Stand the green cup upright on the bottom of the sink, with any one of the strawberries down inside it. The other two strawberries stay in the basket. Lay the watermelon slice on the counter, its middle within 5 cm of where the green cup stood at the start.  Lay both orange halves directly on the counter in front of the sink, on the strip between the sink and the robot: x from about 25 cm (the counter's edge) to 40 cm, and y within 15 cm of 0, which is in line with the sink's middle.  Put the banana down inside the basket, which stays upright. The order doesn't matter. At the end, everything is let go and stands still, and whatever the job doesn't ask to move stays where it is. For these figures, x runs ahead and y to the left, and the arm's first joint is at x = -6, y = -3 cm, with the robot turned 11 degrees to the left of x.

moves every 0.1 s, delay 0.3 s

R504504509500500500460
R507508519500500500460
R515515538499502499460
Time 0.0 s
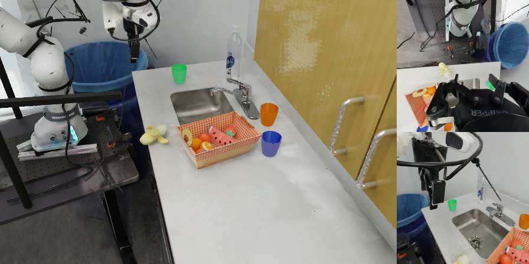C538 R438648550478595524479471594088e333573522

R522521553499504498468
R528528567497506498478
R531532574497507497488
R532535577496508497500
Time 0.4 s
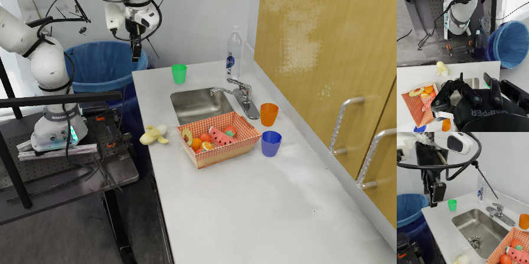C538 R440650555479595524479472594059e335573523

R533536577496509497500
R533537576497510497500
R534536576497510497500
R536536576497510497500
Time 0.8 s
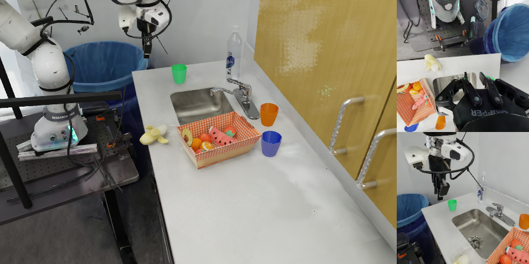C538 R448659576485596522483475595041e345569527

R537536577498510497500
R538539578498510497500
R538541578498510497500
R535544574498509497500
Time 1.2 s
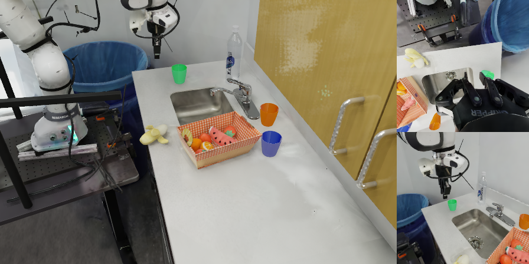C538 R456671597492598519490480597041e359566536

R534546569498508497500
R529545555498506498500
R525543543498505498500
R519534528499503499500
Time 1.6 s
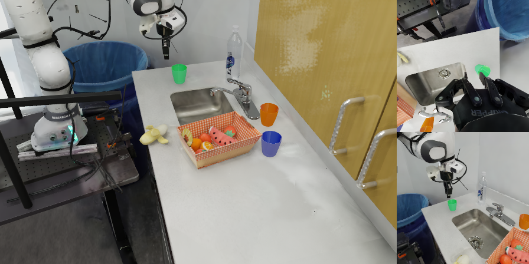C538 R464683619497598518497482598041e375567547

R515526518
R511513511
R509504507
R507498505
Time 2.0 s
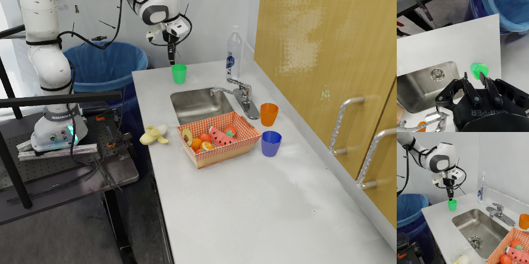C538 R469696630498598517501483598041e388571557

R505496504
R505497504
R504497503
R503498503
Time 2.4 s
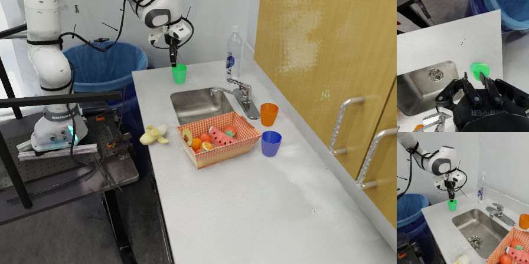C538 R471699632498598517501483598041e391572559

R502499502
hold
hold
hold
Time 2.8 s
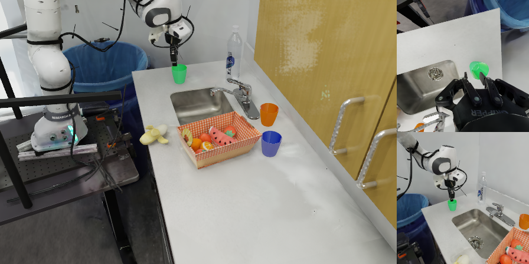C538 R471698632499598517502483598041e391572559

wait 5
R505507502
R509515505
R510524506
R509530507
R506529506
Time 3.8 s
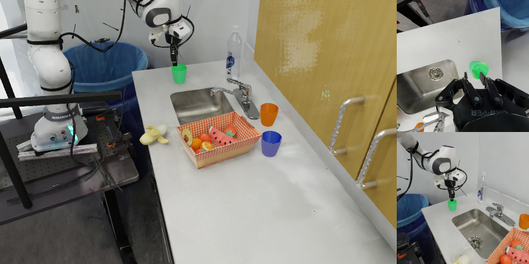C538 R472698633500599517502483599041e392573560

R504526506
R502522505
R501519505
R501518505
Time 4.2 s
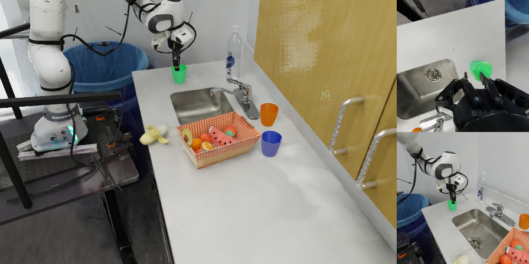C538 R474706634500599517502483599041e397576563

R500518505
R500518505
R500518505
R500512504
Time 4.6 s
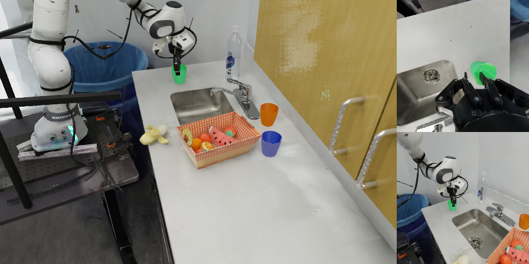C538 R474713636499599517503483599041e401579565

R500507503
R500502502
hold
hold
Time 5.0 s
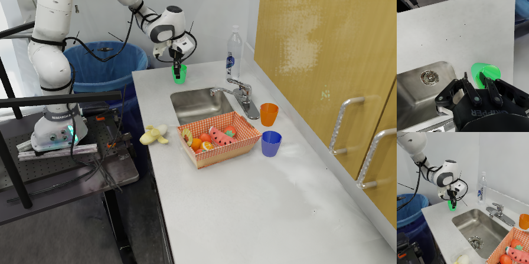C538 R474717636499599517503483599041e403580567

hold
hold
hold
hold
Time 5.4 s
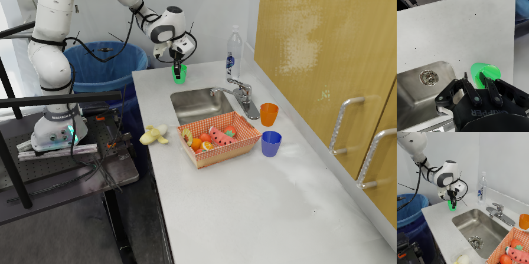C538 R474717637499599517502483599041e403581567

R501500498
R501500498
hold
hold
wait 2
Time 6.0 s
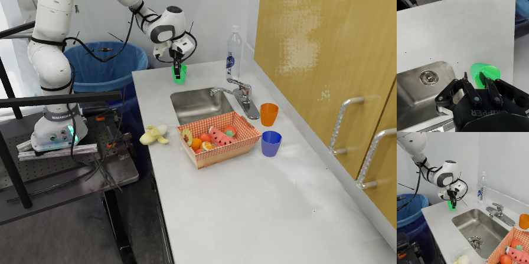C538 R474718637499599517502483599041e403581568

hold
R499500500500501500460
R499500500500501500460
R499499500500501500462
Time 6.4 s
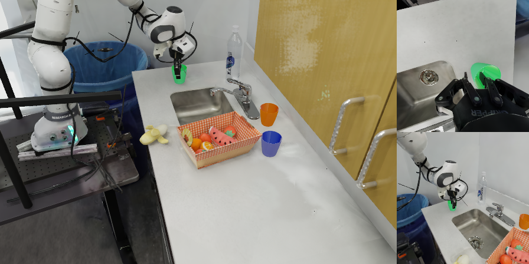C538 R475718637500599517502483599041e403581568

R499499500500501500472
R499499500500501500482
R499499500500501500493
hold
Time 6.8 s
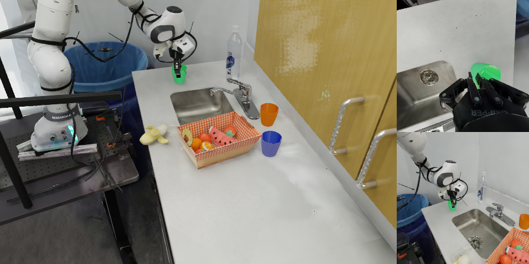C538 R475718637500599517501483599012e403581568

hold
hold
hold
hold
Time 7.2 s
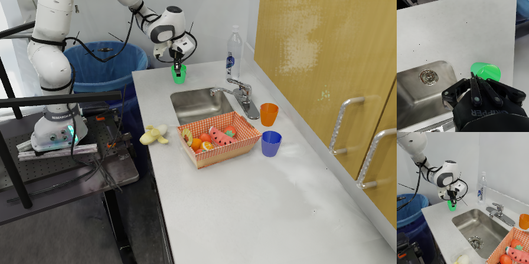C538 R475718637500599517501483599003e403581568

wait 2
R499489497
R499479495
R503464484
R505454473
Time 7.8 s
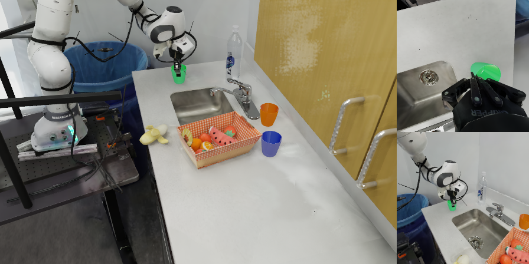C538 R475717637500599517502483599003e403580567

R511453453499504501497
R517458438499508502497
R525478428499512502497
R529498425500514502497
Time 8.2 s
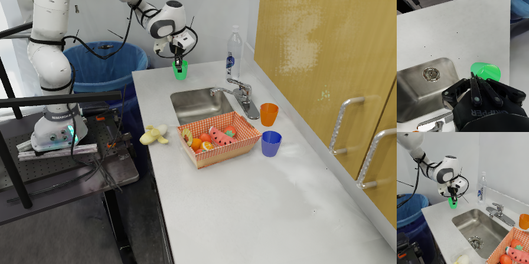C538 R477709634502598517504483598003e399577564

R530524432500514502497
R531542441500514502497
R527563458500513501497
R525578471500512500497
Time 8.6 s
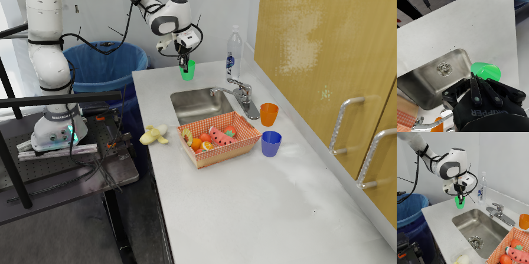C538 R486702614504599516519483597003e396574557

R518589485500507500497
R513593494
R510586500
R511576505501497500497
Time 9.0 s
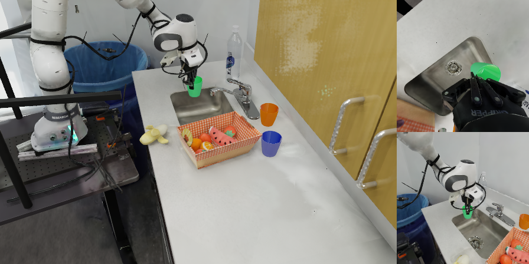C538 R492716599506599516535483592003e404578557

R512560507502497500497
R513547508503497500497
R512536508503497500497
R511529507503497500497
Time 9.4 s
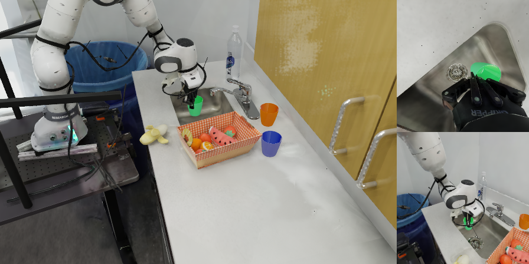C538 R492740596506599513538485591003e417589563

R510524507502497500497
R508523507502497500497
R507517507502497500497
R507513507503497500497
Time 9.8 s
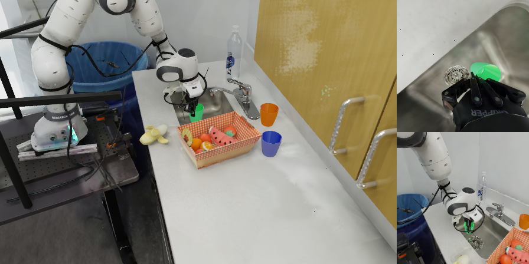C538 R493750596506599514538485591003e423596564

R507509506503497500497
R506507506503497500497
R506507505502497500497
R505507506502497500497
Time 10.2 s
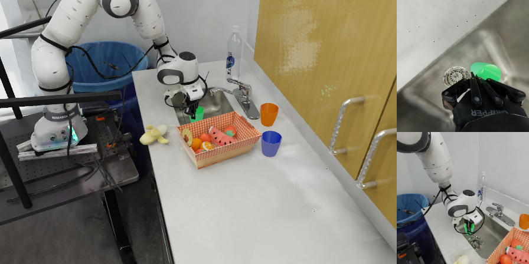C538 R493753597506599513538485591003e425599565

R505506505502497500497
R504505503
R502503501
hold
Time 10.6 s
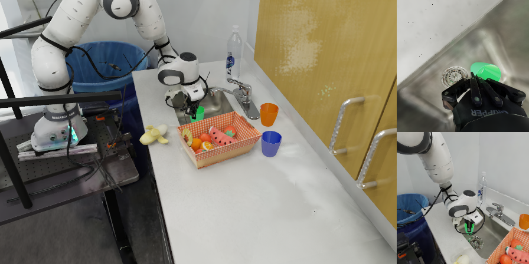C538 R494754598505599515536484592003e426600564

hold
hold
hold
hold
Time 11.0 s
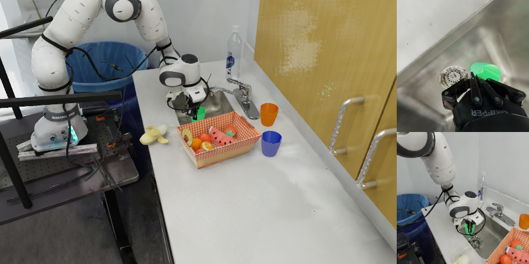C538 R495755598505599516535483592003e428601564

hold
R499499499500501500529
R499499499500501500529
R499499499500500500526
R498499499499500500516
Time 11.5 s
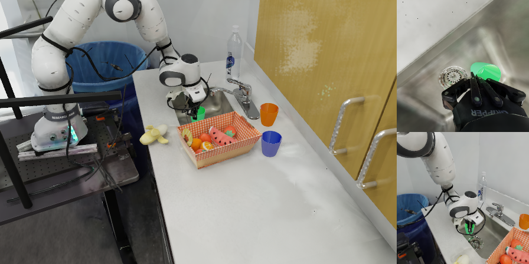C538 R495755598505599516535483592004e428601564

R498499499499500500507
hold
hold
hold
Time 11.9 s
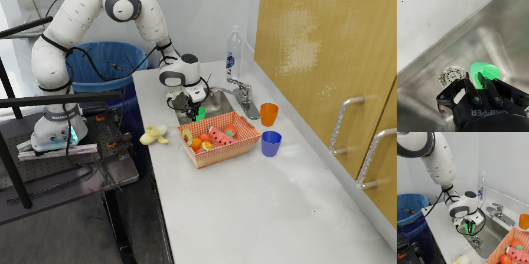C538 R495755598505599516536483592032e428601564

hold
R500499498
R500499498
hold
hold
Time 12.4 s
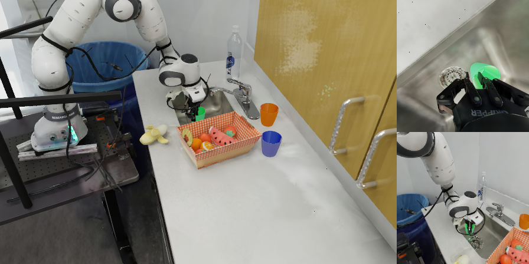C538 R495755598505599516535483592032e427601564

hold
hold
hold
hold
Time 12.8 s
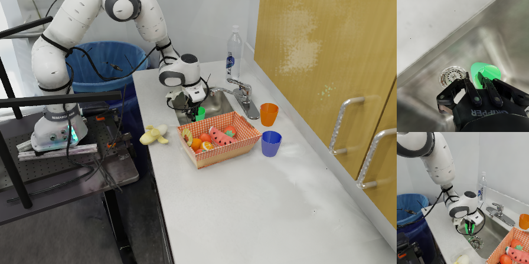C538 R495755598505599516535484592032e427601564

hold
hold
hold
R500489498500500500532
R499478497500500500532
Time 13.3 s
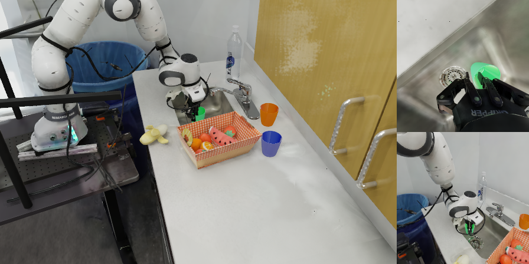C538 R495755598505599516536484592032e427601564

R497457490500500500529
R494440484500499501519
R489428468500500502509
R485423455499501503500
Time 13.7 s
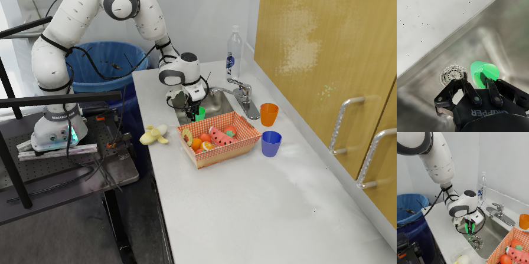C538 R496752597507599516536483592050e425598564

R482423443498503504500
R480425437498504504500
R480428435497505505500
R481430435497506505500
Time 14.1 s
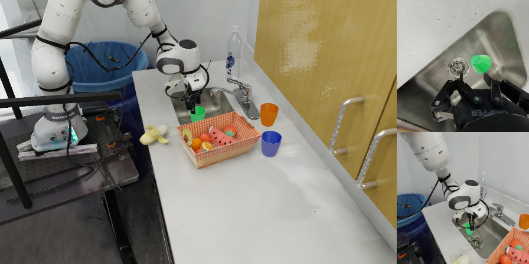C538 R496734589508599515538483591064e415586558

R486432435497507505500
R491434434497507504500
R502439432497507504500
R511444430496507504500
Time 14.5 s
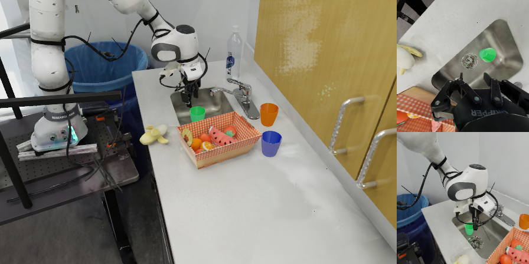C538 R493713570506599512544487589064e400574549

R527455429496507504500
R542463429495507504500
R557478432495507504500
R568491435494506504500
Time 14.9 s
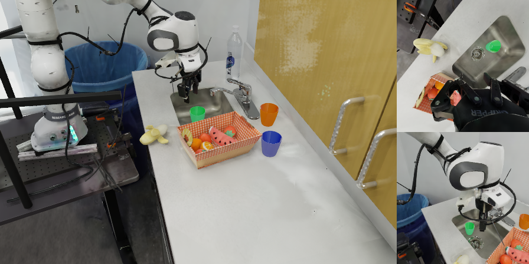C538 R493695549504600509551490585064e388569541

R574507439494504505500
R577519443495503506500
R567531454496501505500
R557539465498499505500
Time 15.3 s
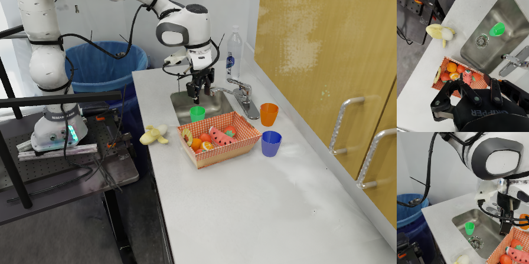C538 R505685529505600505561493579064e393570539

R541538480500498504500
R528533491501497503500
R519521497502496502500
R515511500503496501500
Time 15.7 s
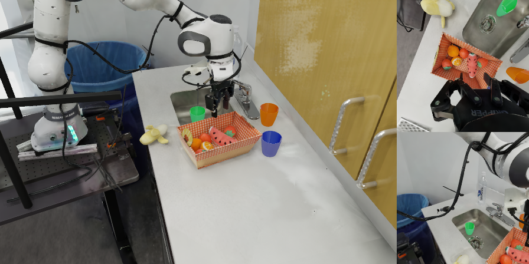C538 R521693514502600499565500576064e410579539

R513504501503496500500
R511502501503496500500
R510503501503496501500
R509504501503496501500
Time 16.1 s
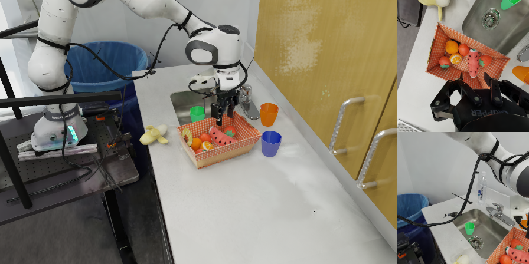C538 R524697513500600498565502576064e416583540

R507504501503497501500
R505504501502498501500
R503503502
R501501502
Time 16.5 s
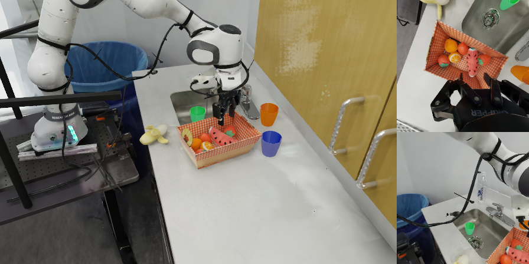C538 R525697513501600499564500577064e417584539

hold
R499499501
R498499500
R498499500
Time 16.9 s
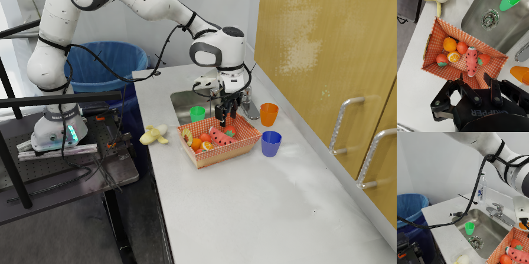C538 R526698513500600501562500578064e418585539

R498499500
R498499500
R498499500
R498499500
R498499500
R498499501
R498499501
R498499501
R498499501
R498499501
R498499501
R498500501
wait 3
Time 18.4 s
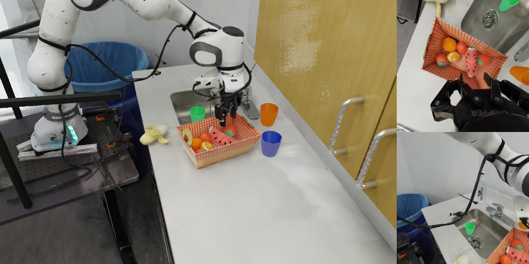C538 R526698513500600501562500578064e418585539

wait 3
R504511500
R508521501500501500500
R509535501500502500500
R510546500
R511547497
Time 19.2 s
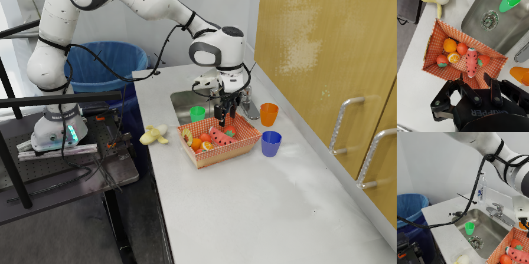C538 R526699514499600501562500578064e418585539

R510542496
R510534496
R510528496
R510525496
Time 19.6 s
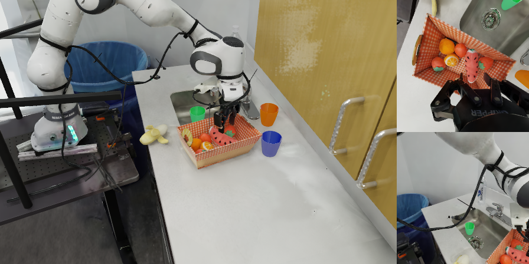C538 R526709515498600501563500577064e422589539

R509525496
R509526495
R509526495
R509520495
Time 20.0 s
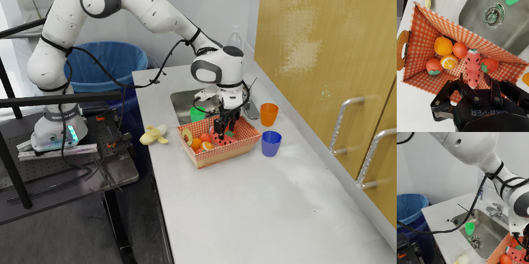C538 R526716515498600501564501577064e425592540

R509514496
R509509496
R510506496
R508505496
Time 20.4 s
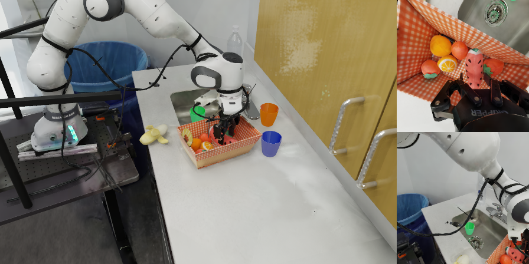C538 R526721515498600501564501577064e427594540

R507504497
R505503498
R503502500
hold
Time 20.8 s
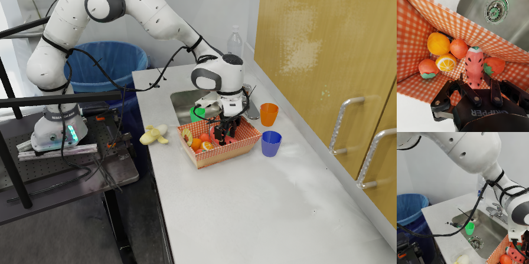C538 R527722514499600501564500576064e428595539

hold
hold
hold
hold
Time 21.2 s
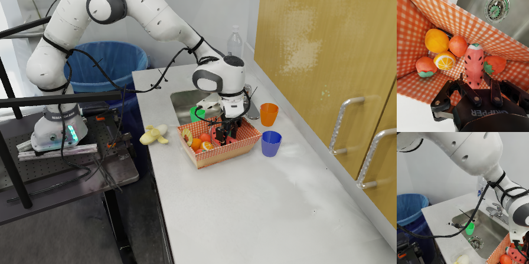C538 R528723514499600501564500577064e429596539

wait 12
R499499500500500500460
R499499500500500500460
R499499500500500500460
R499499500500500500460
R499499500500500500460
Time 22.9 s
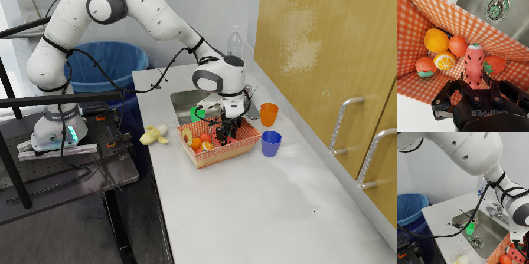C538 R528723514500600501564500577055e429596539

R499499500500500500460
R499499500500500500460
hold
hold
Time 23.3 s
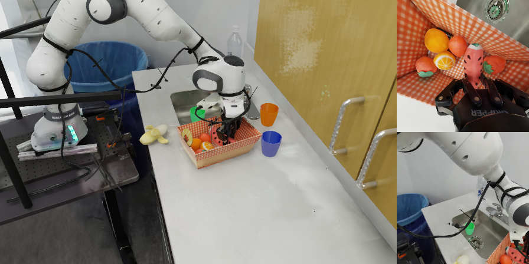C538 R528723514500600501564499577041e429596539

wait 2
R499489500
R500478500
R499455500
R497437500
R490425507
R484420515498501502490
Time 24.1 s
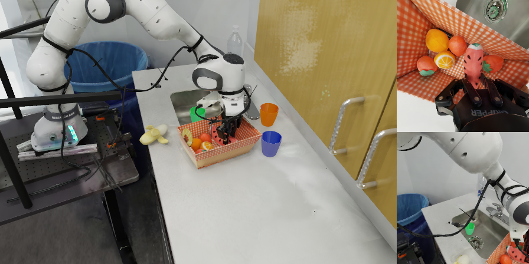C538 R529720514501600501564498577041e427594539

R470430531497503502490
R458442545497506502490
R447460558497510503490
R441473564497512503490
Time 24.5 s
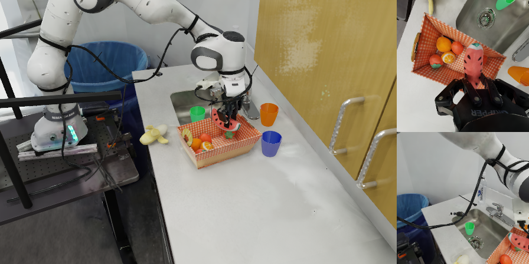C538 R528699517502600503563496577041e419586540

R439484567497514503490
R439490567496514502490
R444496569496515501490
R450499571496515499490
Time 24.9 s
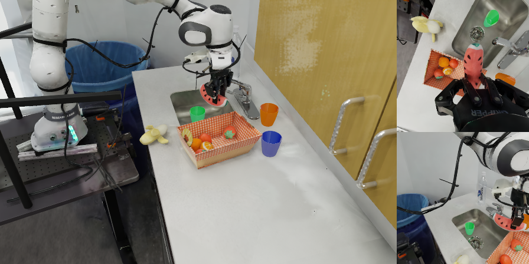C538 R516686536501600504569497573041e404576543

R458504573496515498490
R463507573497515498490
R469511574497515498490
R474514575497515498490
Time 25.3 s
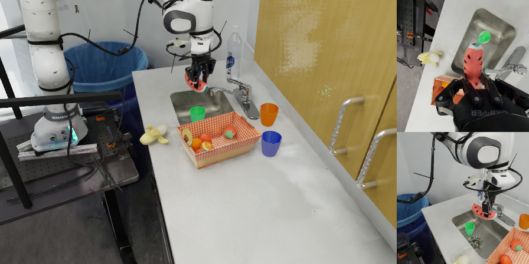C538 R500685560498600503577500564041e392570545

R479518576496515498490
R483521577496515498490
R488525579496515498490
R492528580497515498490
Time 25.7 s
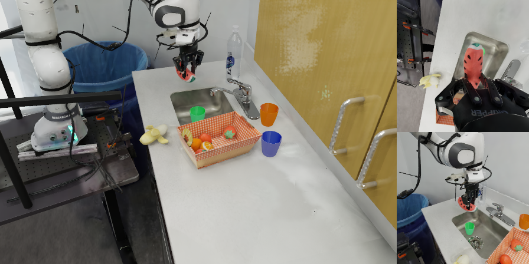C538 R488688585498600504584500554041e388569548

R496532581497514498490
R499534583497514498490
R502542579497512498490
R503550576497510498490
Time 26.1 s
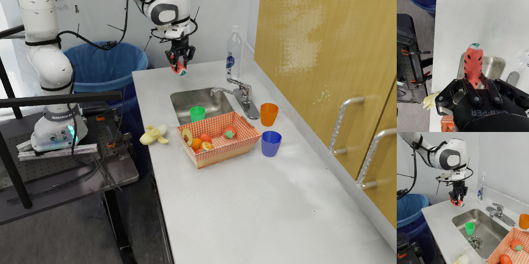C538 R478694609498600503590500543041e389571555

R508555558498507498490
R511558542498505498490
R515551524498504498490
R516542514498504499490
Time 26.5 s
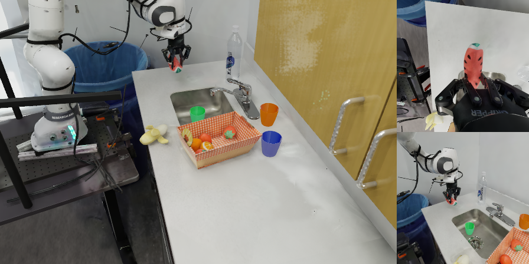C538 R473704630499600502594501535041e395576566

R515532510499503499490
R514525510499503498490
R513516509500503498490
R512511509500503498490
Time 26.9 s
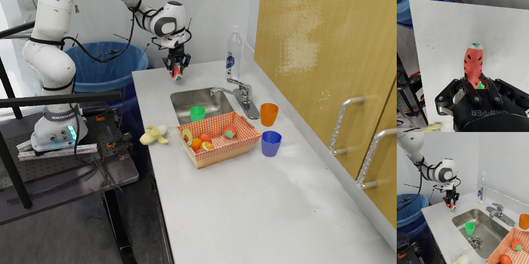C538 R473718636498600501594501534041e401583574

R511507508500503498490
R510505508500503499490
R510505508500503499490
R510505507500503499490
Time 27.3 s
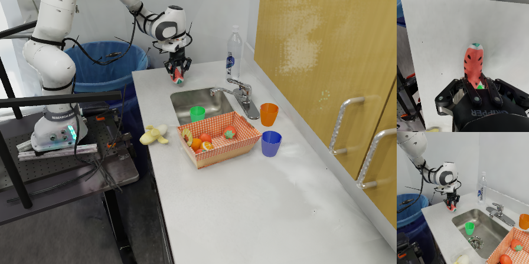C538 R474722637499600501594501534041e403585576

R509505506
R506505504
R504504502
R502501501
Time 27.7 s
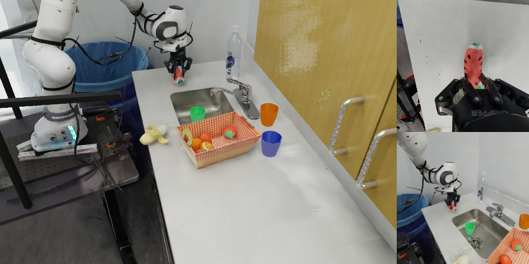C538 R476723638500600501595500532041e404586577

hold
R500498499
R499498499
R498498498
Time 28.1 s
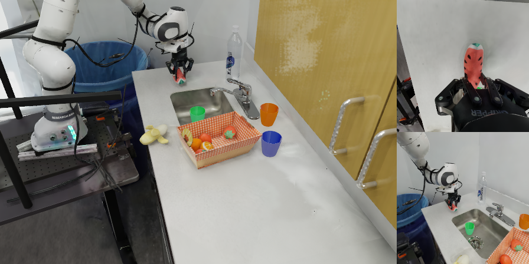C538 R477724639500600501595500531041e405587578

R498498499
R498498499
R498498498
R498498498
R498498498
R498498498
R498498498
R498499498
R498499498
R498500498
hold
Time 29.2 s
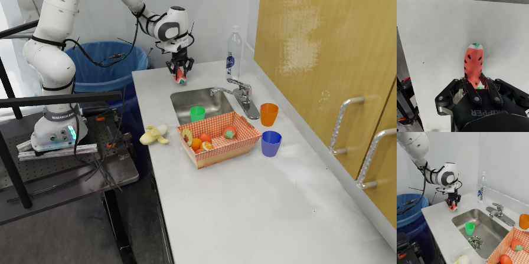C538 R477724639500600501595500531041e405587577

hold
hold
hold
hold
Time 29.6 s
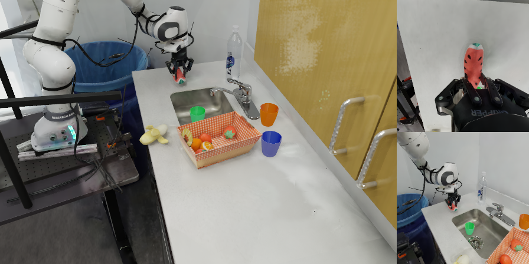C538 R476723639500600501595500531041e405587577

R501500500500500500522
R501500500500500500522
R501500500500500500522
R501500500500500500514
hold
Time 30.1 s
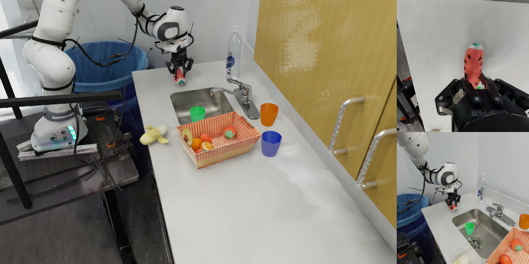C538 R476723638500600501595500531044e405587577

hold
hold
R501489500
R500478500
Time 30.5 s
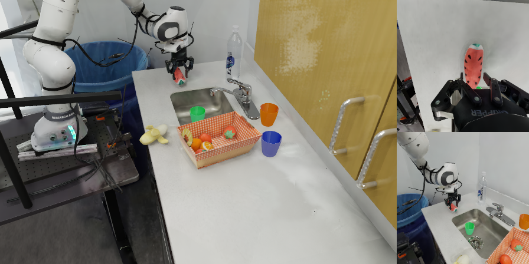C538 R476723638500600501595500531062e404586577

R500457500
R499439498
R502430488
R507427478
R516435458498501503500
R523445443497502506500
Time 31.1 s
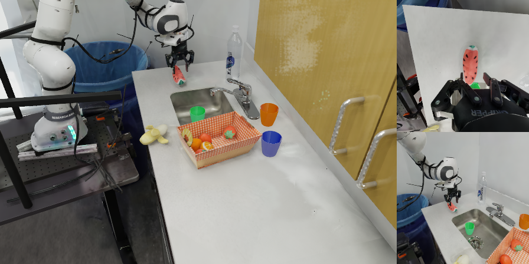C538 R477713639501600502595499531062e401582573

R530458430496502509500
R534468425497503511500
R535476426497503512500
R535480429498504513500
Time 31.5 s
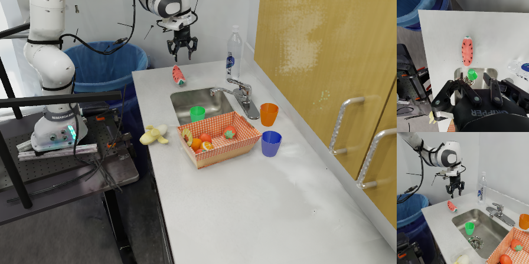C538 R482693627499600500596501527062e395576564

R535484432498504514500
R536486435499504514500
R538492435499504515500
R540496436499504515500
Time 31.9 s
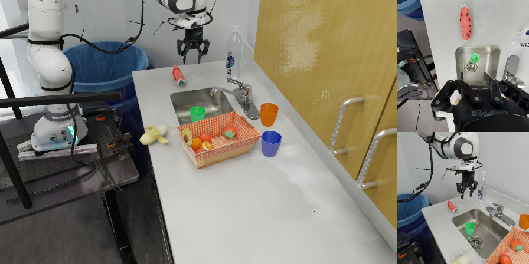C538 R493684600490599495597511520062e397574558

R541501435499504515500
R542504435499503514500
R542509435499503514500
R542513434499503514500
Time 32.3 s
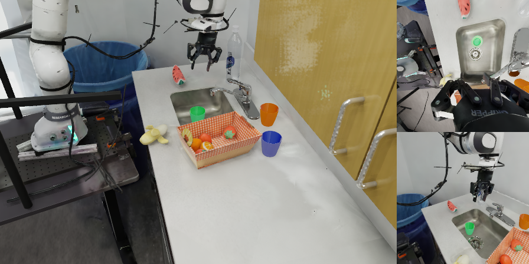C538 R502679575478597492596523512062e405578555

R540520434498503514500
R539526434498503513500
R533535439498502512500
R528541444499502511500
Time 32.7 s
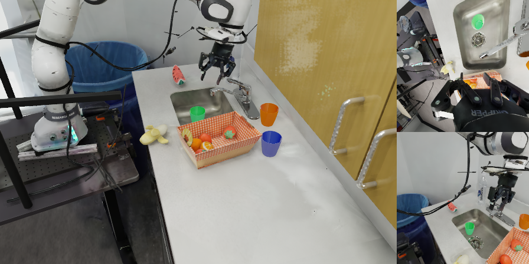C538 R511680550466593490594535504062e418587552

R517544459500500509500
R509544472501499506500
R503536489502497504500
R500527501503497502500
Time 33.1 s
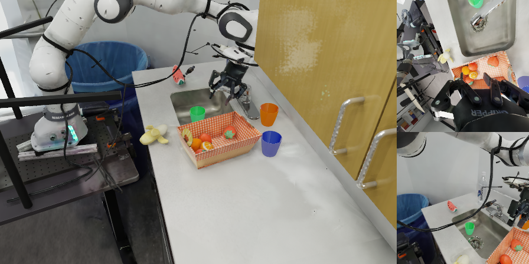C538 R517688527455589488589545496062e431601547

R504516507503496500500
R505510509504497499500
R504507509504497499500
R504507509504497499500
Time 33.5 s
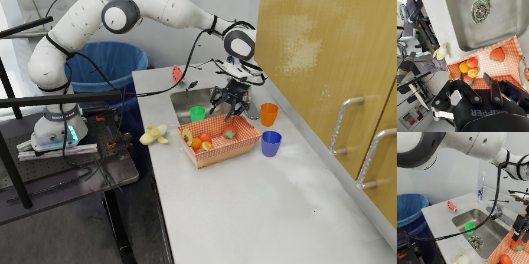C538 R517698520451586487587549494062e436608544

R504507509504497500500
R503507509504497500500
R503506508503497500500
R503505505
R502503503
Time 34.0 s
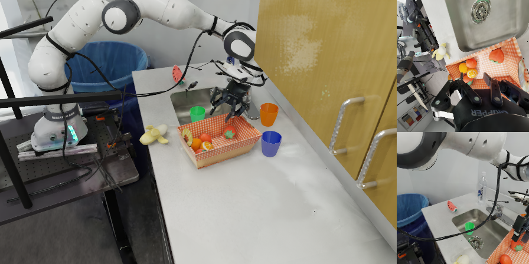C538 R517699520451586488587549496062e436608544

R502501501
hold
R501499499
R501499499
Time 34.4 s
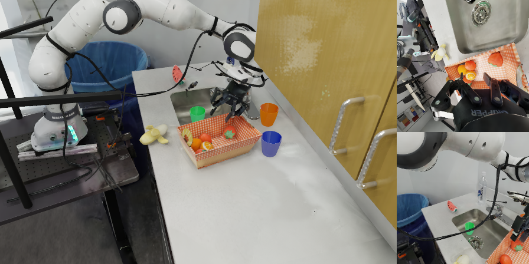C538 R517701522451587489587549499062e437609545

hold
hold
hold
hold
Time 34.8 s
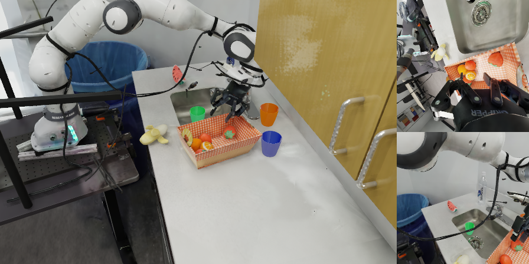C538 R517701522451587488587549499062e437609545

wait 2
R496511499
R492522497
R485534495
R477541495
R475538496
R476531498
R478522500
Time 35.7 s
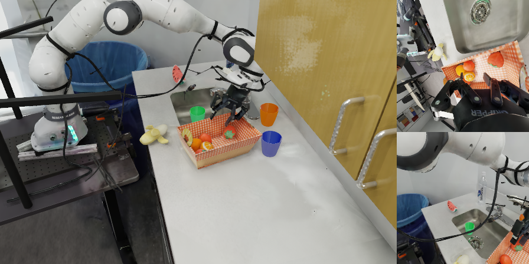C538 R517706521452587488587548499062e437610546

R480517501
R481514502
R480513502
R480512502
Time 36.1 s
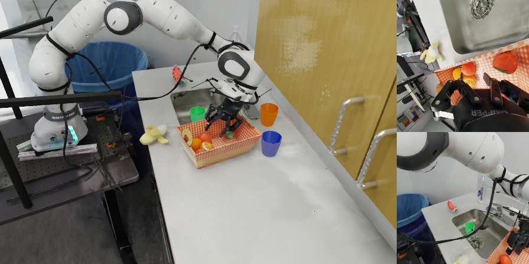C538 R512717519451586488587549498062e437610546

R480512502
R483506503
R486501504
R489497504
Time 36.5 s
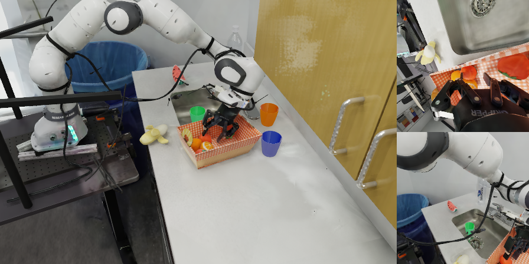C538 R509723518451586488587549498062e437610546

R491496504
R491496504
R490498502
R492500501
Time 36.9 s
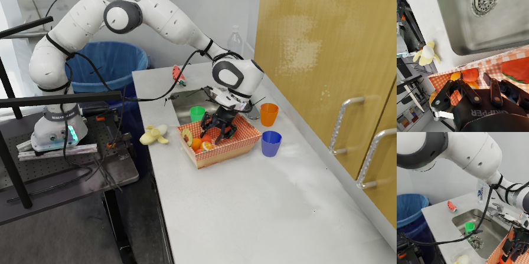C538 R508724518451587488587549498062e437609547

R495502499
R498502499
R501502499
R502501499
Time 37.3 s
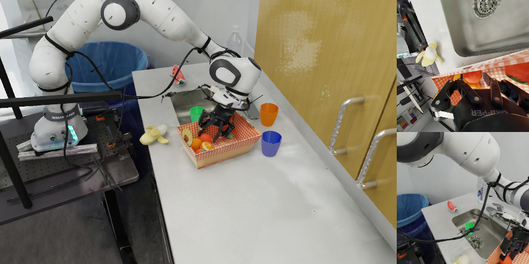C538 R506723519452587489587548499062e435606547

R503500499
R503500499
R503500499499500500460
R503500500499500500460
R503500500499500500460
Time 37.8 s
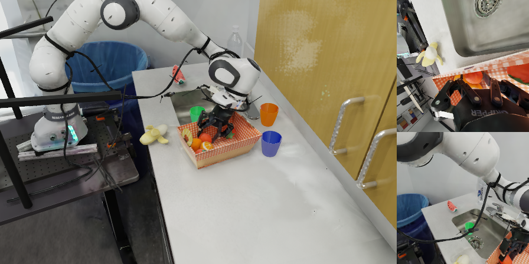C538 R505724519451587489587549499062e435606547

R503501500499500500460
R502501499499501500460
R501501499499501500460
R501502499499501500460
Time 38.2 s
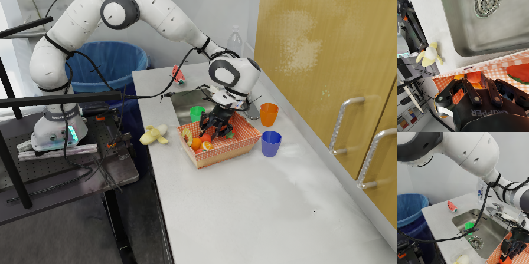C538 R505723519452587489587549499043e435606547

R501502499
hold
hold
hold
R505491501
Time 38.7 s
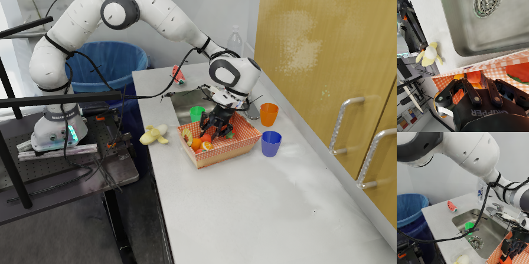C538 R506723519452587488587548499043e435606547

R510481503
R519462506
R526447508
R531432512
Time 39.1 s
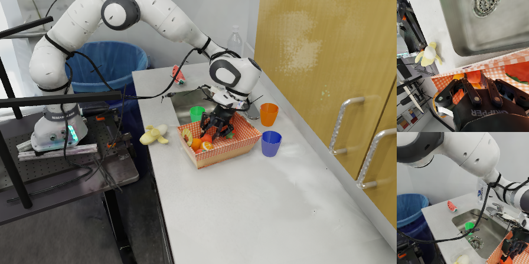C538 R507723519452587488588548498043e435606547

R533424515501500501490
R524427521502498499490
R516432526504497497490
R494446535505496495490
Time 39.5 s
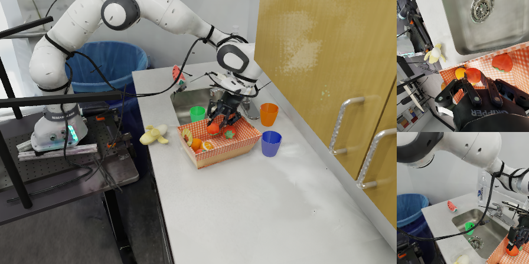C538 R514708522453587488588547498043e435606547

R476455543507494494490
R451468552508493493490
R433480557509491491490
R421495561509491489490
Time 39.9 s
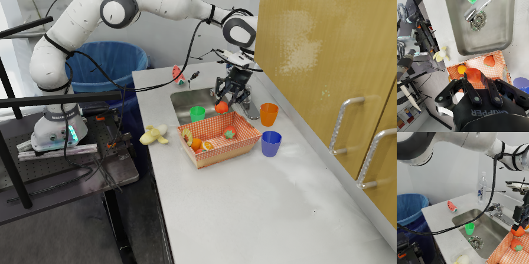C538 R521690529457590488590543502043e433603548

R413505563509490489490
R415519566508490489490
R422529568507489489490
R442537569505489488490
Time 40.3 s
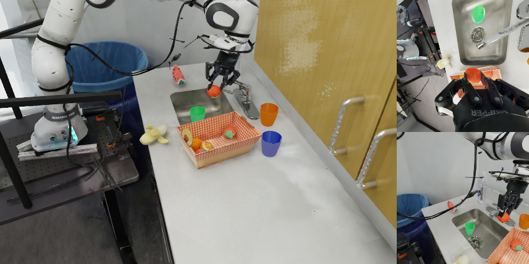C538 R512683547468594491594533512043e419587553

R460540569505488487490
R479544567504489487490
R492546565504489487490
R501551563504490488490
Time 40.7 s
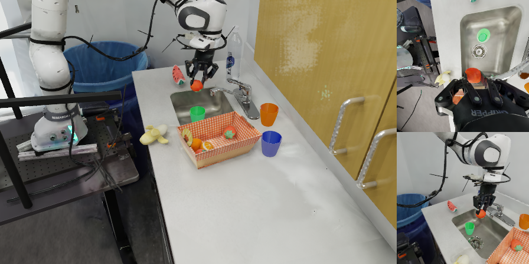C538 R496692569479598496595521523042e403576554

R507557562504490488490
R508563554503493491490
R508567547503495494490
R506562533502497497490
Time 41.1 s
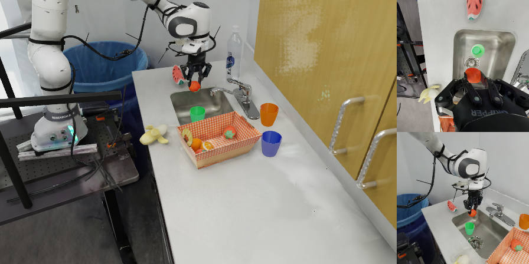C538 R496707592494600498593506536042e404579560

R507555524
R506541515
R504529510
R502515508
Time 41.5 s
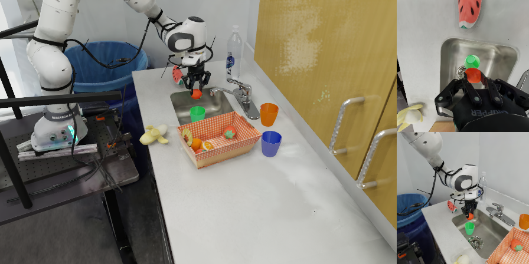C538 R497725602499600499592501540042e410586568

R500505508
R499499508
R498497507
R497497507
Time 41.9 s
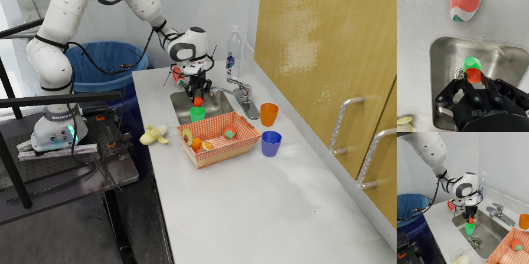C538 R498735603499600499592501539042e416592572

R496498506
R496498505
R497498502
R498498499
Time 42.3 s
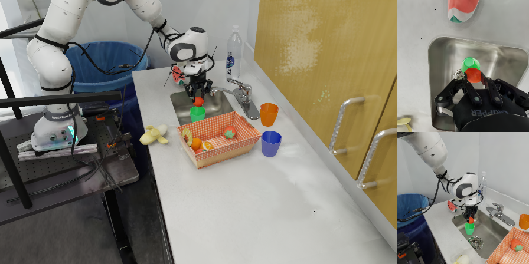C538 R499735604500600499592501539042e416592572

R498498498
R498497498
R498497499
R497498499
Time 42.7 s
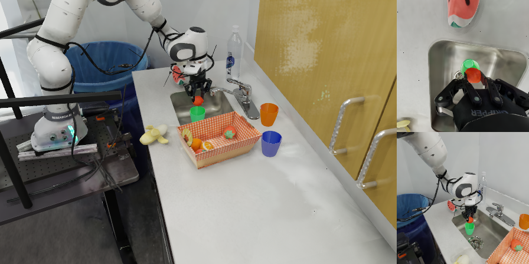C538 R498735606500600500592500540042e416592572

R497498499
R497499499
R498500499
hold
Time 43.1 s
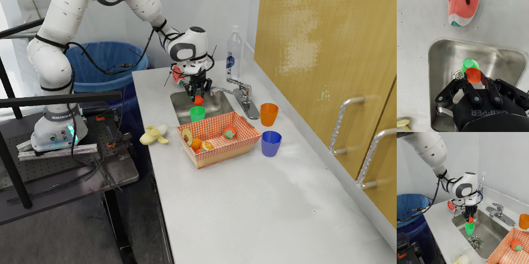C538 R498734605500600501592500540042e416592571

hold
hold
hold
hold
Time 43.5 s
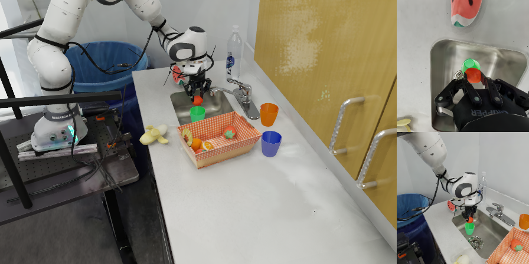C538 R498734605500600501592500540042e416592571

R501509501
R501518501
R501526500
R502533500
R504533500
R505531501
R506527502
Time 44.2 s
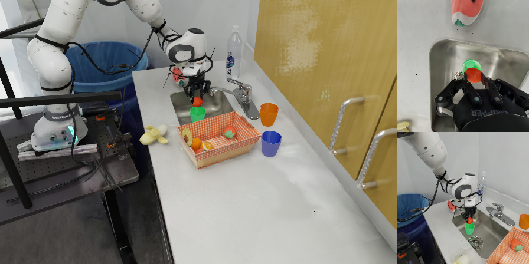C538 R497737605500600501592500540042e416593572

R508525503
R509523504
R509523504
R509518504
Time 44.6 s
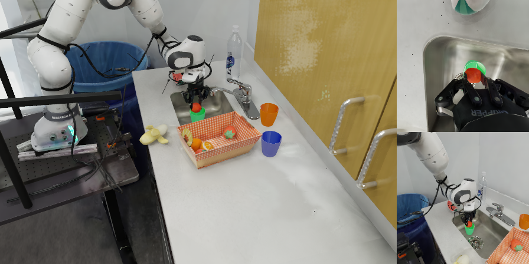C538 R496744604500600501592500540042e419596573

R509514503
R509510503
R509507503
R508507504
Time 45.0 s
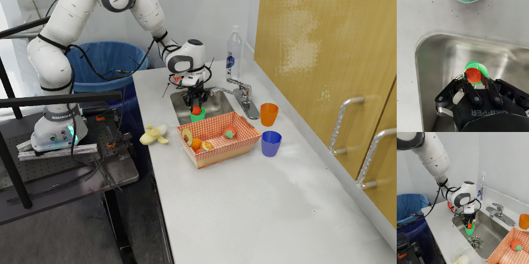C538 R496748604500600501592500540042e421599574

R507507504
R506507503
R504506502
R502503501
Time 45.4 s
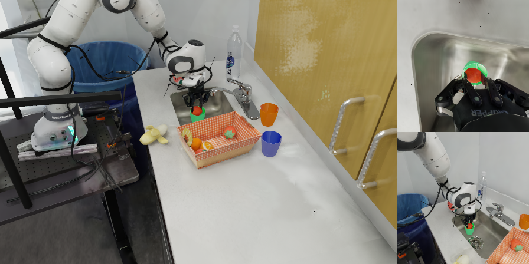C538 R497749605500600501592500540042e421600575

R501501500
hold
R499498499
R498498499
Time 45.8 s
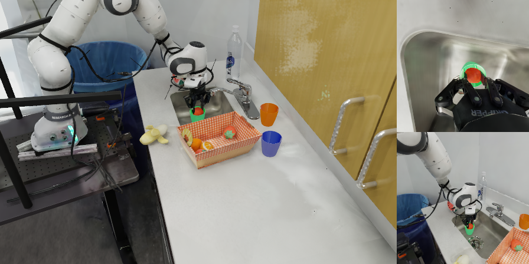C538 R498751605500600501592500540042e423602575

R498498499
R497498499
R497498499
R497498499
R497498499
R498498499
R498498500
R499497500
R499497500
R499498500
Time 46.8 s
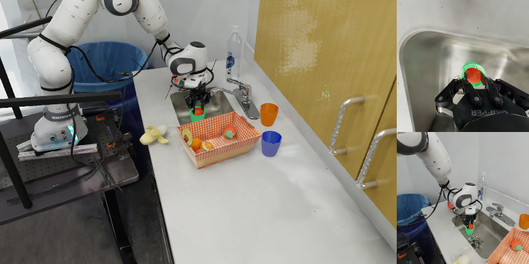C538 R498751605500600501592500540042e423602575

hold
hold
hold
hold
R499500499500500500514
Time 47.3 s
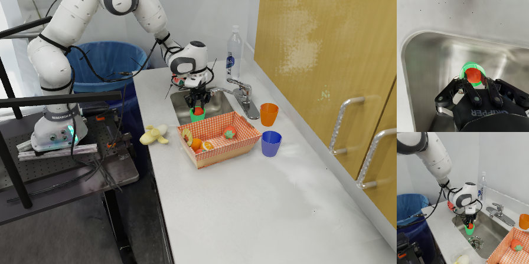C538 R498750606500600501592500540042e423602575

R499500499500500500511
R499499500500500499511
R500499500500500499505
R499502499
R500503500
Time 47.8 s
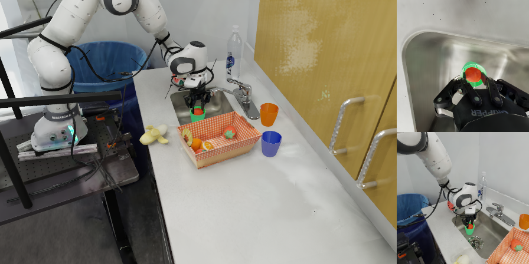C538 R498750605500600501592500540051e422602575

R502502501
R503501501
R503501501
R503501501
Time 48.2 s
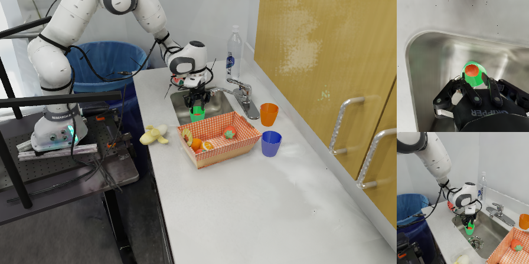C538 R497750605499600501592500540053e422601575

R502501501
R502501501
R501502500
R501502500
R501502499
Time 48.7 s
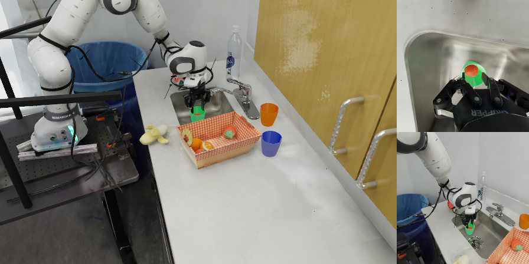C538 R498750605500600501591500540053e422601575

R501502499
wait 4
R501491499499500500512
R501480499499500500512
R500459499500500501509
R497442498
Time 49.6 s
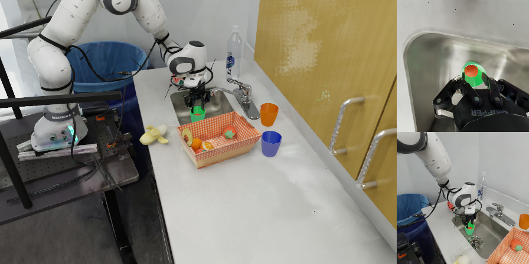C538 R498750605500600501591499540055e422601575

R495421493499500503500
R494406487498500505500
R493401478497499507500
R493401470496498509500
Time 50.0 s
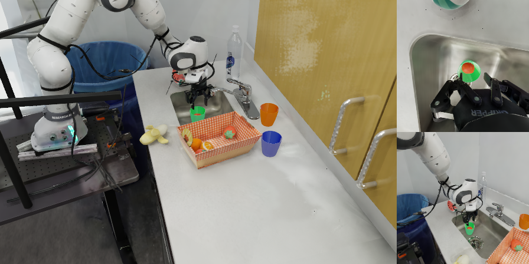C538 R501742606502600501592498540066e419597574

R497408459495498511500
R501413453494498511500
R507421444494497512500
R512427438494497512500
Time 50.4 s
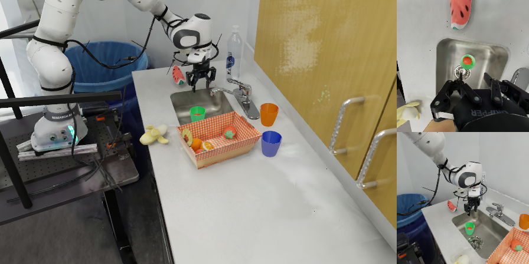C538 R502716602496600501592503540066e411586567

R515435431494497512500
R518441427493497512500
R520450422493497512500
R522457419493497512500
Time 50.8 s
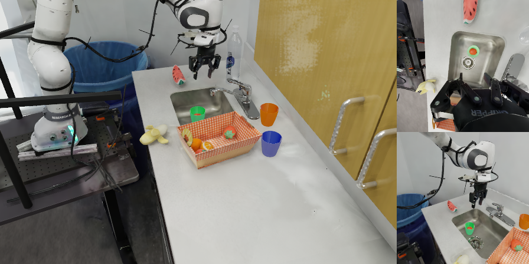C538 R504694588486599498590514541066e407580560

R525472416493498512500
R527484413492498512500
R527501412492498513500
R528512413492497513500
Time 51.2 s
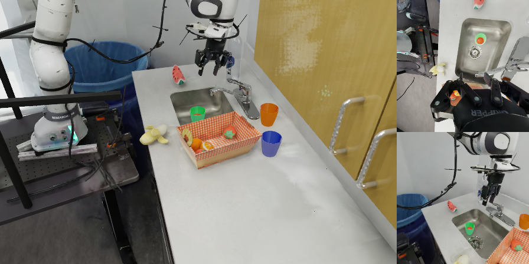C538 R509679566476597494588524542066e410581555

R526523415492497514500
R525530417492497514500
R520535423493498513500
R515537429493498511500
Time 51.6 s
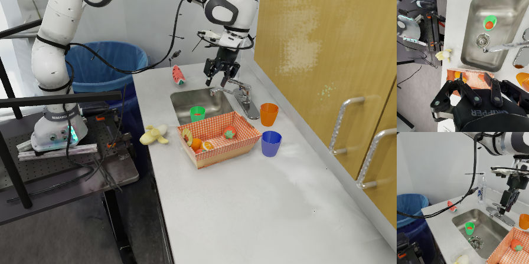C538 R515680542467594491584534542066e421589551

R506535442494498509500
R499531454495498507500
R495520469495498505500
R494511479496499503500
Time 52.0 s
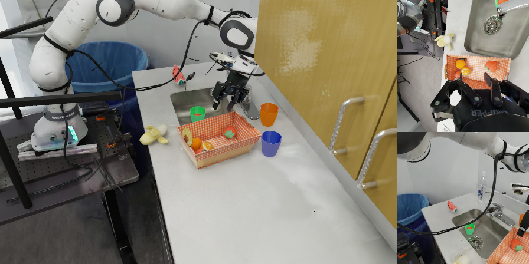C538 R520693521457590487580544541066e433603546

R497501485496499501500
R498495488497499500500
R498493488497499500500
R498492489497499500500
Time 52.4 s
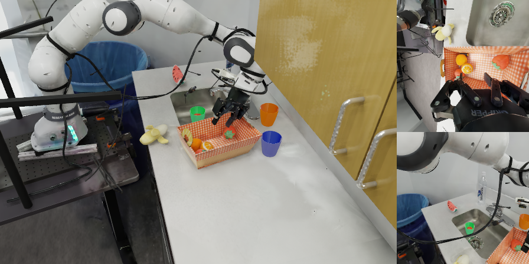C538 R519703514453587486577548541066e437610544

R497492489497499501500
R496492489497499501500
R497493491
R497494494
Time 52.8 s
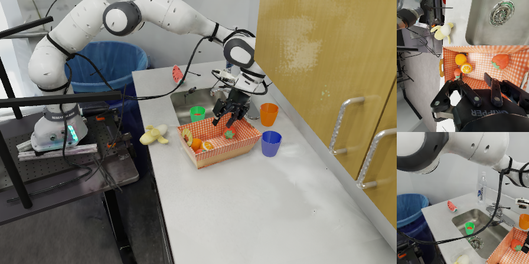C538 R519703513454587485577548541066e437610544

R497495498
R497496500
R497498501
R497499502
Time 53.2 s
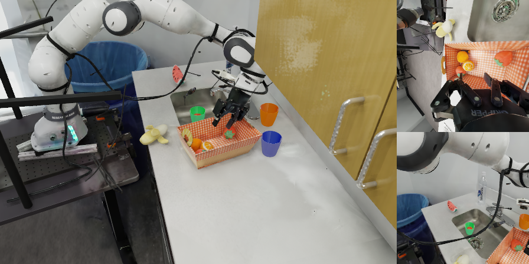C538 R519702511454587482577549540066e437610543

R497500502
R498500502
R498500502
R499500502
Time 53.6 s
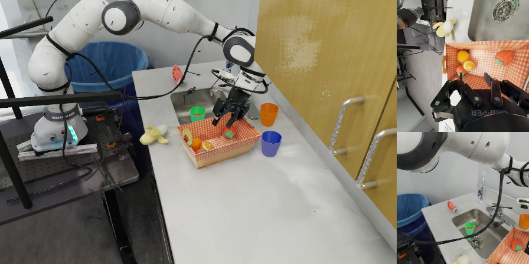C538 R519702510454587482577549540066e437609543

hold
hold
hold
hold
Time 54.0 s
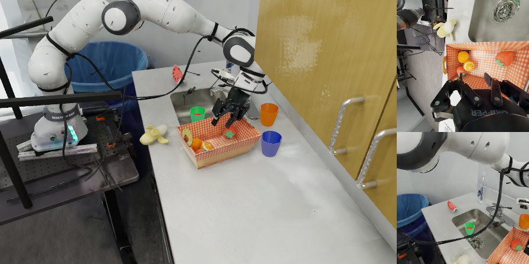C538 R518702511453587483577550540066e437609543

hold
R494510500498500499500
R487520501497499498500
R482532498495499497500
R479540496494499496500
R480538495495500496500
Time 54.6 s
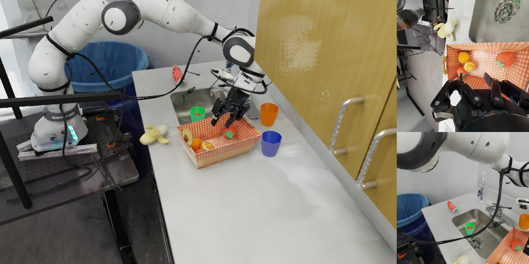C538 R517702511453586482576550541066e437609544

R483532493496501497500
R487524492497501497500
R490519492497502496500
R493517492497502496500
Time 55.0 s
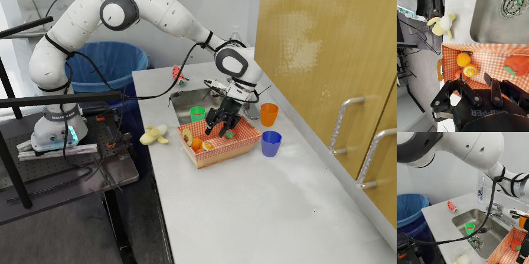C538 R512713510453586479575551542066e435606545

R493517493497502496500
R494517493497502496500
R495517492497502497500
R498511494497502497500
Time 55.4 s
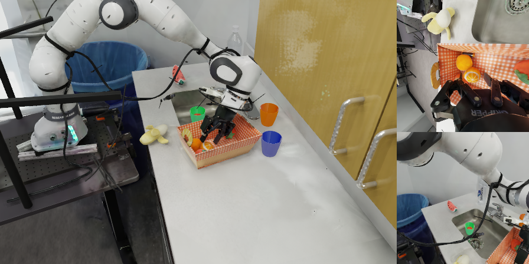C538 R507720508453586479575551542066e435605546

R502506495497502497500
R505503495497502496500
R506502496497502496500
R506501496497502496500
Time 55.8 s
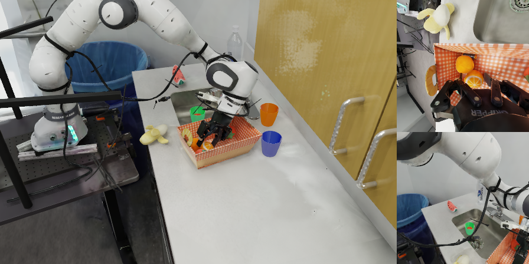C538 R504724507453586479575551542066e434605546

R505501496497502496500
R504500496497502497500
R502500497498501498500
hold
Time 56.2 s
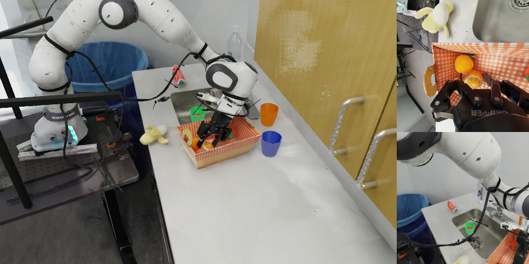C538 R505725507454586479576550541066e434605546

hold
hold
hold
hold
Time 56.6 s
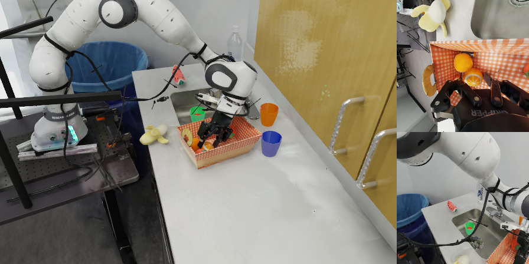C538 R506725506456587477577550539066e434605546

R500500501500500500460
R500500501500500500460
R500500501500500500460
R500500500500500500460
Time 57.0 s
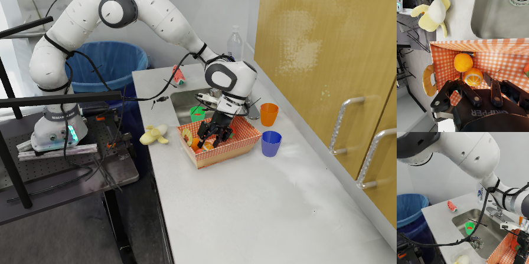C538 R506725506456587477577550539064e434605547

R500501500500500500460
R500501500500500500460
R500501500500500500460
hold
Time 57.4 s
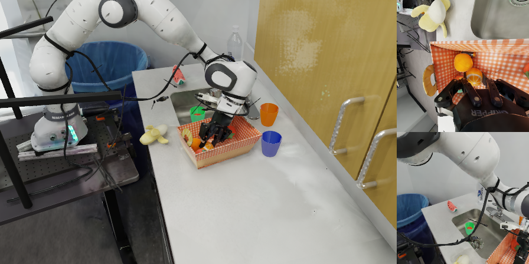C538 R506725506456587477577550539045e434605547

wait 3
R505491503
R510482505
R519463510
R526447514
R522437520
R516434524
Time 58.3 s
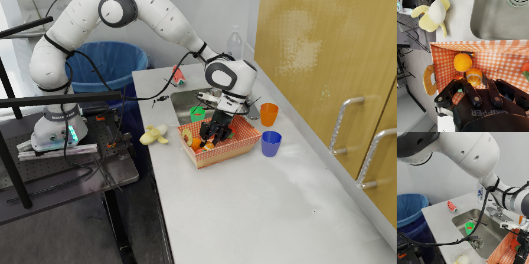C538 R507723507457587477578549540045e434604547

R495439532501501500490
R476445538502502498490
R453455543503502495490
R434463547505502493490
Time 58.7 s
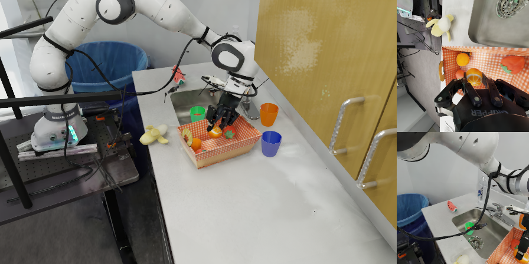C538 R513707513458588477578548540045e431600548

R422477549506502491490
R415489549506501489490
R413505547506501488490
R414518546506501487490
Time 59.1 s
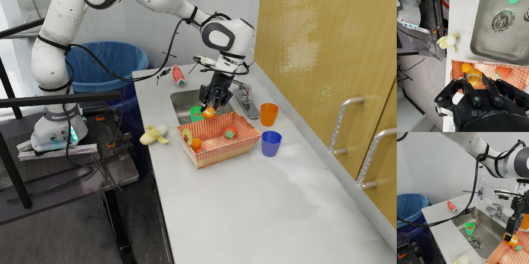C538 R505694526463591480582542539045e419588550

R419529544507501487490
R424536543507501487490
R433541538505501489490
R442543533504501491490
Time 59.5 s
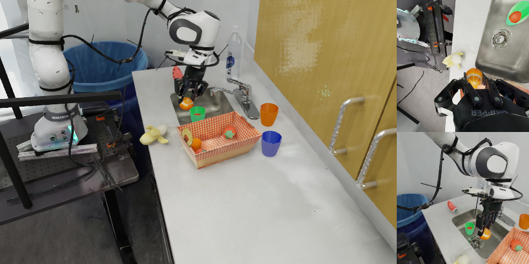C538 R483697541473595486587531539045e398573547

R459542523502501494490
R474541515501500496490
R490534507
R501529503
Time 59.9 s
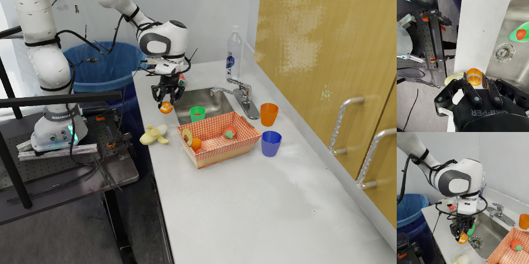C538 R463710553482598492589520540045e386568543

R507525502
R509522502
R509516502
R509510502
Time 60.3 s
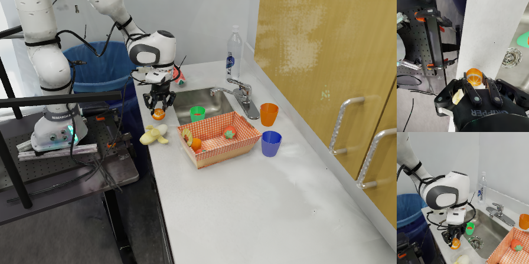C538 R456720555485599492590517541045e387569545

R510505502
R510503503
R510502502
R508501500
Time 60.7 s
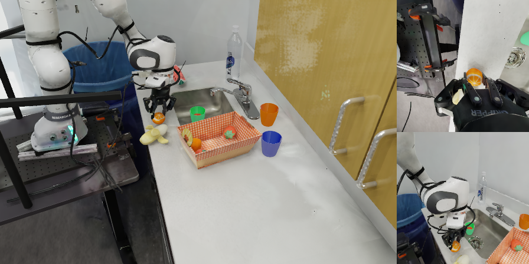C538 R456725555485599492590517539045e391570548

R505501498
R502501498
hold
R498499499
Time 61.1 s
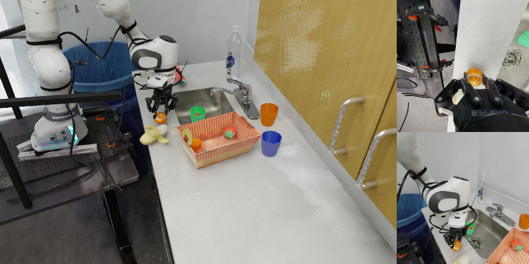C538 R458725556485599493590517540045e393571549

R498498500
R498498500
R498498500
R498498500
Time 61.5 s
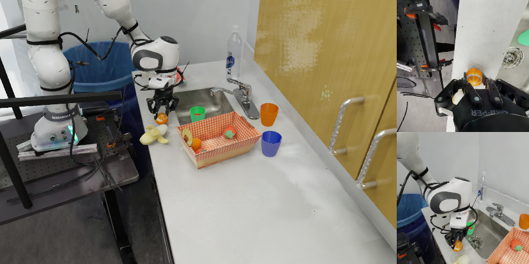C538 R459726556485599492590517540045e394571549

R498498500
R498498500
R498498500
R498498500
R498498500
R499498500
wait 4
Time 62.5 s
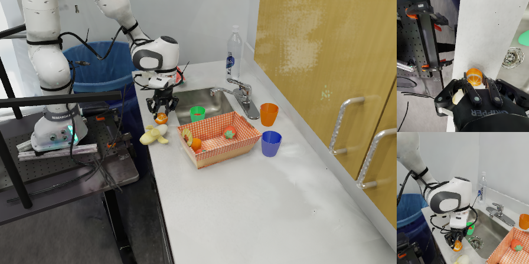C538 R459725556484599493590517540045e393571549

hold
R499501500500500500521
R499501500500500500521
R499500500500500500521
R499500500500500500513
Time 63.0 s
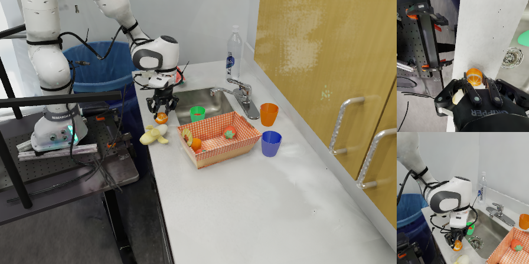C538 R459725556485599493590517540045e393571549

hold
hold
hold
R502489501
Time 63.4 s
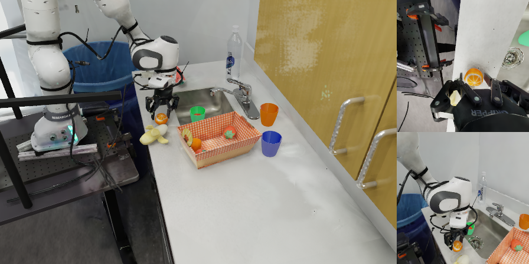C538 R458725556484598493590517540066e393571548

R504478502
R511459499
R519444494
R530440482502491501500
R538443471504482503500
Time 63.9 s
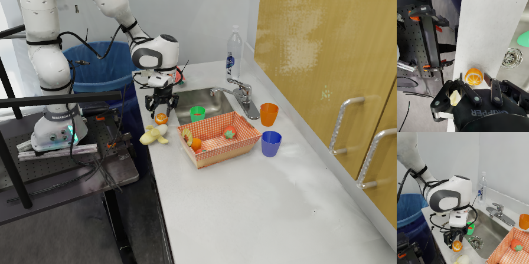C538 R458723556484598493590517540066e391570547

R540456464508470506500
R541468461510462508500
R540478463512457509500
R541485467514455510500
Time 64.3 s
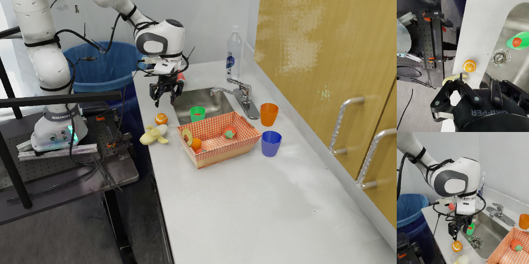C538 R465706553483598496585517550066e384567541

R543489468515455510500
R545491468516455509500
R547492468517455508500
R548491467518455508500
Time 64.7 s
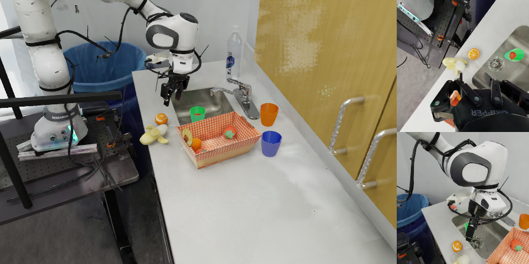C538 R475695541476597502550511586066e387569540

R548492467519456507500
R549492467520456507500
R550495467521456506500
R551498467522456505500
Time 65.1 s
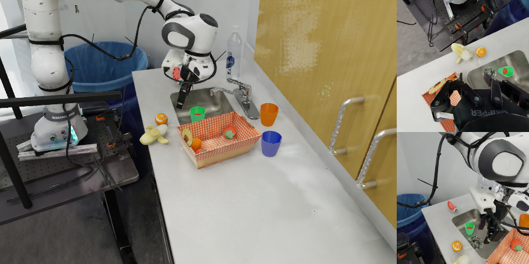C538 R483690533469595507512497599066e397572541

R552505467523457504500
R552510467524457504500
R551521467525458503500
R550530468526459502500
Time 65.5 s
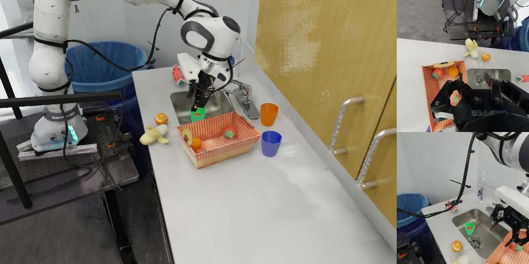C538 R492685522461591512469474591066e410579539

R542542472523465501500
R534551477520470501500
R523548488513480501500
R514541497508487501500
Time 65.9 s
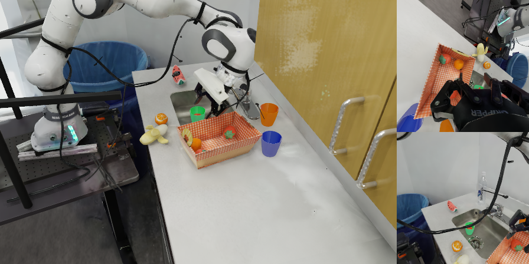C538 R502686512453587517437453562066e424592533

R511526503503493500500
R510515505501496500500
R510508504
R509507503
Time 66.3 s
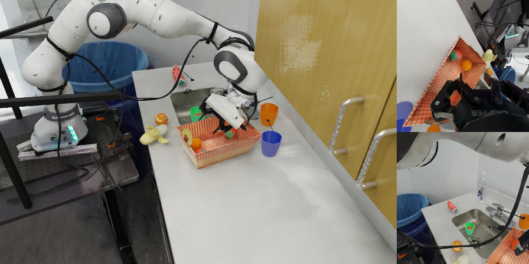C538 R505698507448583520427445541066e433604527

R508508502
R507509502
R506509502
R505508502
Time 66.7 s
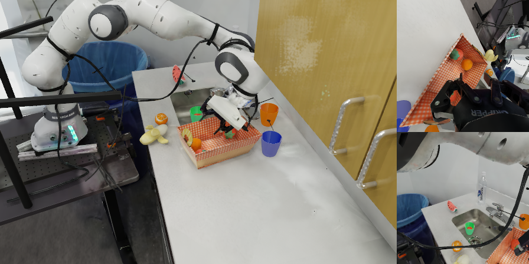C538 R506698507448583519426445539066e434605527

R503505501
R502502501
hold
R500497500
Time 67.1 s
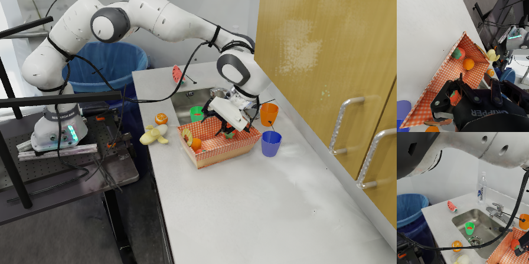C538 R507700508448583519426445538066e435607527

R499497500
R499498500
R498499500
R498499500
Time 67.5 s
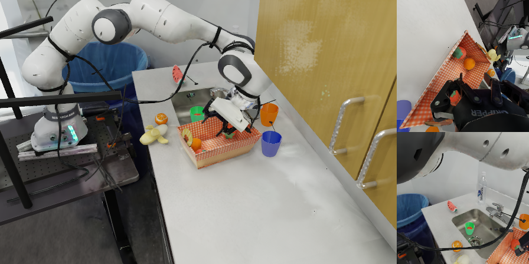C538 R508701508448583518426445538066e436608528

R498499500
R498499500
R498499500
R498499500
R498499501
R498499501
R498499501
R498499501
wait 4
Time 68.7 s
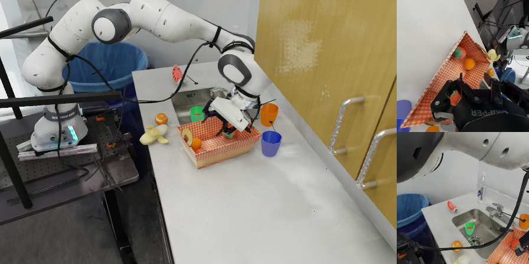C538 R508701508448583518426445538066e436608528

hold
hold
R501501500
R494508500499500498500
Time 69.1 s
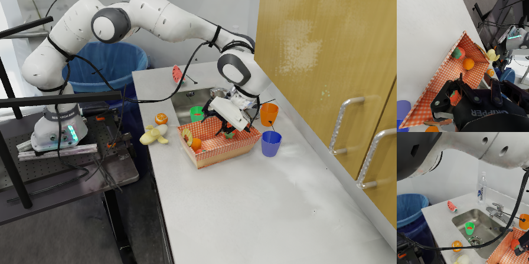C538 R507700508448583519426445538066e435607528

R487515501499499497500
R481525503498499495500
R476532505498498494500
R476533506499498496500
R476531506499497497500
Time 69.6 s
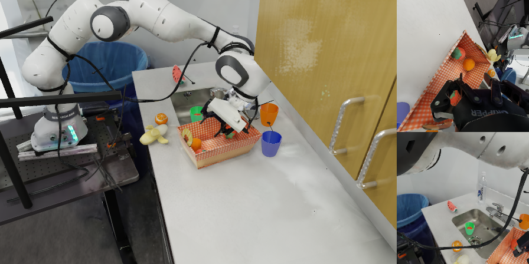C538 R506703508449584518425446539066e434605528

R481525503500497498500
R486520501500497498500
R490516500500497498500
R492515500500497497500
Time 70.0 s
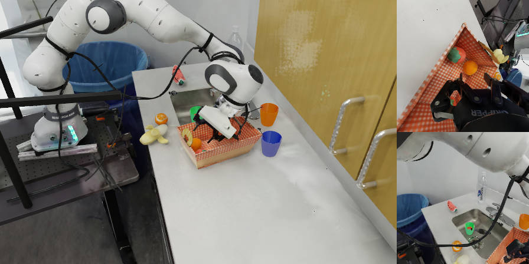C538 R500713510451585518425448540066e431601531

R493515501500497497500
R493516501501496497500
R494515502501496498500
R495515502501497498500
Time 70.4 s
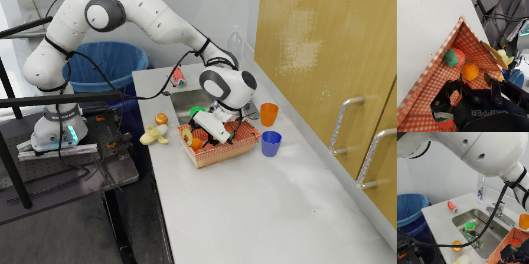C538 R496718511451585517425448541066e431599531

R498511501501497498500
R501507501501497497500
R504503500501497497500
R505501500501497497500
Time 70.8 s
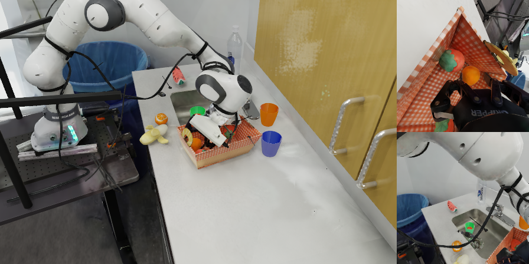C538 R492722512451585517425448540066e430599532

R505500500501497498500
R505501500501497498500
R504501500501498498500
R503501500
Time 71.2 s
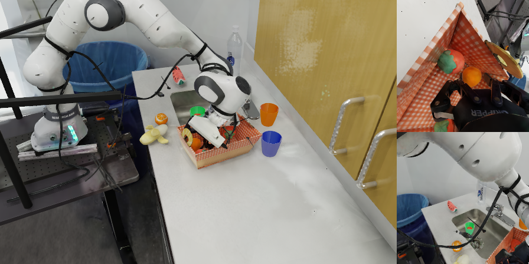C538 R492723512451586517424449540066e430599532

R502501501
hold
hold
hold
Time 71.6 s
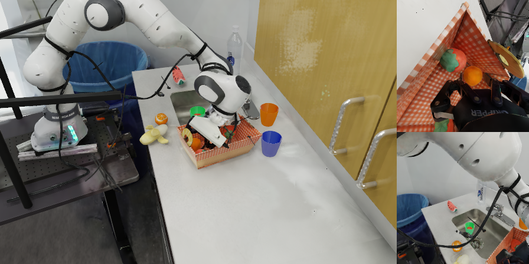C538 R493723512452586516423450539066e430599532

hold
hold
R500500499500500500460
R500500499500500500460
R500500499500500500460
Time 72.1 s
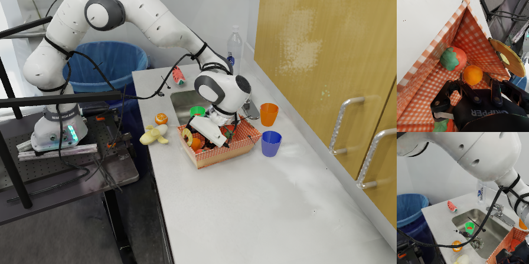C538 R493723512452586516422450538066e430599532

R500500499500500500460
R500500500500500500460
R500500500500500500460
R500500500500500500460
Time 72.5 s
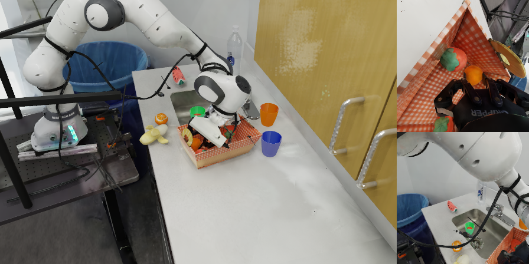C538 R493724512452586517422450538047e430599532

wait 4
R505490498
R510481496
R520463493
R528447490
R525439496
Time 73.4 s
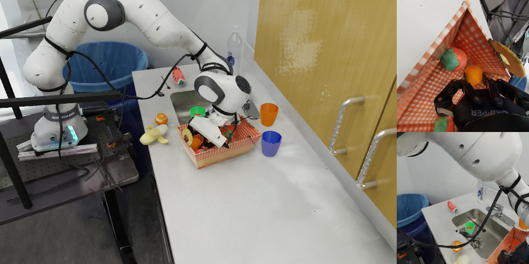C538 R494723512453587517422450538047e430598531

R520437502
R502443520498500502490
R488449536496500500490
R470457553495501498490
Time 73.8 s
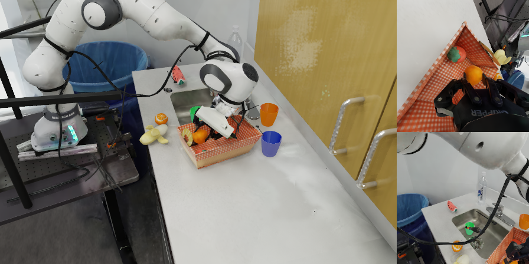C538 R500710511455587518421452538047e428596531

R454463565493501496490
R443473570493501493490
R436480571492502491490
R431491569493502490490
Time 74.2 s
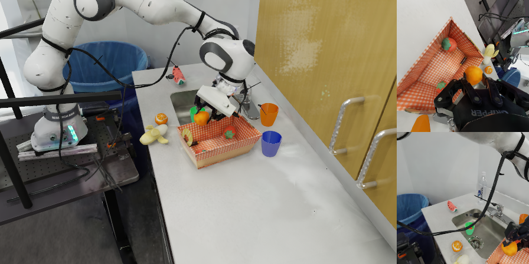C538 R500695521457589518419454537047e421589534

R429499566493502490490
R429510562493503489490
R430519559493503489490
R433529554493503489490
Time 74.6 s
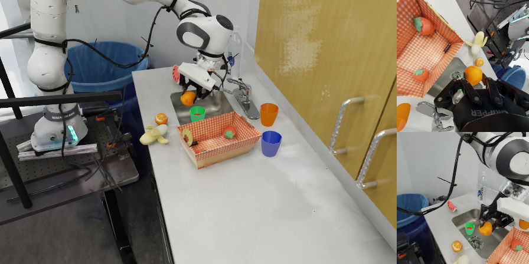C538 R484689547466593513415464539046e400574540

R436536551494503489490
R445546542495503490490
R454553536496503492490
R469553524497503495490
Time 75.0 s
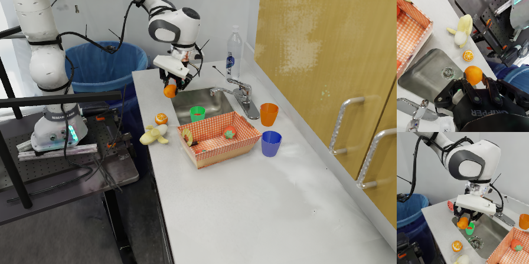C538 R468696564475596509413473540046e385568542

R482552516498504498490
R494544509500504500490
R502538506500504501490
R505531504500504502490
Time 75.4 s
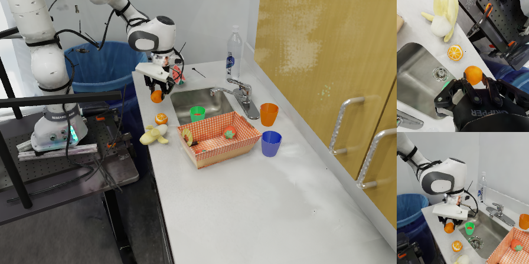C538 R453710575483598505410483540046e380567544

R506527505
R506519506
R507512507
R507507507
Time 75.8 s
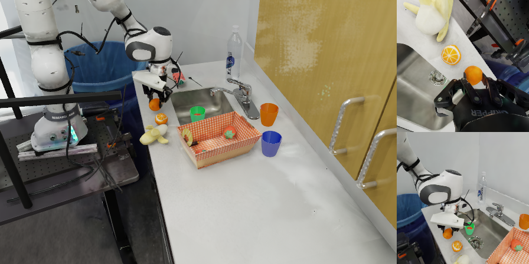C538 R451720575484599505411483543046e386569547

R508504507
R508503507
R508503507
R507504505
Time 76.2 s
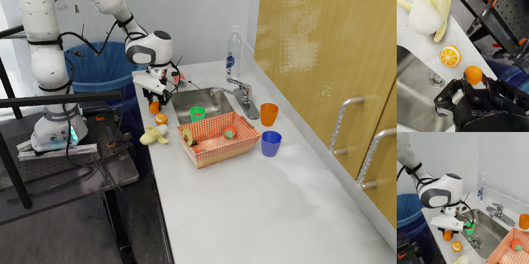C538 R451723575484599505411483543046e389570548

R504504503
R502503500
R501501498
R500499498
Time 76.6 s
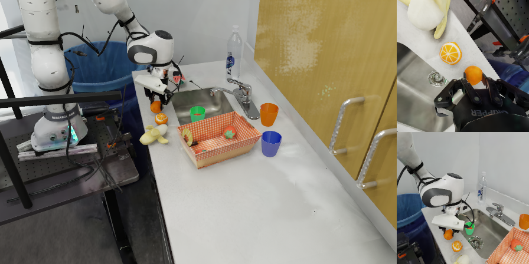C538 R452724577484598506412483544046e391570549

R499498498
R498498499
R497498500
R497498500
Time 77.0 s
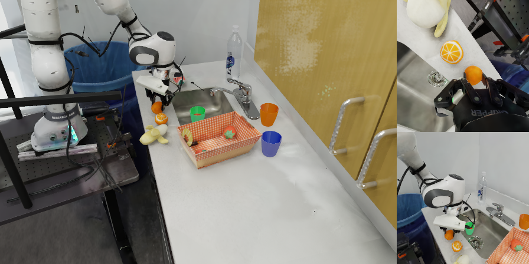C538 R453725577483598506412482544046e392571549

R497498500
R498498499
R498498499
R499498499
R499498499
R499498500
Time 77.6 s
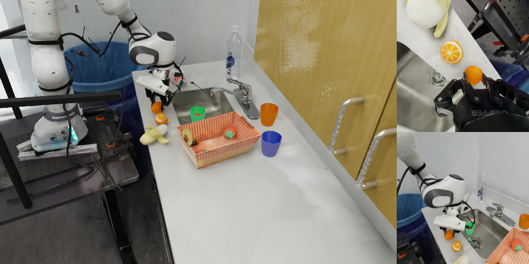C538 R453725577483598505412482544046e392571549

R499498500
hold
hold
hold
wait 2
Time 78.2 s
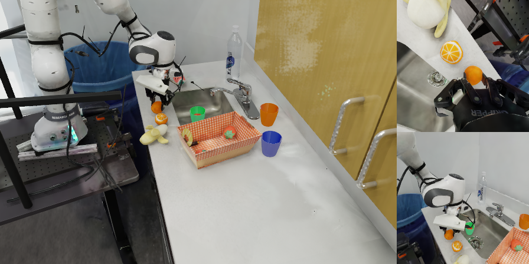C538 R453724577483598506412482544046e392571549

hold
hold
R501500500500500499520
R501500500500500499520
R501500500500500499520
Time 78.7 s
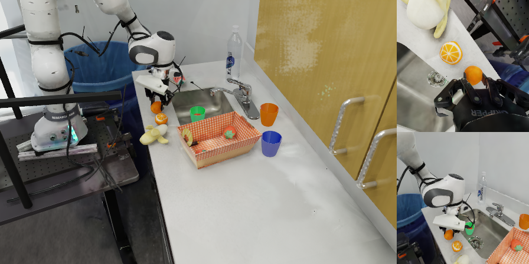C538 R453724576482598506412482544046e392570549

R501500500500500499512
hold
hold
hold
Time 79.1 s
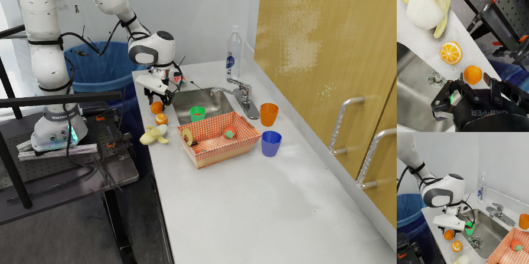C538 R452724576483598506412482544065e391570549

hold
R503490499500500500507
R505479499500500500507
R507459491500500500505
R507443483
R507434462500502501500
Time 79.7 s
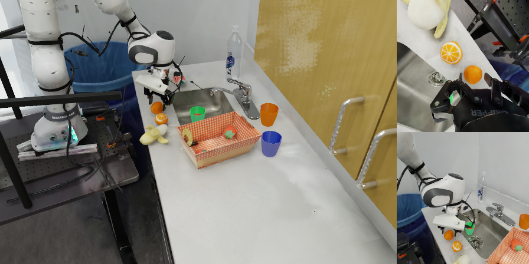C538 R453723577483598506412483544070e390570548

R506432443500505502500
R503439425501508503500
R500446415502510503500
R496459410502510503500
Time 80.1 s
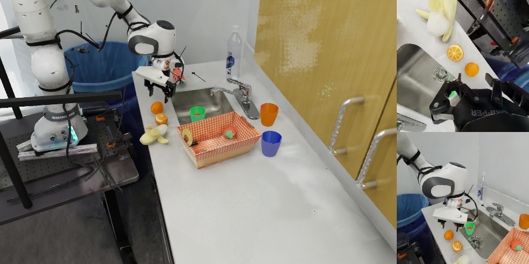C538 R455710573484598508412482545073e380567544

R493468408502510504500
R489486411502510505500
R487500415502509505500
R487516431501507505500
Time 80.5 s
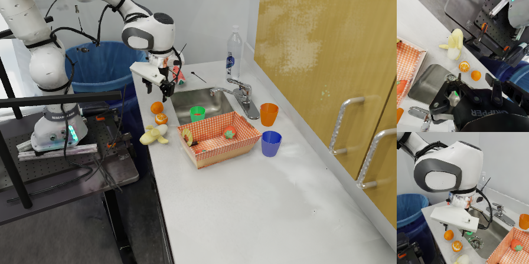C538 R456695549484598513418479554073e367565535

R487527445500505505500
R489531466498502505500
R493531479497500504500
R498523488497499503500
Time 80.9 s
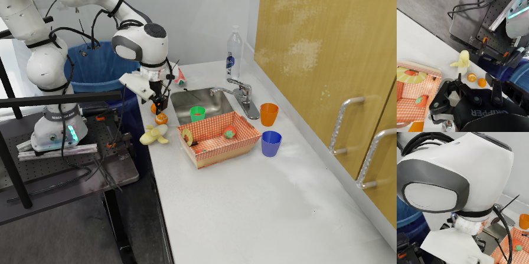C538 R453694527485597520425476562073e363566532

R500514490497499502500
R502507491
R503504492
R503503492
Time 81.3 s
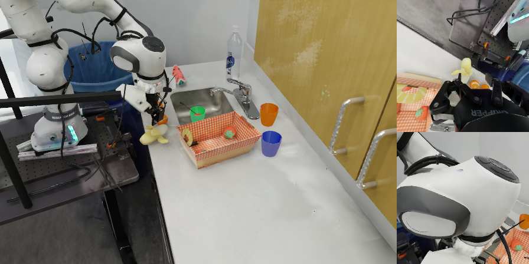C538 R450701522482596520427473563073e368566532

R503503492
R502503492
R502503493
R502502494
R502500495
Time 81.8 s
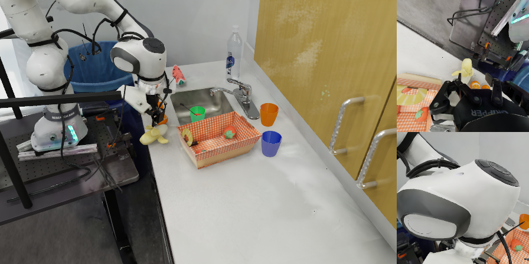C538 R450702522482596519427474563073e369566532

R501499497
hold
hold
hold
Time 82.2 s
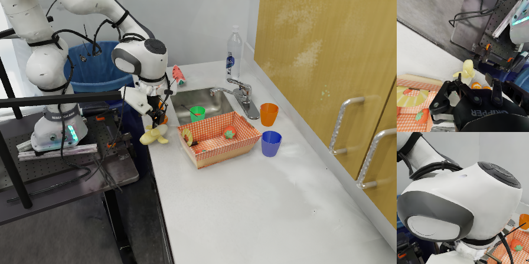C538 R450703520481597518427474563073e370566532

hold
hold
hold
hold
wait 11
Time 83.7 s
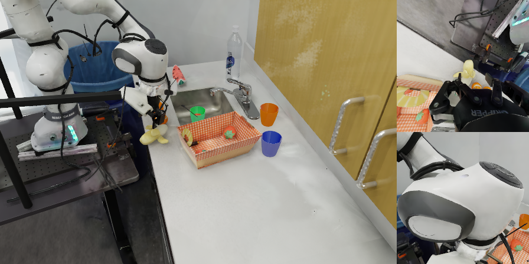C538 R450702520481597518427474563073e371566532

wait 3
R501512502500499500500
R502523504500498500500
R500537506
R500547508500498500500
R501547510
R501543509
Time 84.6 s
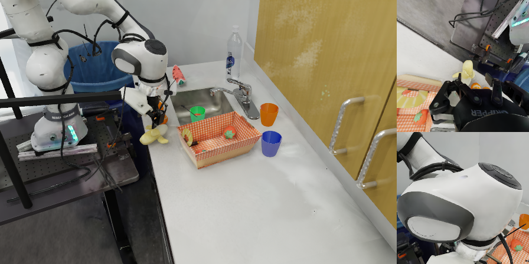C538 R449704520481596518426474562073e372566532

R503536507
R503531506
R503529505
R503528505
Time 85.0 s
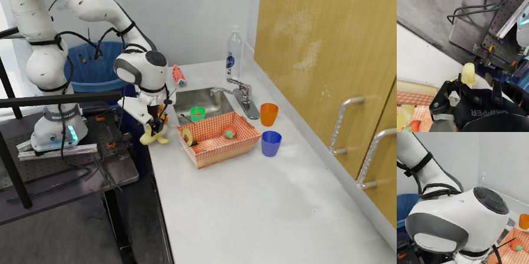C538 R447714522479596518425472560073e380567533

R503527505
R502527505
R503521504
R504516502
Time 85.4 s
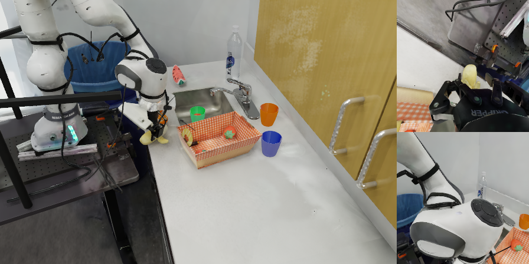C538 R446721524479596518425472560073e387568534

R505511501
R506508501
R506507501
R506507501
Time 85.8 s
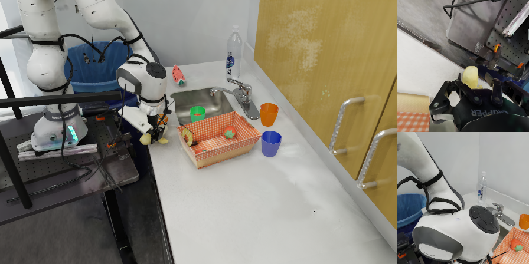C538 R446725524478596518425472560073e390569535

R504507501
R502506500
R501503499
R500501499
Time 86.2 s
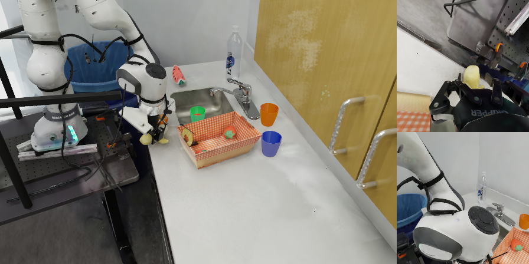C538 R447726524480596518425473561073e391570535

hold
hold
R501498500
hold
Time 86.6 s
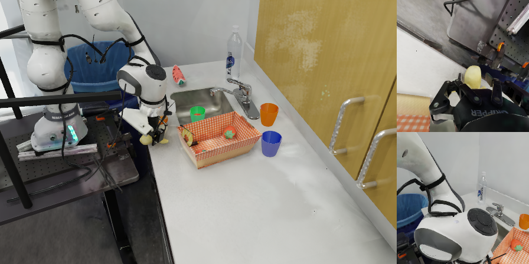C538 R447727524480596517425474561073e393570535

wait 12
R498500500500499500460
R498500500500500500460
R498500500500500500460
R498500500500500500460
R498500500500500500460
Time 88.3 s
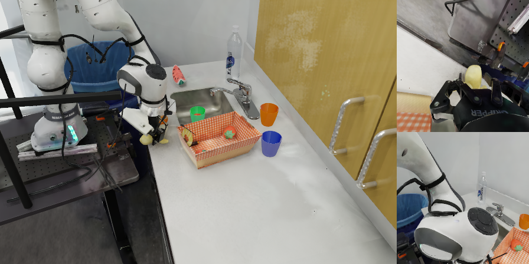C538 R448727524481597517425474561064e392570535

R498500501500500500460
R498500501500500500460
R498501501500499500460
R499501500500499500461
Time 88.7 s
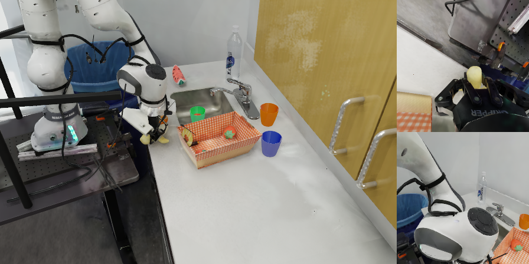C538 R448727524481597517425474561041e392570535

R499501500500500500461
hold
hold
hold
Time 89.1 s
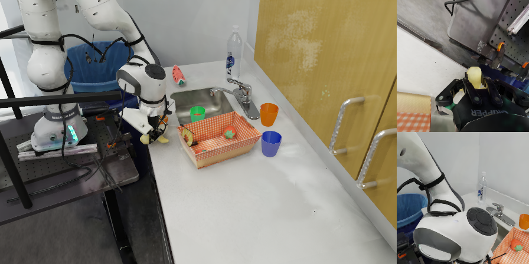C538 R447727524481597518425474561038e392570535

hold
R501489502
R502478504
R503455508
R504436511
R509417513
R513406512
R522403508
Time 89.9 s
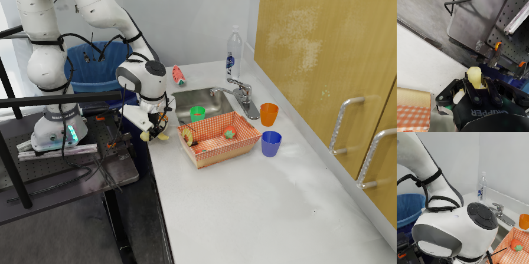C538 R448720527480596518424473559038e384568534

R529406504
R541423496497502501490
R550440489496501502490
R565467478495501503490
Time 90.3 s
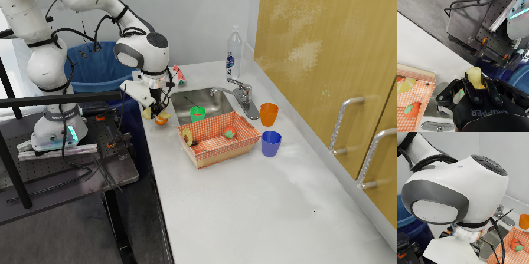C538 R452697531482596521424473559038e368566532

R577488471495501505490
R586507465496502506490
R593520463497501506490
R590532461498500506490
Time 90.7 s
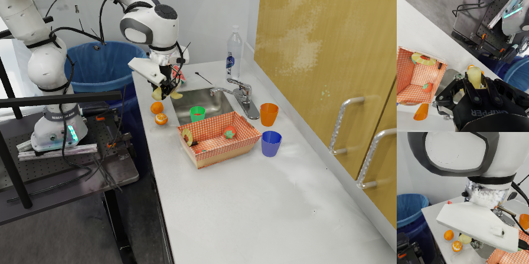C538 R465678529485597520423476559038e366566532

R585539459498499505490
R568544465499499505490
R553547471499499504490
R535540481500499504490
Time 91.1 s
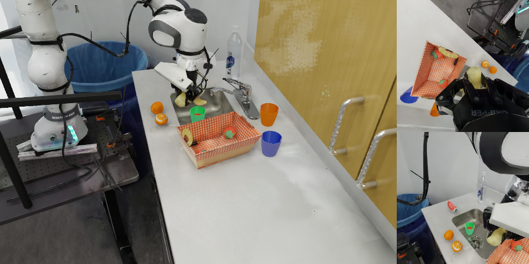C538 R487681519485597519424476561038e389569535

R523532489
R516519494
R513509497
R511503498
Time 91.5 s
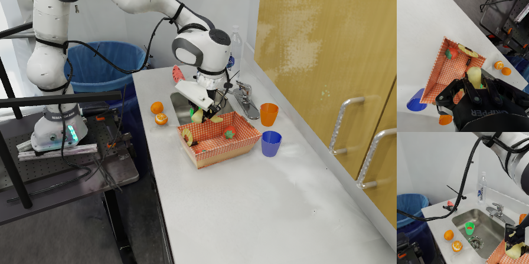C538 R500693512481597518425474561038e408578535

R510501498
R509502498
R508503498
R506504499
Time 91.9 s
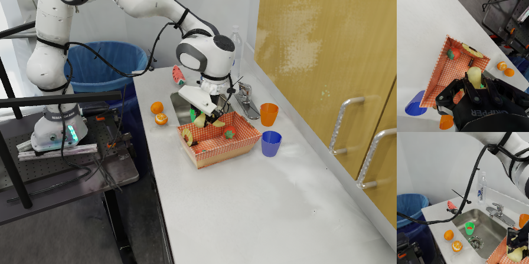C538 R501696511480597517425474561038e412580536

R504504500
R502502501
hold
hold
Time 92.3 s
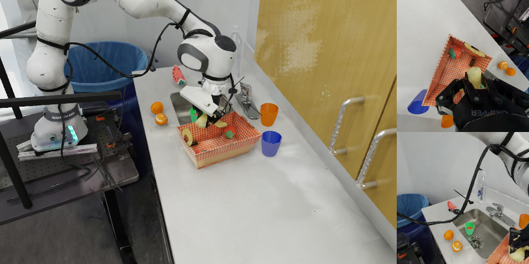C538 R503696510481597517425474561038e413581535

R499498500
R498499500
hold
hold
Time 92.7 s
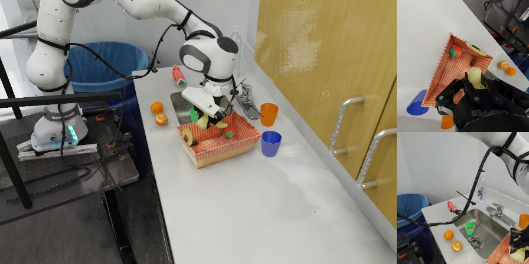C538 R504697511480596518425474560038e414582535

hold
hold
hold
hold
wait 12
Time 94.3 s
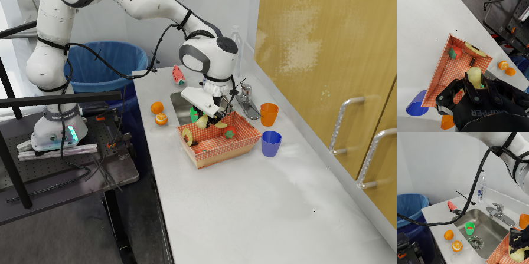C538 R503697511480596518425473560038e414582535

hold
R502511499
R503521498
R504535497
R505547497499501499490
R506553496
R506554496
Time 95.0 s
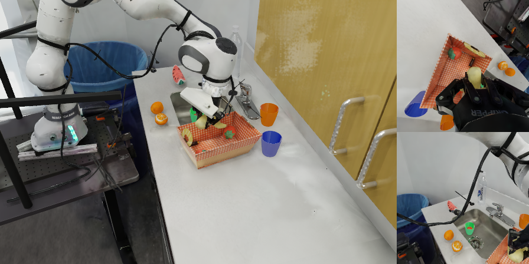C538 R502699511480596518425473560038e414582535

R507546496
R507538496
R508531496
R508527496
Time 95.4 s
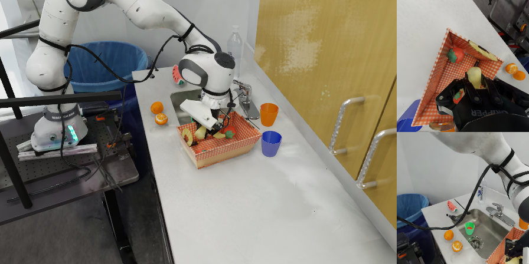C538 R502711511480596518425473561038e418585535

R508524496
R507523496
R507518496
R507514497
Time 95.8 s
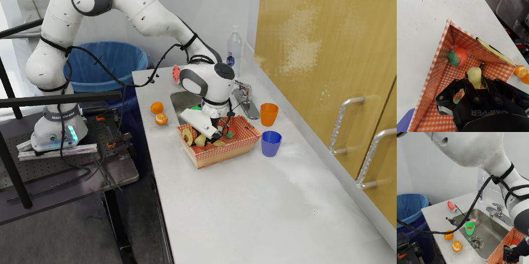C538 R502720511480596518426473561037e422589535

R508509497
R508507497
R508506497
R508506497
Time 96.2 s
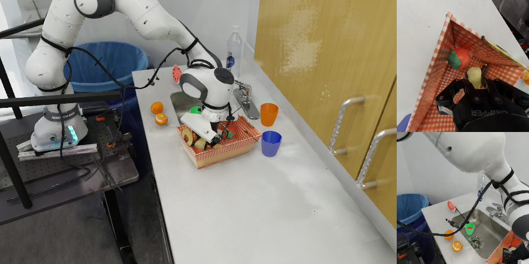C538 R502723511480596518426473561037e424590535

R507506497
R506505497
R504503498
R503502499
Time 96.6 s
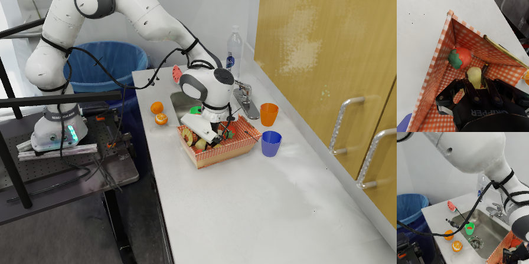C538 R502724511481596518425474561037e424591535

hold
hold
hold
hold
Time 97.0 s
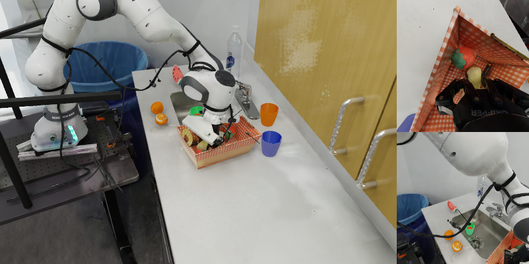C538 R504725510481597518425474561037e425592535

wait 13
R499499500500500501521
R499499500500500501521
R499499500500500501521
R499499500500500501514
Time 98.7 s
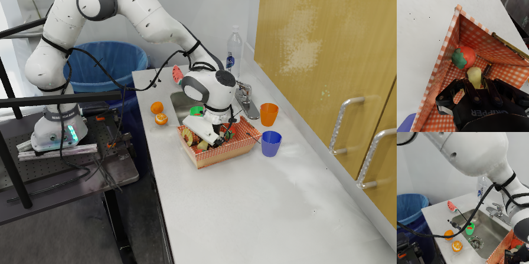C538 R504725510481597517425474561037e425592535

R501487498
R504476496
R508453492
R510433488
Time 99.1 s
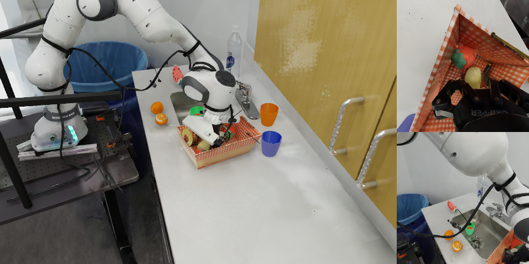C538 R504725510481596518425474561058e425592534

R508418486
R505410487
R501418490
R499429492497501501500
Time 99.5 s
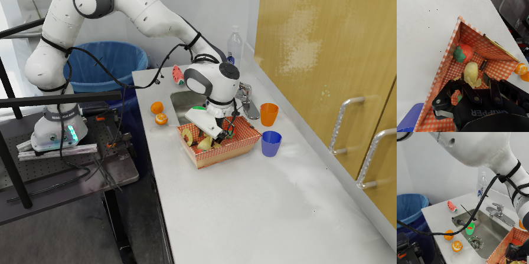C538 R506714509481596520425473560058e422589534

R497449493497501501500
R497464494496502502500
R497481493496502502500
R497491493496502502500
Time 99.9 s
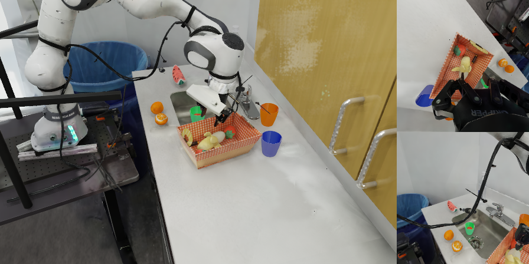C538 R508690508482596521424473559058e415583533

R497497493496501502500
R497498493496501502500
R498498493496501502500
R498498494496501502500
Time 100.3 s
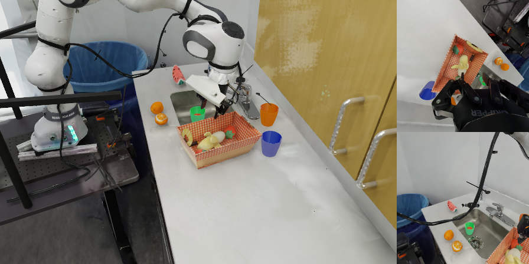C538 R508683508482596521424473560058e413581533

R499498495497501502500
R500498497
hold
hold
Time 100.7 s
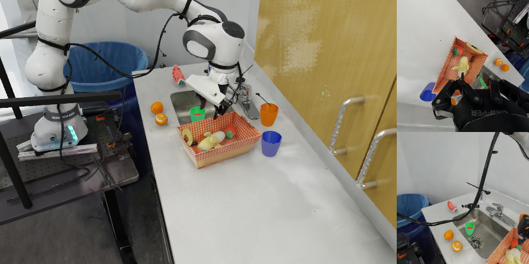C538 R507683507481596519425473560058e413581533

hold
R501502501
R501502501
R501502500
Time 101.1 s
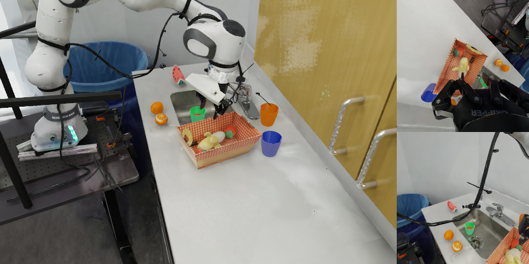C538 R507682506480596518426473561058e413581533

hold
hold
hold
hold
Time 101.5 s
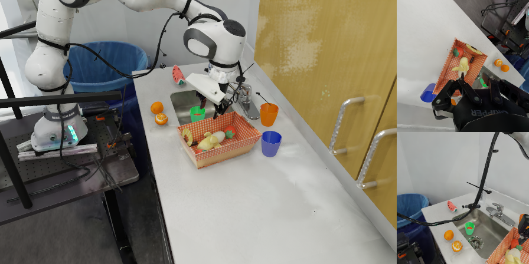C538 R507683507480596518425473561058e413581533

hold
hold
hold
hold
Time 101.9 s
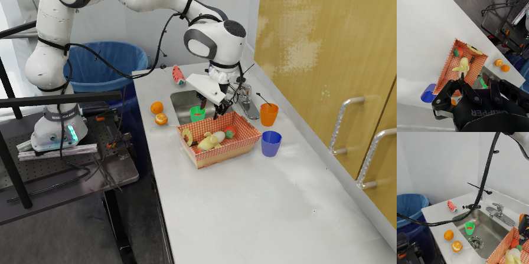C538 R507683506480596518426473561058e413581533

hold
hold
hold
hold
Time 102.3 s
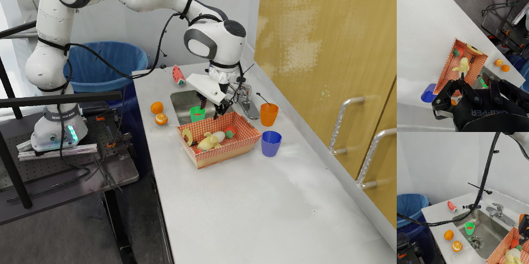C538 R508683506480596518426473561058e413581533

hold
hold
hold
hold
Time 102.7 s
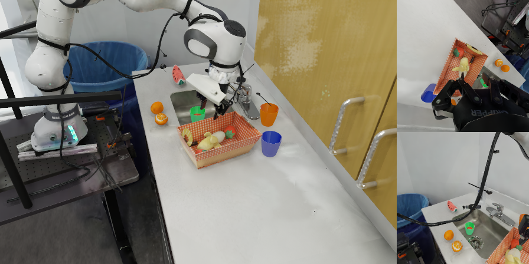C538 R508683506480596518426473561058e413581533

done
